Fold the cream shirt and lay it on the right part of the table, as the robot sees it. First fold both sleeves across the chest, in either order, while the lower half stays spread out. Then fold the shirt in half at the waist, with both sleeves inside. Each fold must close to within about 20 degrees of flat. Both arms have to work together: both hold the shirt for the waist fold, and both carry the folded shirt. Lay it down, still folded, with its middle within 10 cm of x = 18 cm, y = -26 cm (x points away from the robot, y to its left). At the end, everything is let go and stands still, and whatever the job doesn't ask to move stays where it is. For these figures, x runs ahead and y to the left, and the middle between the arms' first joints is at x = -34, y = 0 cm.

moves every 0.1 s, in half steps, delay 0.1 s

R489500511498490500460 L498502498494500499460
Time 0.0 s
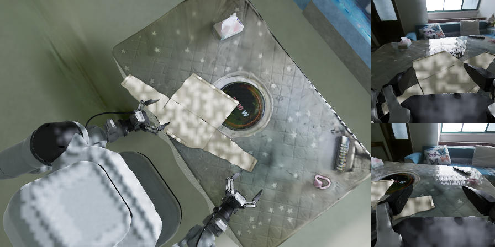C579 R563769248570526567570498428101e442746136 L479772315586528542545497411101e339715248

R478500522494480503460 L495504494490502497460
R460500541488462503460 L491510489479504496466e482480534
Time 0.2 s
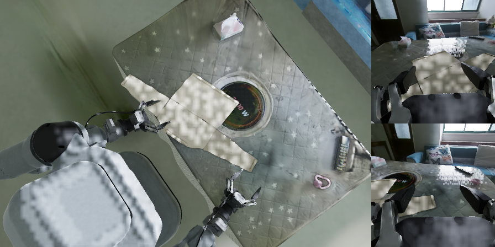C579 R561770250566527570573497432082e444745135 L479772315587528542545494411082e338714249

R444496558484446504460e610488440 L486514485471504495485e478474541
R435500565482438502469e639486443 L484516482469504493495
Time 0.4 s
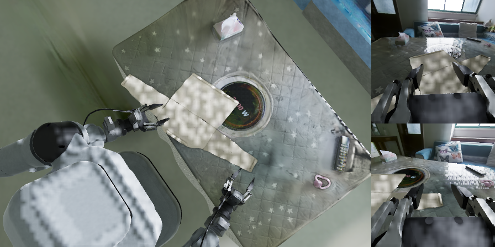C579 R556771255554532578583497444055e452744130 L478773314588530538544485411061e337713251

R429502568480434500481 L482516482467504493500
R422512565478434500494 L480518484465504494500
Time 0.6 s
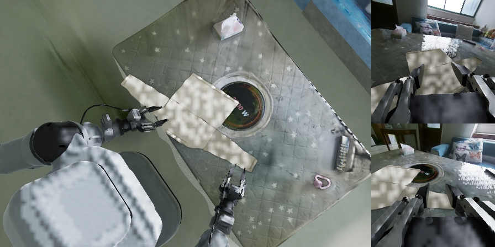C579 R550770260539536584591495459036e462743125 L477774312589531535543476413058e335711254

R422512561478434498500 L480518484465504494500
R418518557477434496500 L480520484465504494500
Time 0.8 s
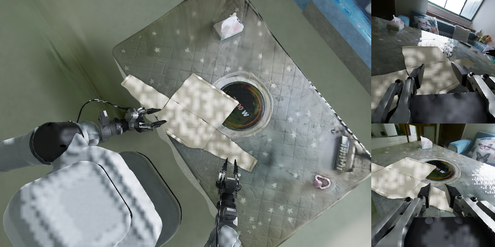C579 R539772268513545588599493489031e482742124 L475775310590532528540460418058e334708256

R419522555477434494500 L480522482465504494500
R417528549475436495500 L480520484465504494500
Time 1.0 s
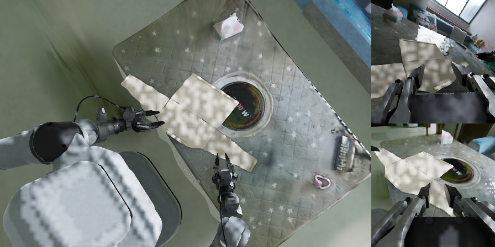C579 R530774273492553585599492514031e497741127 L474777308592533523538448423058e333706258

R417530547475436493500 L480520484465504494500
R414534541475436491500 L482520484465506494500
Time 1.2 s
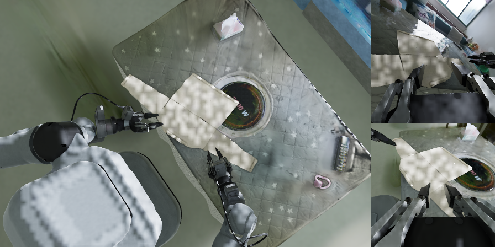C579 R523777277479558578595493531031e508742132 L472778307593533519536440429058e332706260

R414536539477436490500 L480522482465506494500
R417538533477440488500 L480520486467504493500
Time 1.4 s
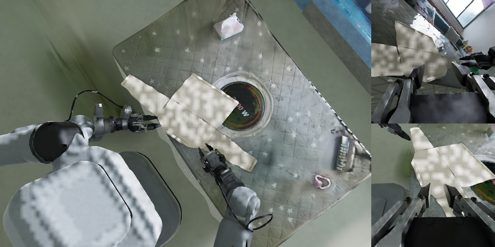C579 R514781280464566566585494552031e520743143 L471780305594532513533430437058e332705262

R423538528478444486500 L482518486469502495500
R442530518483458490500e565478598 L487514489477502496500
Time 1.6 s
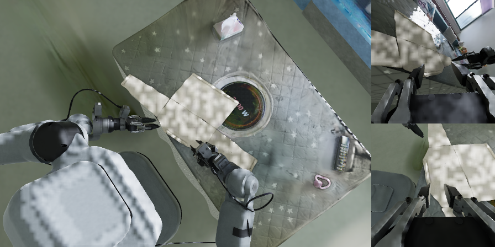C579 R505785283453572551571496570031e528743156 L469781303595531508530422445058e332705264

R461522512489472493500e551470567 L491510493486502498500
R488514503493486495500 L496506498494502499500
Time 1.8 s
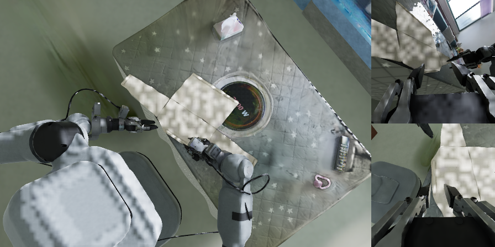C579 R497787286448577538559499581031e534742167 L468782301595530504528417453058e332704266

R494504503
hold
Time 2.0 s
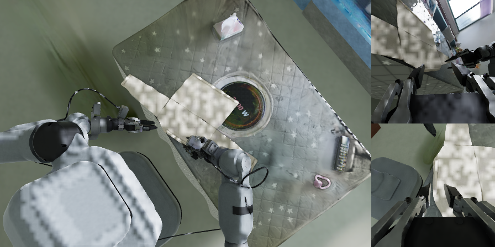C579 R496789286448579533554500584031e538740171 L467783301596529503528415455058e332705266

hold
hold
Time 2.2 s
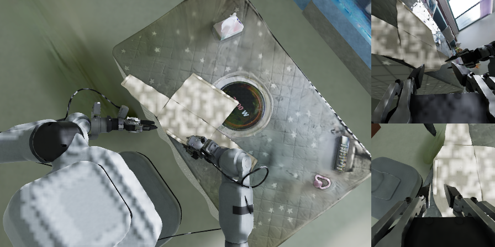C579 R496789286448579533554500584031e538740171 L467783301596529503528415455058e332705266

R494514503
R486530503
R482544502
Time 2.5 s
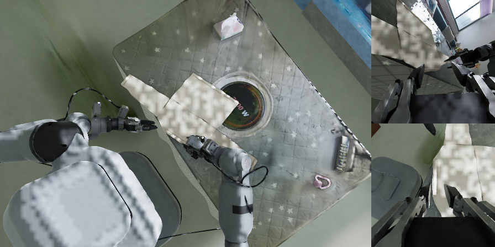C579 R495791287448579533554499584031e538740171 L467783301596529503527415455058e332705267

R482552500e498502498
R488544499e502498498
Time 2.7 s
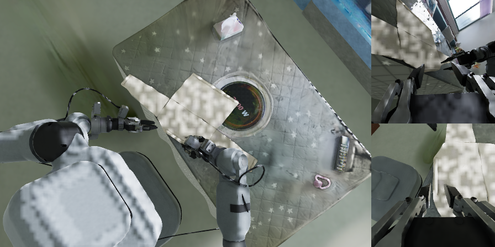C579 R493795287448579534554499584031e537741171 L467783301596529503527415455058e332705267

R496538496
R500524500
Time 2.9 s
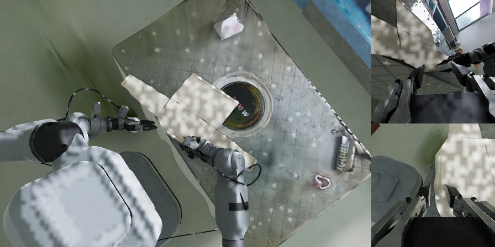C579 R492799287448579533553500585031e537741172 L467783301596529503527415455058e332705267

R498520498
R496512498500500500470
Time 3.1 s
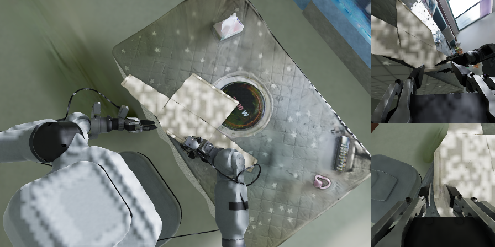C579 R493801287448579533554499584031e537741172 L467783301596529503527415455058e332705267

R498510496500500500470
R495510494498500500480
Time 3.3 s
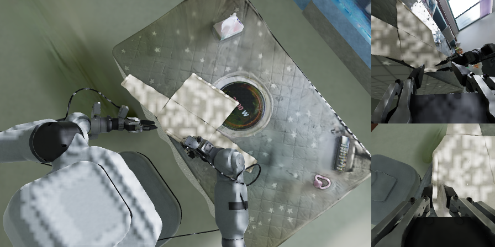C579 R492801288448578534553499584013e536742172 L467783301596529503527415455058e332705267

R500508496
R502508496
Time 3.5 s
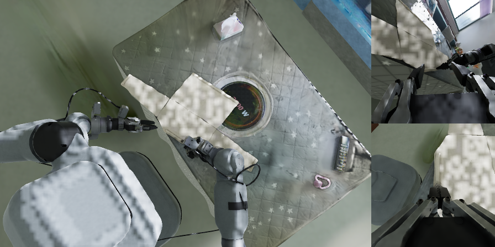C579 R492801288448578534553499585003e536742172 L467783301596529503527415455058e332705267

R502508496
R500506496
R502492496498504500498
R504476498500508500498
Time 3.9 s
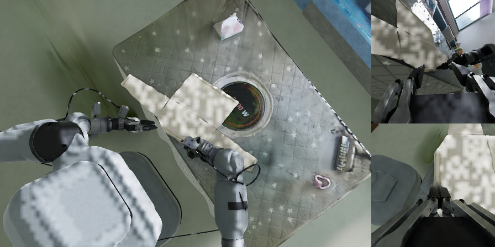C579 R492801287448579534554499584003e536742171 L467783301596529503527415455058e332705267

R522444500500516500498 L512500521
R535416508502522500499e517474472 L526500539
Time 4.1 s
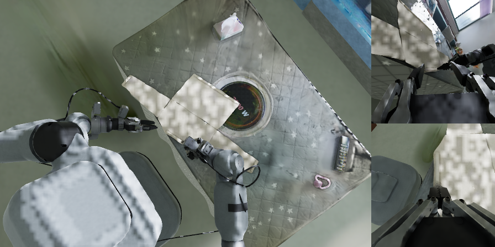C579 R493799286450579534557501582003e536741170 L467783302596529503527415455058e332705267

R566414515506526499499 L553500585
R586426517506526497499 L573500615
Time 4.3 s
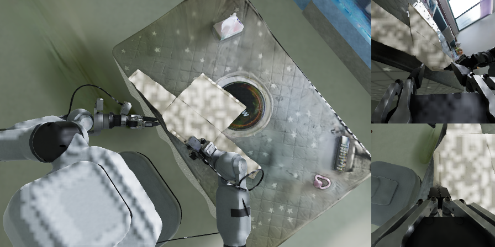C579 R497792287453579538564501577003e538739167 L471784307595530502528415456058e333709271

R602448517504528498499 L590496641
R607456519506528497499 L594496647
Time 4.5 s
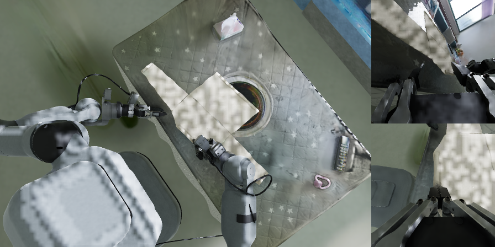C579 R507787288457579543571500570003e539737164 L478784319595530502528415456058e337718278

R606472517504528498499 L592496645
R602480515502526500499 L587498635
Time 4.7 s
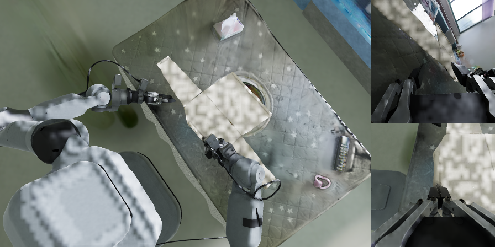C579 R517784289462579548578499563003e539735163 L488783333596530502527415455058e343727288

R574486512502518500498 L565500602
R557488510504514498498 L544500572
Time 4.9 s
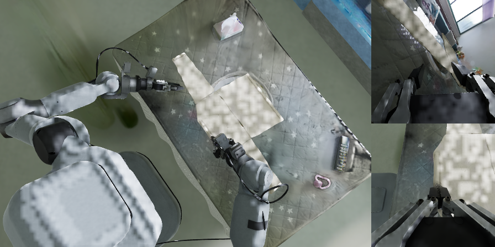C579 R524783290465579550582499558003e539735162 L494783343596529502527415455058e348732295

R527488507504506500498 L520504532e518504534
R509490505e508490497 L507504511e504494520
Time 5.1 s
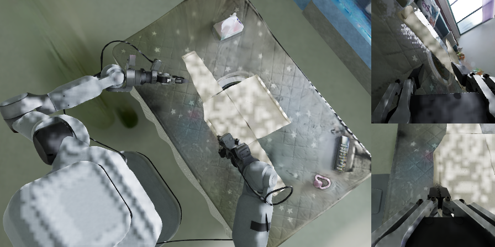C579 R531783291469579553585498553003e540734161 L499783351596529503527415455058e353735301

R498490504e508490499 L500506498
R502490504 L500504498
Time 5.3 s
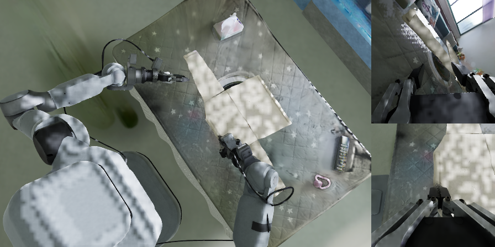C579 R531783290469579553585499552003e540734161 L500783352596529503527415455058e353734303

R502488504
R500488504
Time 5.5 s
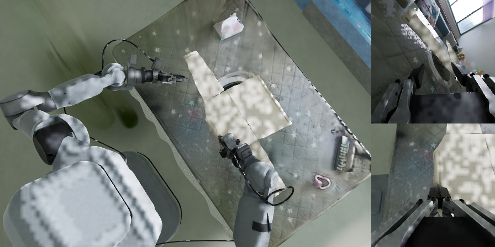C579 R531783290469579553585499552003e540733161 L500783352596529503527415455058e353734303

R500490504
R500494504
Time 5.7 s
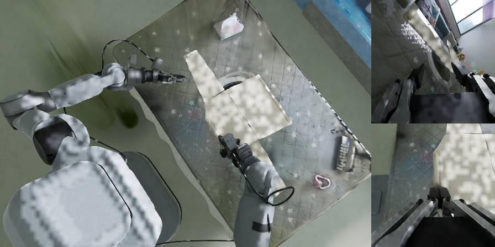C579 R531783291469579553585498552003e540733161 L500783352596529503527415455058e353734303

hold
hold
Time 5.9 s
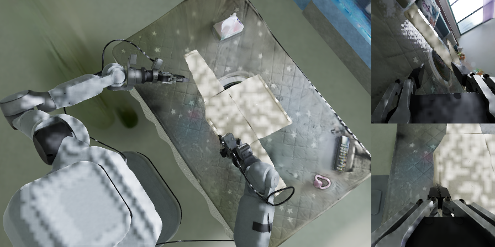C579 R531782291469579553585498553003e540733161 L500783352596529503527415455058e353735303

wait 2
L513500495500496500500
L527500491500492500500
L555496490
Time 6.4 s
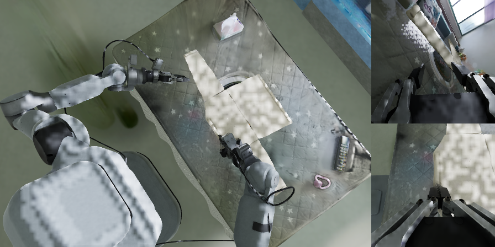C579 R531782291469579553585498553003e540733161 L501784352595530505529416455058e354736302

L574494496
L563480501510504499487
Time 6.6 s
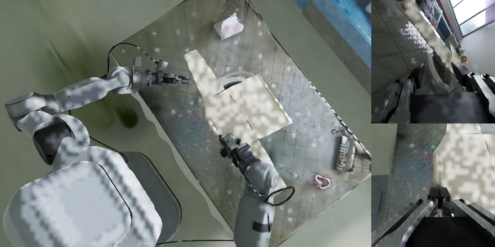C579 R531782291469579553585498553003e540733161 L506784351595530506530415456058e357739302

L542472499518508500487
L523454493532510501477
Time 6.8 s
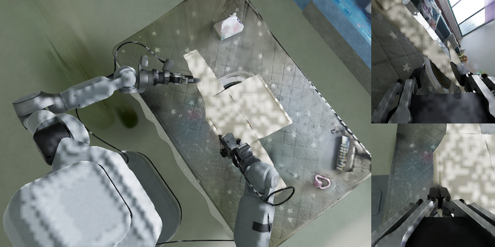C579 R531782291469579553585498553003e540733161 L512782351595530506529417452051e361741304

L515440488542514501484
L515430474551518503483e484462536
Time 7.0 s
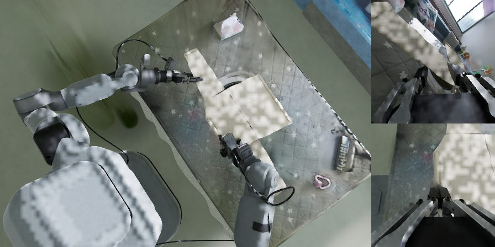C579 R531782291469579554585498553003e541733161 L514778351595530506528425440038e361739307

L521426468559520502491
L529430451561520502500
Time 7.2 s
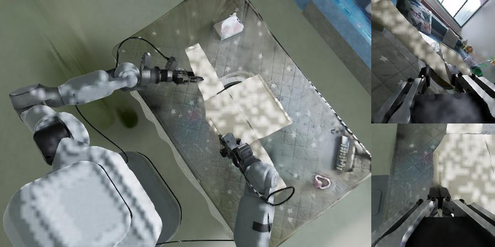C579 R531782291469578554585498553003e541733161 L515772350595530507525438425029e359736311

L534436442561520502500
L541446431561522502506
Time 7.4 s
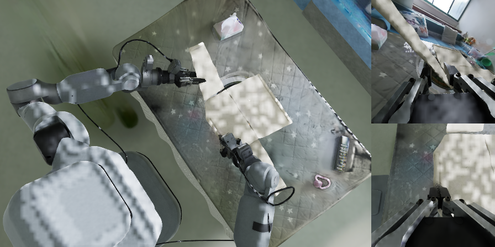C579 R531782291469578554585498553003e541733161 L517767347595530507522452415026e359733313

L545454429561522504506
L546470425561522504508
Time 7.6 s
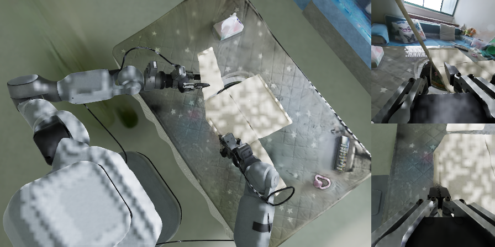C579 R531782291469578554585498553003e541733161 L520762341595530507516473405027e359731317

L548478422561522504505
L548498422561522504505
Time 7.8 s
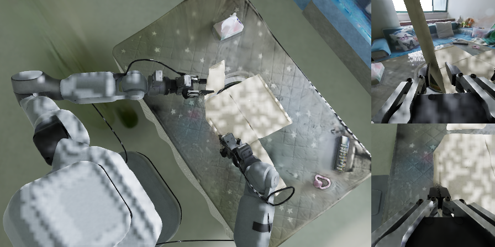C579 R531782291469578554585498553003e541733161 L526759333595530507507502400033e363731322

L546508423561522504500
L543526429559520504500
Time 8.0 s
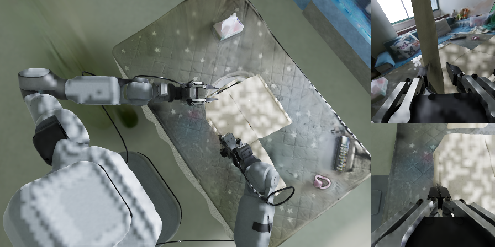C579 R531782291469578554585498553003e541733161 L530759326595530507500525403036e367732325

L539534433555520502500
L532546446551518505500
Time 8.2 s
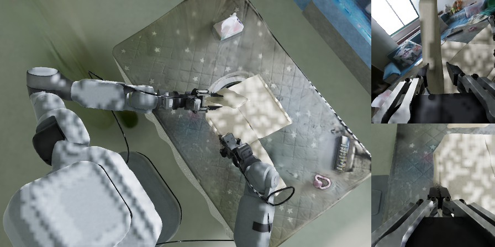C579 R531782291469578554585498553003e541733161 L534761320596529507493545411037e372734326

L528552459549516505500
L521546470541514504500
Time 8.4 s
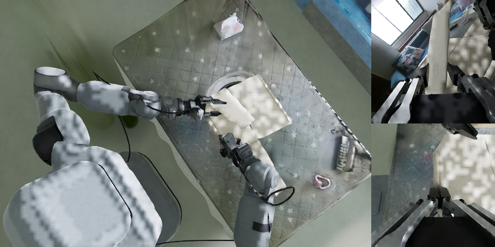C579 R531782291469578554585498553003e541733161 L537766315596529506487561422037e376736327

L514544478532512503500
L502534486524508501500e508508497
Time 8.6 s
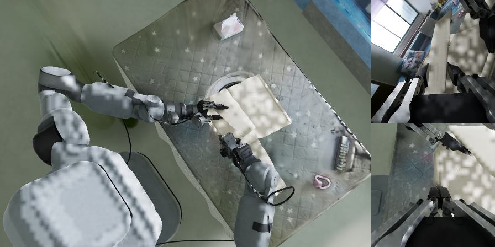C579 R531782291469578554585498553003e541733161 L539770313596529506483571432037e378737328

L493526489518506502500e498504496
L461516490510504501500
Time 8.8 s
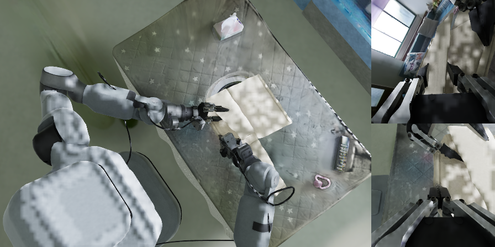C579 R531782291469578554585498553003e541733161 L539773312596529506481577439037e379737328

L431510491
L420506485524502497496
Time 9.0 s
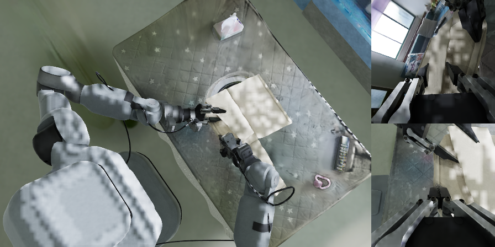C579 R531782291469578554585498553003e541733161 L535774311596529506480578441037e376735328

L425498474543502491500
L425510476547502491504
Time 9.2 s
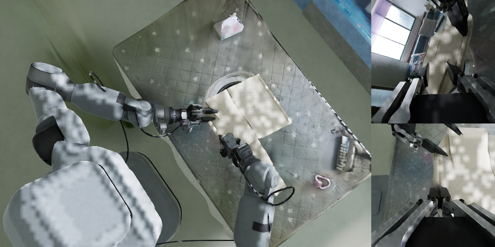C579 R531782291469578554585498553003e541733161 L527774310596525509482586451035e370730329

L423520492547504491500
L435536515548502493509
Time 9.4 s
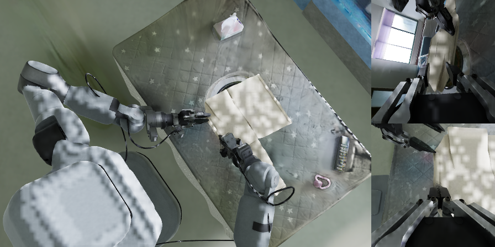C579 R531782291469578554585498553003e541733161 L520773308598518512486594467037e366726329

L447550532546502493506
L471546529534500494500
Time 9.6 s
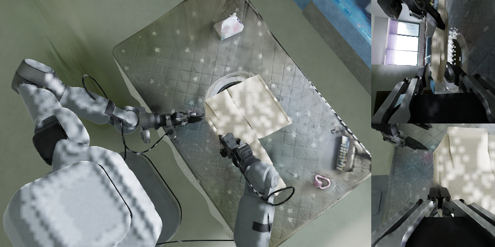C579 R531782291469578554585498553003e541733161 L514776310598512513490598484042e364724329

L489542527524500497500
L499520512512500499500
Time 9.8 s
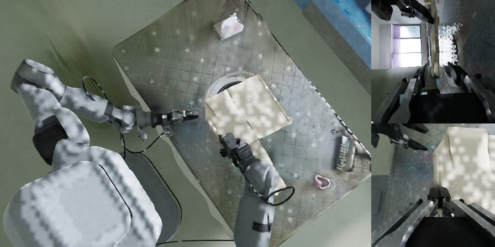C579 R531782291469578554585498553003e541733161 L512781313599509514491599495044e364724328

L501508506
Le495506490
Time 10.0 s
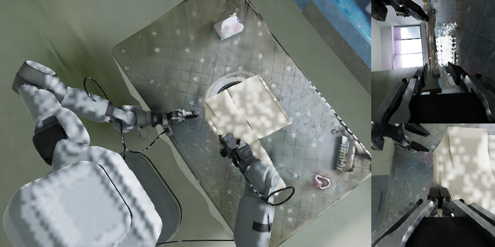C579 R531782291469578554585498553003e541733161 L511782314599509514491600498044e365725328

hold
hold
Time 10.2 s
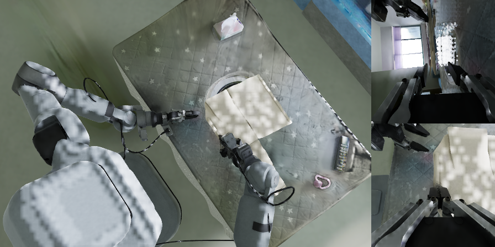C579 R531782291469578554585498553003e541733161 L511782314599509514491600499044e364725328

hold
hold
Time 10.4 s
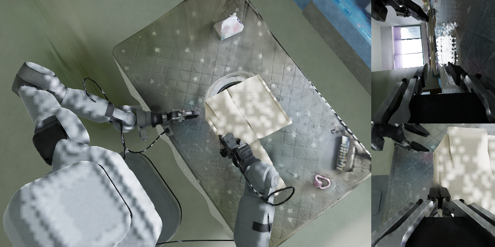C579 R531782291469578554585498553003e541733161 L511782314599509515491600499044e364726327

L518498502
L537498504498498500500
L551496509499498494492
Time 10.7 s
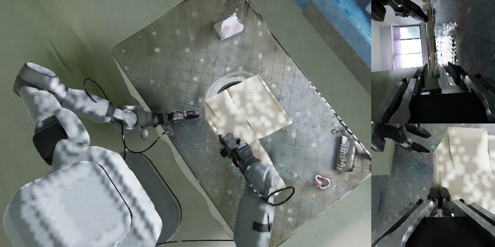C579 R531782291469578554585498553003e541733161 L514783314598509515491600498044e365727327

L555498510501498490492
L541502510503500492474
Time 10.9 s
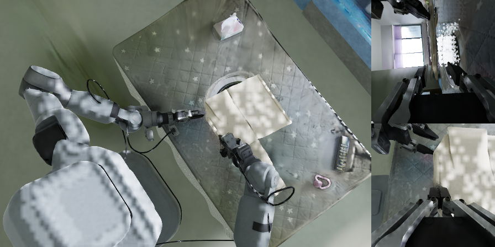C579 R531782291469578554585498553003e541733161 L519782315599507515493600498040e368731325

Re510486497 L523502506501500492478
Re512484497 L508504503501500494469
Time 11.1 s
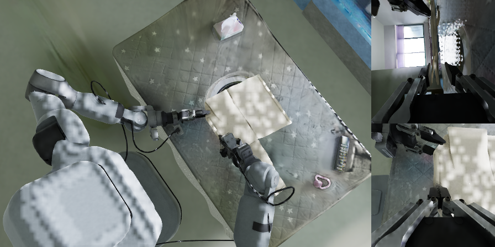C579 R531782291469578554585498553003e541733161 L522782315599504515496600498031e370735324

R504502496 L502504500500500498479
R500500498500500500514 L500502500500500500490
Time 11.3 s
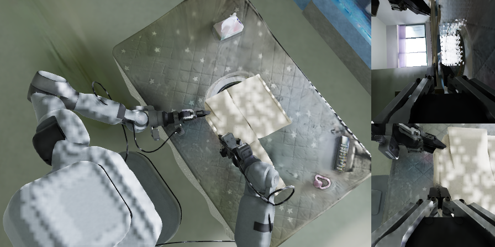C579 R531782291469578554585498553003e542732161 L523782316599502515499600499007e371736323

R500500500500500500514
R500500500500500500511
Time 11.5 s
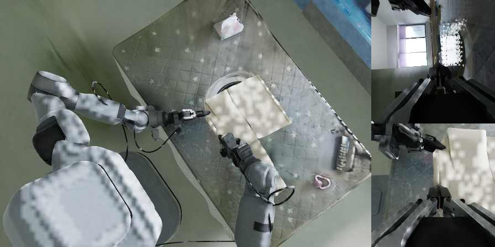C579 R531782291469578554585498553008e542732161 L523782316599502515498600499003e371736323

hold
hold
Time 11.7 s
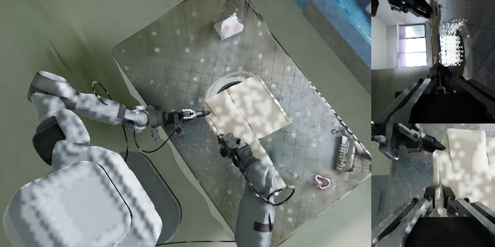C579 R531782291469578554585498553015e542731161 L523782316599502515498600499003e371736323

hold
hold
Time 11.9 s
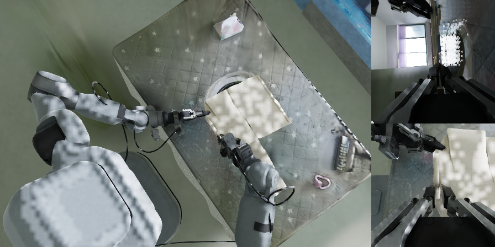C579 R531782291469578554585498553015e542731161 L523782316599502515498600499003e371736323

R502492498500500500515
R504484496500500500515
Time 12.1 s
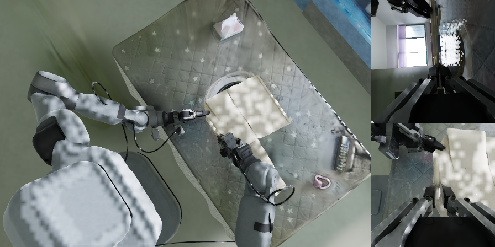C579 R531782291469578554585498553017e542731161 L523782316599502515498600499003e371736323

R512464466508526519539
R522446439516554538531
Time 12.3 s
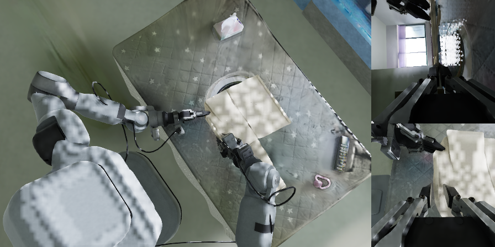C579 R531779290468577556587499550032e541731157 L523782316599502515498600499003e371736323

R535470410517564546521e409484343
R530488404519562548506
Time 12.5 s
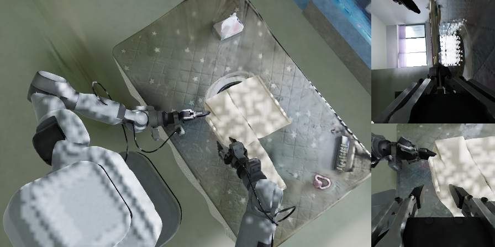C579 R535773284470568567594511531054e534730145 L523782316599502515498600499003e371736323

R538506401519562548500
R542516401517562548500
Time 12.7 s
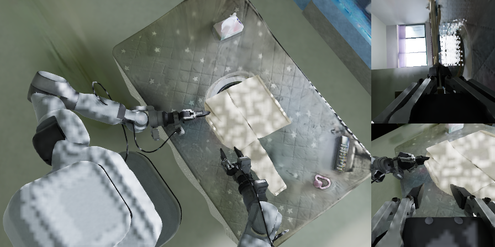C579 R539771275476557579596526511057e524727131 L523782316599502515498600499003e371736323

R548526404515562549500e425424405
R550532408515562549500e436428424
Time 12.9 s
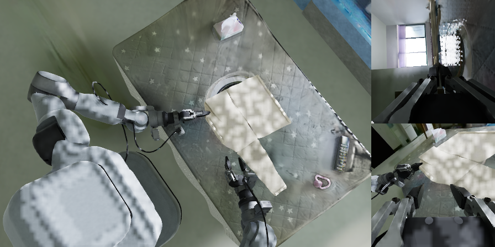C579 R543771268482549585592538497057e516724122 L523782316599502515498600499003e371736323

R555542414515562549500
R559548417517564548500
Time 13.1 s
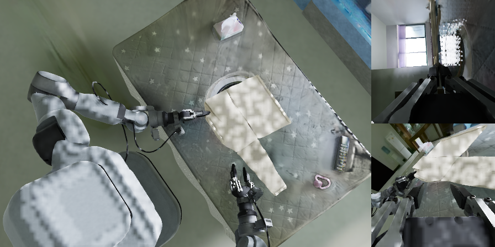C579 R550773258498539592578558478057e508716113 L523782316599502515498600499003e371736323

R565548429517560546500
R566548441515556545500
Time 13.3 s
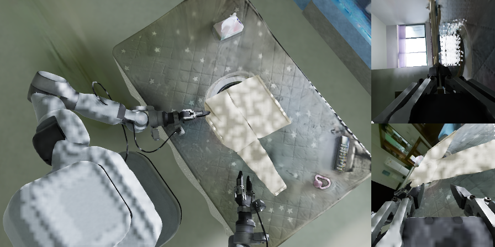C579 R556777251512533594561572466057e500717111 L523782316599502515498600499003e371736323

R552536462511542531500
R534526476508528519500e453536509
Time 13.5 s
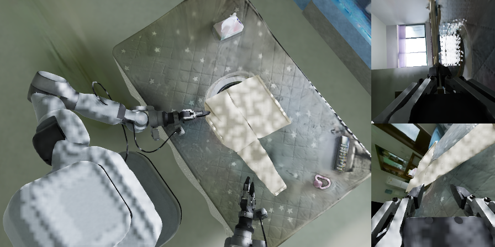C579 R563781246525531592543581461057e493721110 L523782316599502515498600499003e371736323

R517512488505514510500
R505506493500504504500
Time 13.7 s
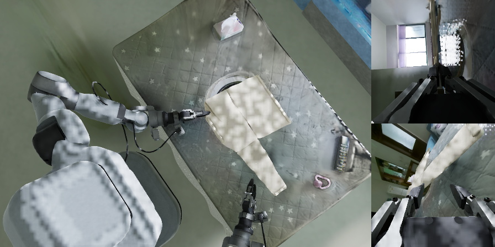C579 R566783244530530590535585460057e489724111 L523782316599502515498600499003e371736323

R502504498
hold
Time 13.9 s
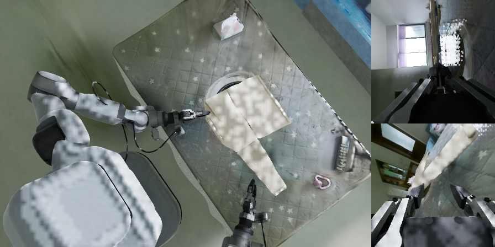C579 R566783244531530590534585460057e488725111 L523782316599502515498600499003e371736323

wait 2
R506502521
R513502543
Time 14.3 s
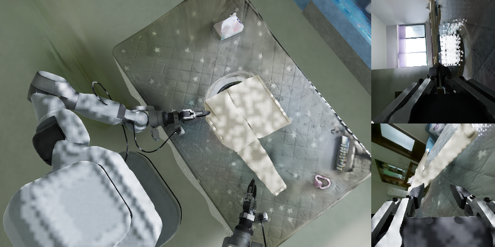C579 R566784244531531590534585459057e489725112 L523782316599502515498600499003e371736323

R521496566
R524498578
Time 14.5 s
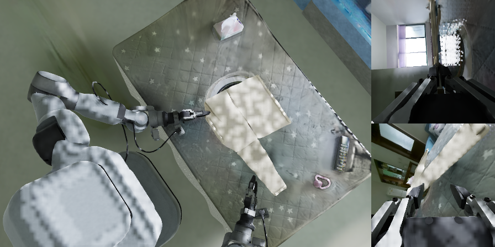C579 R568784249531531590534585459057e491729115 L523782316599502515498600499003e371736323

R521482564499496490487
R513470543496494480487
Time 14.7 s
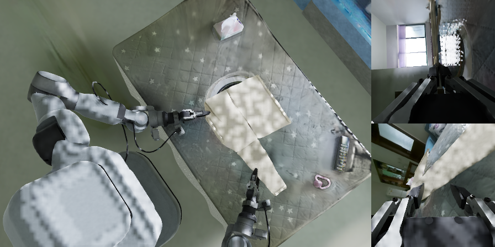C579 R570784256531531590535584459056e493734118 L523782316599502515498600499003e371736323

R505454524491490469477
R494442519488486459484
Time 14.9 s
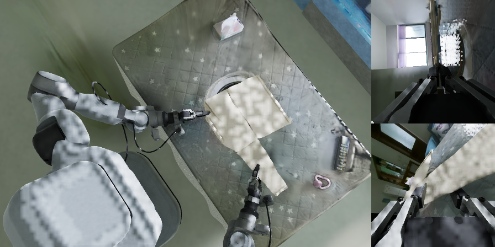C579 R571781259531531590543580457045e496734120 L523782316599502515498600499003e371736323

R485430526485482451487
R478426535482480446494
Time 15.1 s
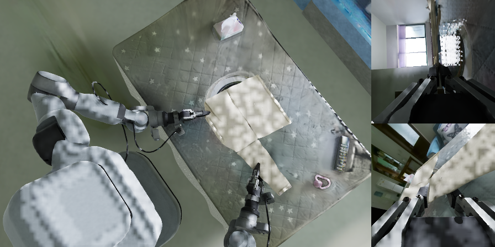C579 R571776261531531590557569456033e498731119 L523782316599502515498600499003e371736323

R469426546482478442504e528484501
R464432554484478441505e529494507
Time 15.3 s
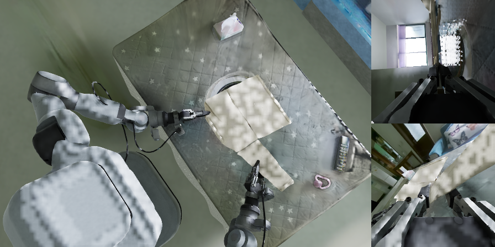C579 R569769264532532589573553456030e502729118 L523782316599502515498600499003e371736323

R456444561484478443508
R453452565482478442505
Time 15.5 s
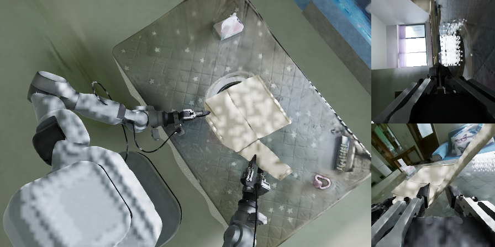C579 R566763269532531590585533459035e505728119 L523782316599502515498600499003e371736323

R449468570482478442508
R448478574482478444506
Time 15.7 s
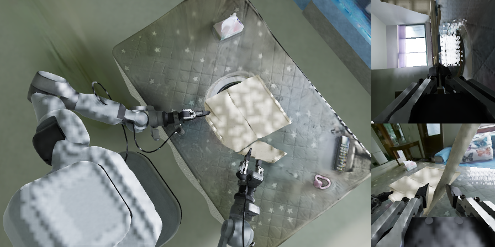C579 R562760276532531590593510464038e508729121 L523782316599502515498600499003e371736323

R447498572482478444505
R447504572484478443500
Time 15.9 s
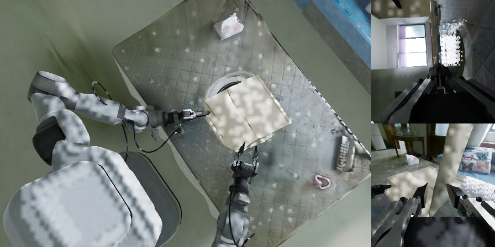C579 R557759283532531590595488471043e512732125 L523782316599502515498600499003e371736323

R453524565482480446500
R458536559482480446500
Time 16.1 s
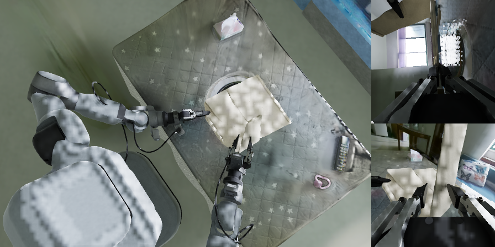C579 R553760289532530590592466479044e515735130 L523782316599502515498600499003e371736323

R465546548482482450500
R470550539483482454500
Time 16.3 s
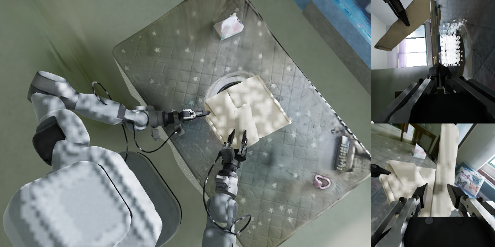C579 R549763295532530590584447488044e518737135 L523782316599502515498600499003e371736323

R477548529484486464494
R484544520487488469494
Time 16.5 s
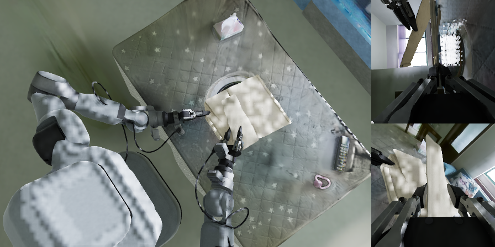C579 R546768298531530590575434496043e520739138 L523782316599502515498600499003e371736323

R487532507491490477494
R489526495494494483500e498500498
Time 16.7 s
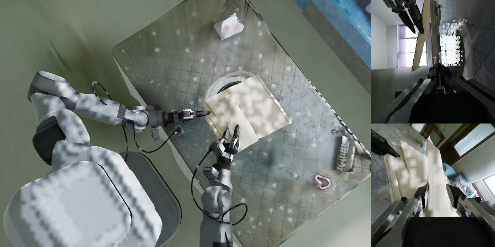C579 R545772300531530590568427501039e521739140 L523782316599502515498600499003e371736323

R482514460497496490500e486480465
R470510427498498496500
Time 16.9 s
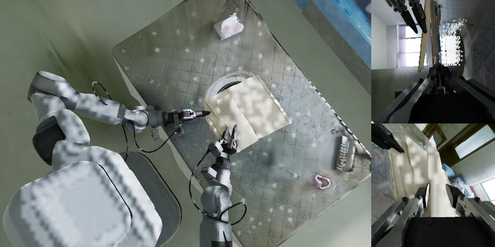C579 R544773298531530590564423504038e521738138 L523782316599502515498600499003e371736323

R487492403501486488508
R503472397508470477508
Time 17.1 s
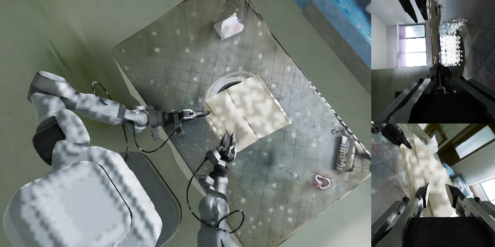C579 R541774290529529591562421505038e520732132 L523782316599502515498600499003e371736323

R560478407507472471506 L500500502500504500497
R593498426505476473500 L500498502500508500497
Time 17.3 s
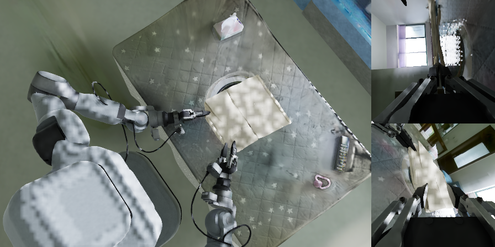C579 R543770281521523595554416509044e522720124 L523782315599502515498600498003e371736324

R608506442505484471500 L503496508502514500497
R611512450505490471500 L505494506500520500497
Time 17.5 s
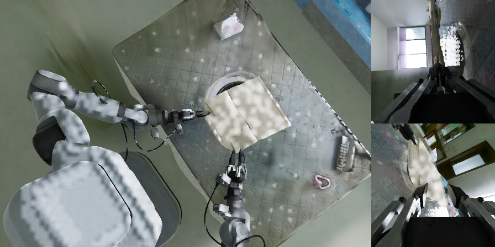C579 R551769274515519597545411511045e524714121 L523782315599502511498600498003e371735325

R600518457503494474500 L505494512500524502497
R600522461503496474500 L505494512502526502497
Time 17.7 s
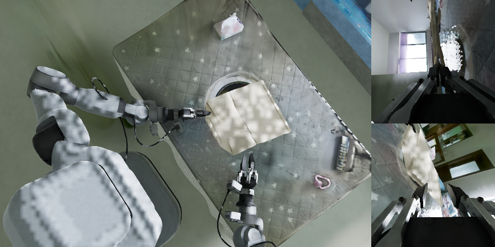C579 R558770271512516598537408511045e524713121 L524782315600502505498600498003e372734327

R593526470503494474500e500536520 L507494511502526500497
R592532472501496472500 L509494509502526500497
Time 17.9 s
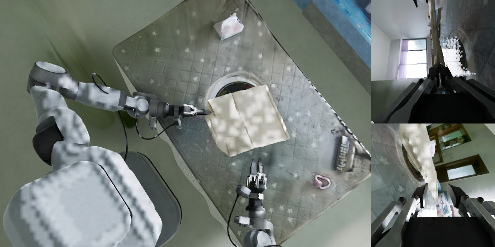C579 R569772266511513599526404510045e525715123 L524781315600502493498600498003e373730330

R582536481499498474500 L509496507502524502497
R571540488499496476500 L509496509502522502497
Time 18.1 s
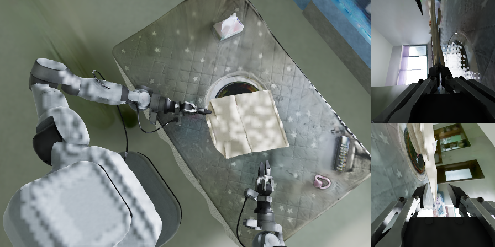C579 R575775265510512599518402510045e525719125 L525781315599502486498600498003e374730332

R550532497500496482500 L507498507500516502497
R534526498499500488500 L503498508500512500497
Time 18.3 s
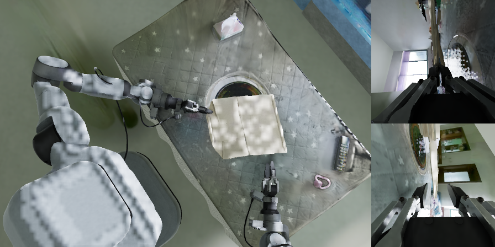C579 R582779264509511599507401510045e526723129 L526780315597503477497600499003e377729334

R514514500 L500500504500506500497
R504506502e509496505 L500502504
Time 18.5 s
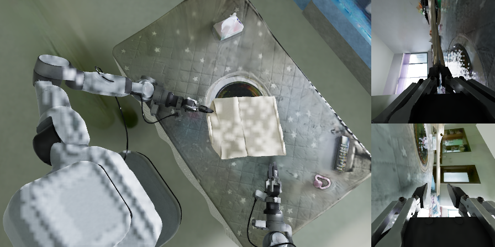C579 R585781263509511599504401511045e527725131 L526780315596503474497600499003e377729335

Re510492503
hold
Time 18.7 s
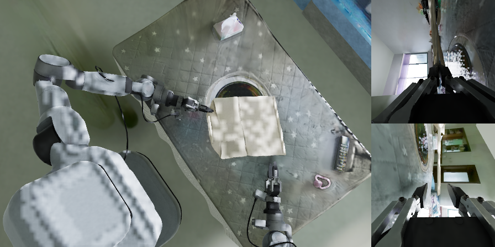C579 R585782264509511599504401511045e527725132 L527780316596503473497600499003e378728335

hold
hold
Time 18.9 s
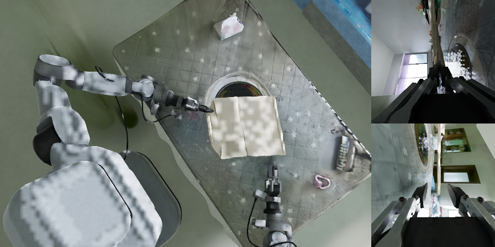C579 R585782264509511599504401511045e528724132 L526780316596503473497600499003e378728335

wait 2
R502500518
R506500536504500500500
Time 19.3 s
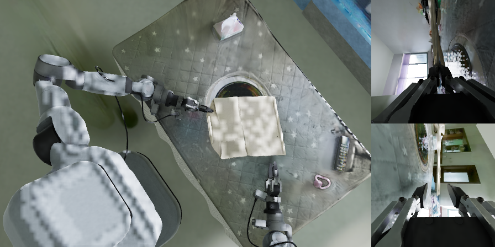C579 R585782264509511599504401511045e528725132 L527780316596503473497600499003e378728335

R506496556510500501493
R505500564514500500493
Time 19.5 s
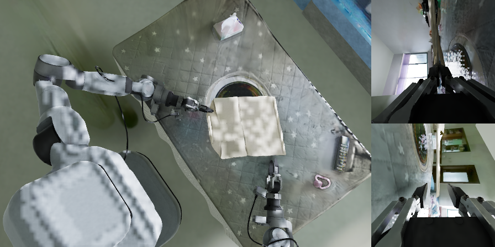C579 R586781268510509599504400509044e528727135 L527780316596503473497600499003e378728335

R504500552512500499475
R504502536510500499479e514516535
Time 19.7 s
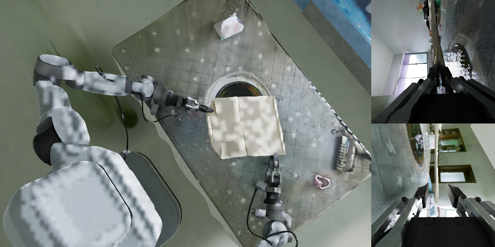C579 R586781273510505599504400505040e529731139 L527780316596503473497600499003e378728335

R506500515506500499467e516498516
R501502508502500500478
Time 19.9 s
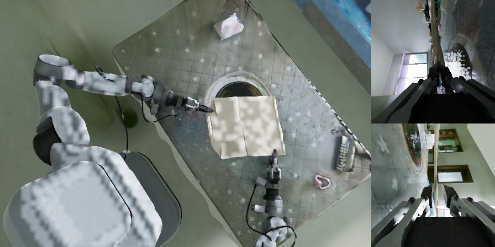C579 R587781277510501600503400501017e530733142 L527780316596503473497600499003e378728335

R502494502501496492489 L500496500501500506497
R502484502502494482500 L500492500499500510497
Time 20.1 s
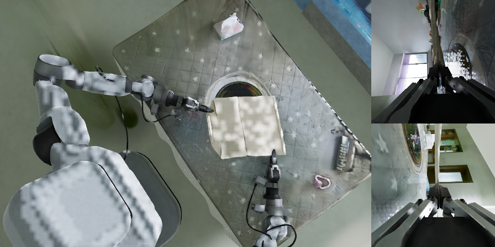C579 R587781277509501600502400501004e531733143 L526780316596504473496600499003e378728336

R502464502504486465500 L504482500498500520497
R502452500505480453500 L506476499497500526497
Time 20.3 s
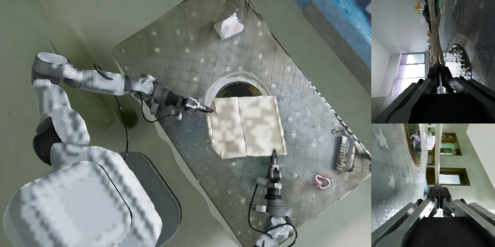C579 R587780277506500600493400500004e532732144 L526780316596509473490599498003e377725337

R498442498504476445497e536464512 L510464497497502530497
R494442499502476439497e537458506 L510464497497500532497
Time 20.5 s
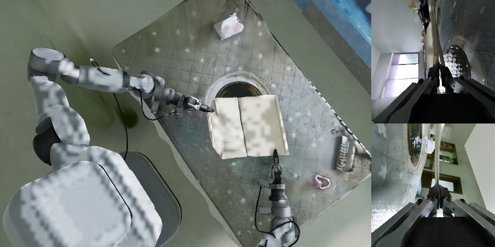C579 R586776277498498600475403498004e534730145 L527778316594519473479598496003e376721339

R485442496499476438497 L514464497497500532497
R481442496497478438497 L516464498497502532497
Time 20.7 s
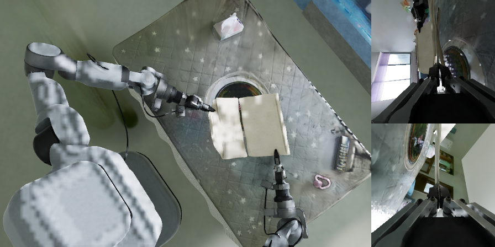C579 R585772276491499600459409496004e537727145 L528776315592528473470595495003e375718341

R473446495493480438497 L520464502497502532497
R467448495493480436497 L523464506499500532497
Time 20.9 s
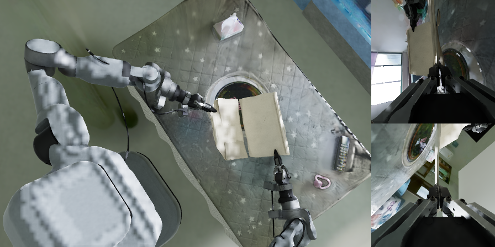C579 R583767276483504598441420493004e539723144 L529773314588538471458590493003e377715343

R461456492489482437497 L527468507499500532497
R457462491487486437497 L529468507497500532497
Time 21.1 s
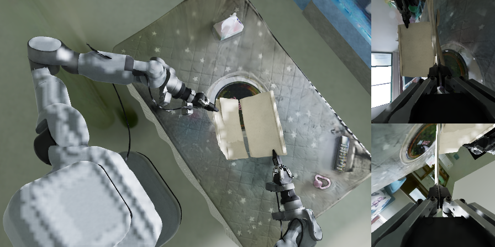C579 R580763275478511597424435490004e540718141 L530771314582549470447584492003e380715345

R453466491487488435497 L531468509497500532497
R449474489485490435497 L533472510499500532497
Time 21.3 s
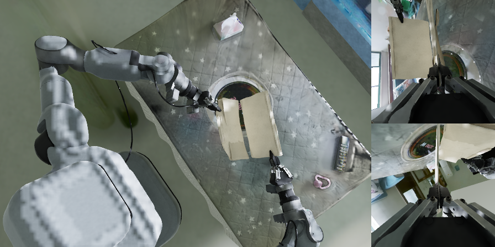C579 R575759274477523594410458488004e539710135 L533768314573561469434574490003e388717347

R445482490483494435497 L535474510497498532497
R442490488483496435497 L535478508498498534497
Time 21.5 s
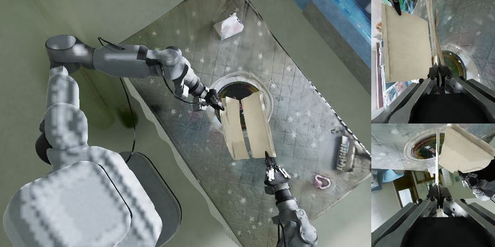C579 R570757273481534592403480487005e537704130 L535765314565569468425566490003e397719349

R441496490483496439496 L535482510497500532497e612508508
R443502490486500443496 L535484508497500530497e610496508
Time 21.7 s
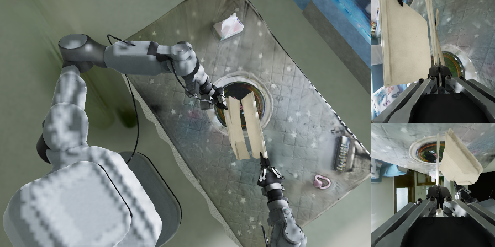C579 R566757272489543590401502487005e535699125 L538763314556576467418556489003e408720350

R453504493490502459496 L527492507497498525497
R463506494491500475496 L519496504498500516497
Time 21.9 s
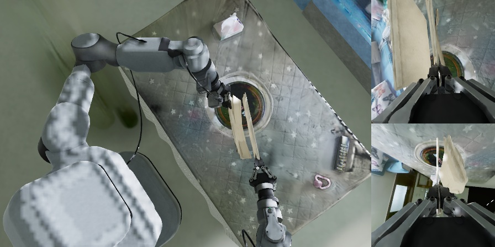C579 R562757271497547588402517487005e533695123 L541762315550580466414549488003e416720350

R480504498497500488497 L508500501499500508497
R492502499 Le509486505
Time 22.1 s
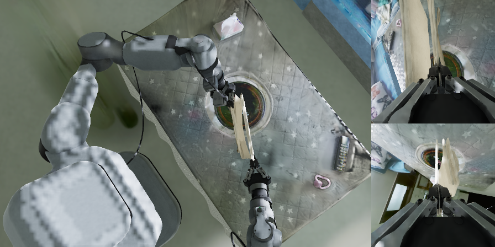C579 R559758270502550586405527487004e532694121 L543761315545583466411543488003e422719351

R496502498 Le501488506
hold
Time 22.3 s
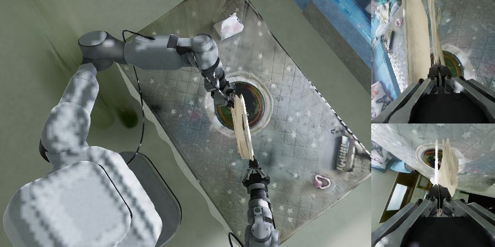C579 R558758270503550586405528487004e532693121 L543761315544583466410543488003e422718351

hold
hold
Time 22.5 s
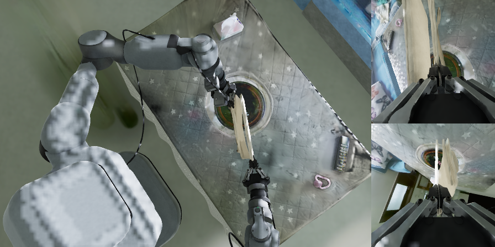C579 R558758270503550586405528487004e531693121 L543761315544583466410543488003e423717351

R509500489 L513502489
R520498480498500500497 L524500479
R544498457498502498497 L550500458500502500497
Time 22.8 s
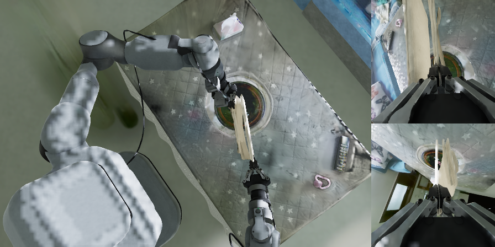C579 R559758269503551586405528487004e531692120 L544761314544583466410542488003e424718351

R562496443498504498497 L568496442e574488492
R575498430496506498497 L581498431502504498497e585486487
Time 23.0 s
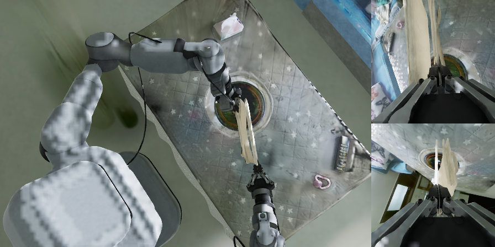C579 R564758264504551586405528488004e529690119 L549761309544583465410542488003e430718350

R578498425496506496497 L583498429502506496497
R578502423495506494497 L584502423501506494497
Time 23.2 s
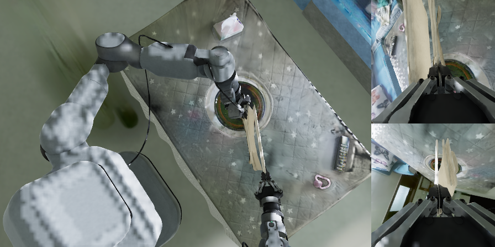C579 R569758259505552585405528488004e528687117 L555761305544583466410542489003e436717349

R578506421497506492497 L582504423501504492497
R574512422497506490497 L578510423501504490497
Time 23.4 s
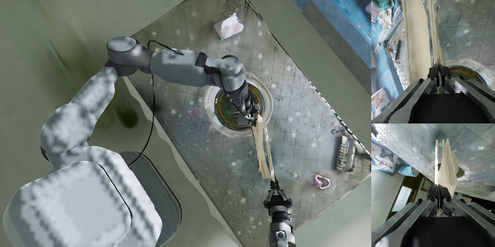C579 R579757250508553585406531490004e525683115 L566762295545582465411545491003e446718345

R572518420497506488497 L576516421499504488497
R566530420497506486497 L570528422500504486497
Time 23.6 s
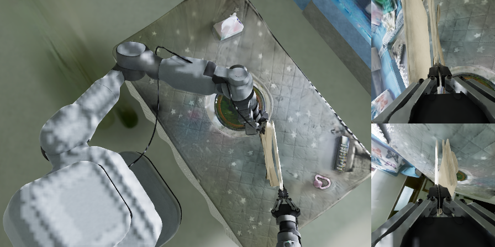C579 R586758242512552584407535491004e524680114 L574763288548580465413549492003e453719341

R564542421496508484497 L568538422500506484497
R547564433494508483497 L551562432500506482497
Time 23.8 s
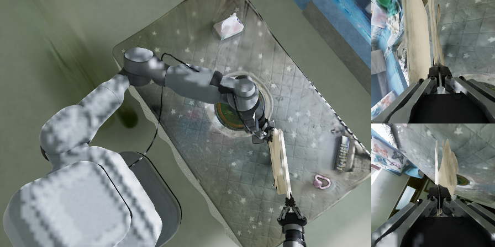C579 R591759237515552584408539492004e523679113 L579764283551578465415552493003e457721338

R534580442494506483497 L538578444500506482497
R512576464497504488497 L512574462499504488497
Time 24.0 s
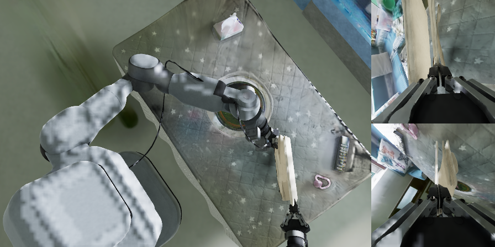C579 R597766229522551583412547494004e523678113 L587771276558574465420560495003e459726334

R500562480497504492497 L500558480499502490497
R499532492 L497528490499502494497
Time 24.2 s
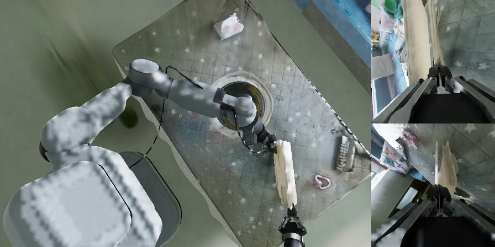C579 R598772226525551582414551495004e523679114 L588779273560571464423563495003e458729332

R500516496 L495510492
R500506496500502500514 L498500496
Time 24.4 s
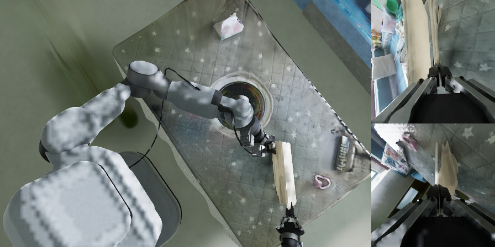C579 R597775226526551582415552495004e524680114 L588781273561570464424564495003e457731331

R500504496500502500513 L498500496
R495498487498500500511 L498500496
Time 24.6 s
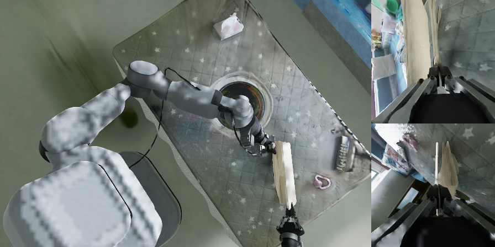C579 R598775226527551582415552496009e524680114 L588781272561570464424564495003e457731331

R491488477
R487476457 L498502498500500498497
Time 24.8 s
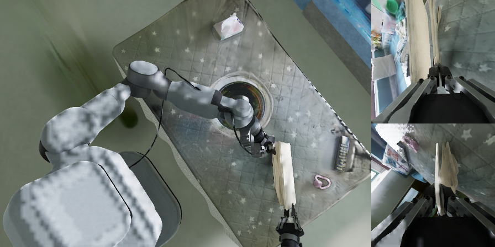C579 R597774224527551582415552496015e523678113 L588781272561570463424564496003e457731331

R480470444 L496504498502500496497e493494511
R482468444500500502540 L488510501502500486497e467508516
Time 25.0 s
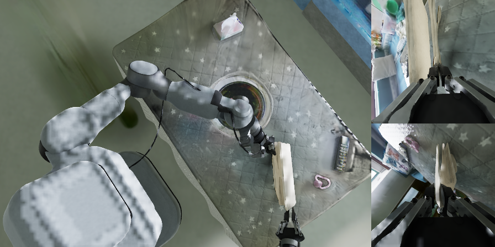C579 R596772222527551582415552496016e522676113 L588781272561570463424565496003e457731331

R481470456500500502540e480440498 L482516504501500476497
R482470460498500500534e482442502 L472530499500500464497
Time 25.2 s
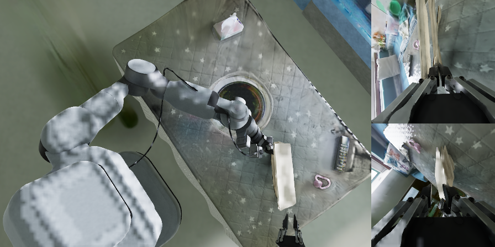C579 R595768216527551582415552496026e518670111 L587781272565567464427568497003e454731333

R482470460498500500515 L465538496501500456497
R487474469500500500506 L461546492501500454497
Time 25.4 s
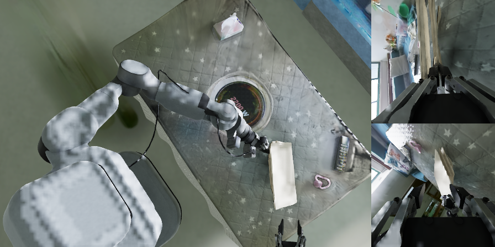C579 R593765211527551582415552495054e517664112 L586783273573558464437577497003e447735334

R489484475 L465550492501500456497
R493494487 L473546495502500462497
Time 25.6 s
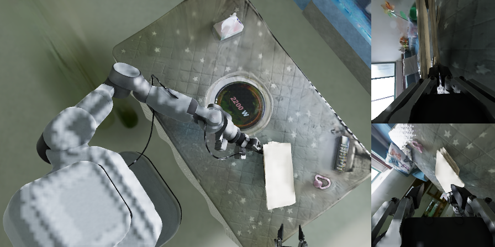C579 R592762208527551582415552496059e514659111 L583786272582545465452587498003e437740333

R497500494 L480546502501500468497
L488532505500498478497
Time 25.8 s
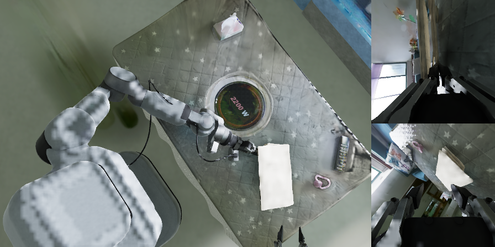C579 R591761207527551582415552496060e513658111 L580791271589529464468595499003e431744330

L495524507501498488497
Re493510493 L500504500
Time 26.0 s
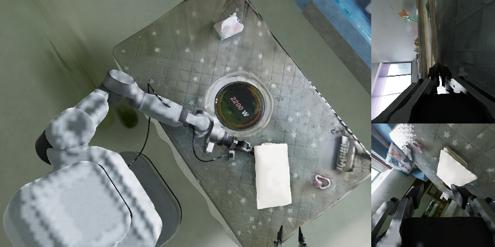C579 R591761207527551582415552496060e513658111 L578794271591524465474597499003e430746329

Re493510493
hold
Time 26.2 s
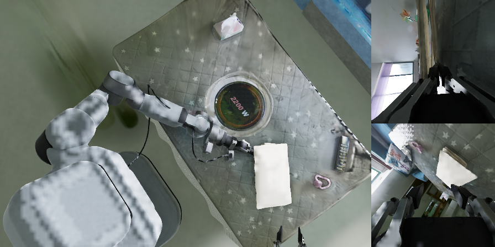C579 R591761206527551582415552495060e513658111 L578795271591522465476597499003e430747328

hold
hold
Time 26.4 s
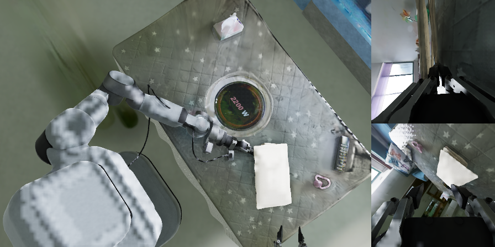C579 R591761207527551582415552496060e513659111 L578795271591522465476597499003e430747328

hold
L500500502500500500514
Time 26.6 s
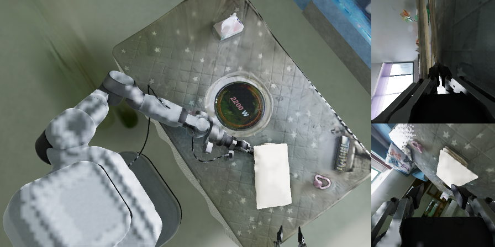C579 R591761207527551582415552496060e513659111 L578795271591522465476597499003e430747328

L500502502500500500509
L490510505503500508507
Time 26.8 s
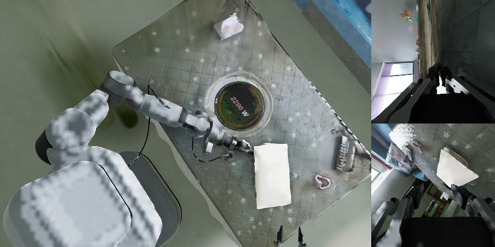C579 R591761207527551582415552496060e513659111 L578795271591522465476597499008e430747328

L483516508506500515500
L469512513508500519500
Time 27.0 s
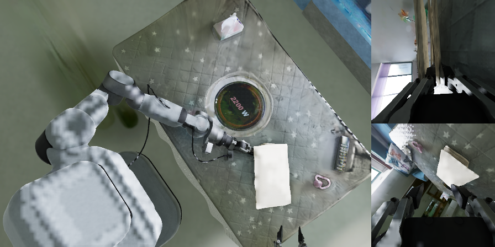C579 R591761207527551582415552496060e513659111 L577796272590526465472596500011e429746329

L460510516508500521500
L442500522508500517500
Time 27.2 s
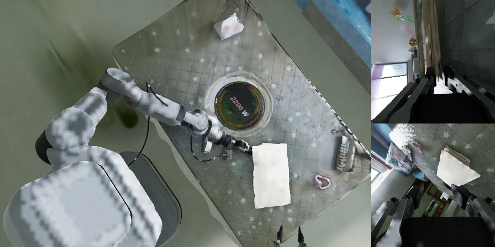C579 R591761207527551582415552496060e513659111 L575798273589532466467594502011e428745330

L430490526505500513500
L421462529503500508513
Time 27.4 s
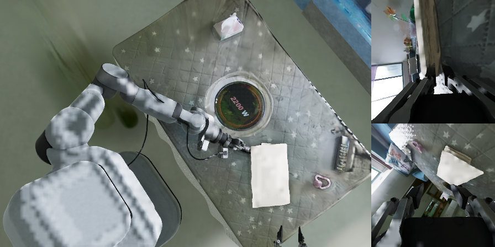C579 R591761207527551582415552496060e513659111 L570798275586538467461592504011e425743334

L418434527500502502513
L436412521500502500535
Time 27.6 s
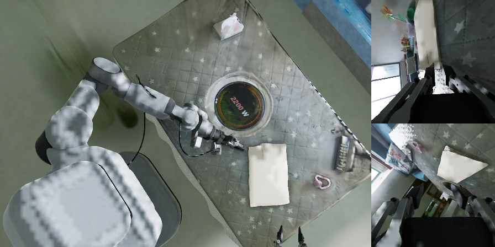C579 R591761207527551582415552496060e513659111 L560794279585542468457590505018e416738339

L453408515500500500528e442464524
L475422507500500498529e463478512
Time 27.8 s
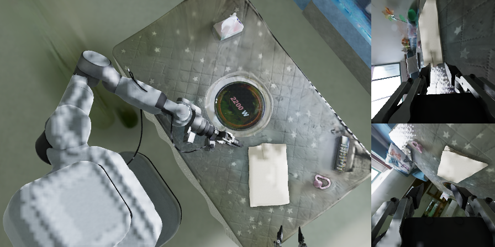C579 R591761207527551582415552496060e513659111 L554786281584543467457590506037e410733342

L487446505500500498515
L492478503500500500508
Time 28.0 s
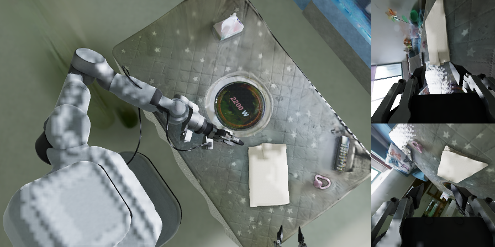C579 R591761207527551582415552496060e513659111 L552779281585542467458590505054e407731343

L496492502
L498500504
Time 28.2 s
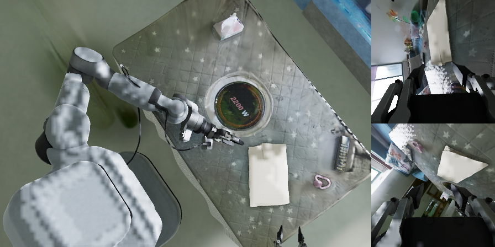C579 R591761207527551582415552496060e513659111 L552777281585541467458591505058e406731343

L498500504
L498502504
L498502504
hold
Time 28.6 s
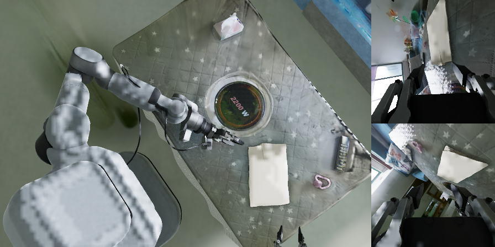C579 R591761207527551582415552496060e513659111 L551777281585541467458591505059e406731344

hold
hold
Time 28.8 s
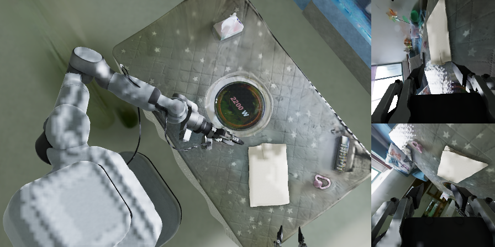C579 R591761207527551582415552496060e513659111 L551777282585542467458590505059e406731344

hold
hold
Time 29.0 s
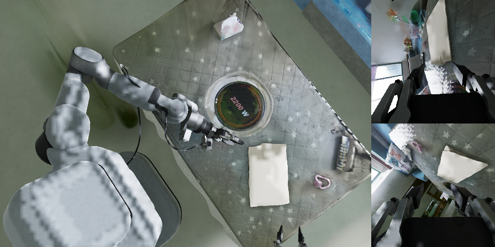C579 R591761207527551582415552496060e513659111 L551777282585542467458590505059e406731344

hold
hold
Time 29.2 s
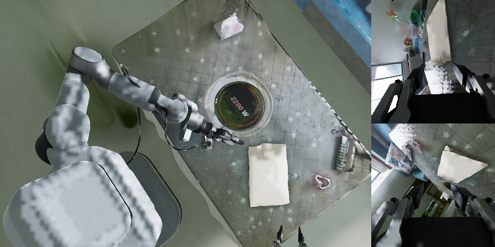C579 R591761207527551582415552496060e513659111 L551777282585542467458590505059e406731344

hold
hold
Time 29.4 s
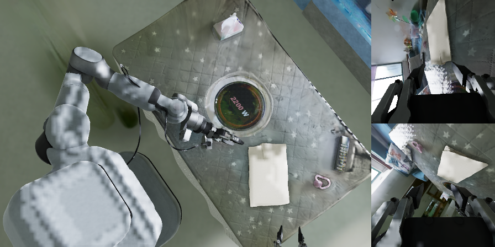C579 R591761207527551582415552496060e513659111 L551777282585542467458590505059e406731344

hold
hold
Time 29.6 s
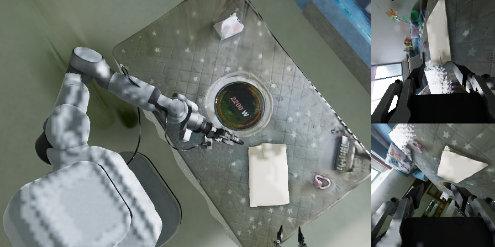C579 R591761207527551582415552496060e513659111 L551777282585542467458590505059e406731344

hold
hold
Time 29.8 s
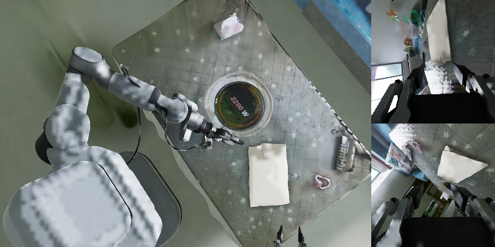C579 R591761207527551582415552496060e513659111 L551777282585542467458590505059e406731344

done
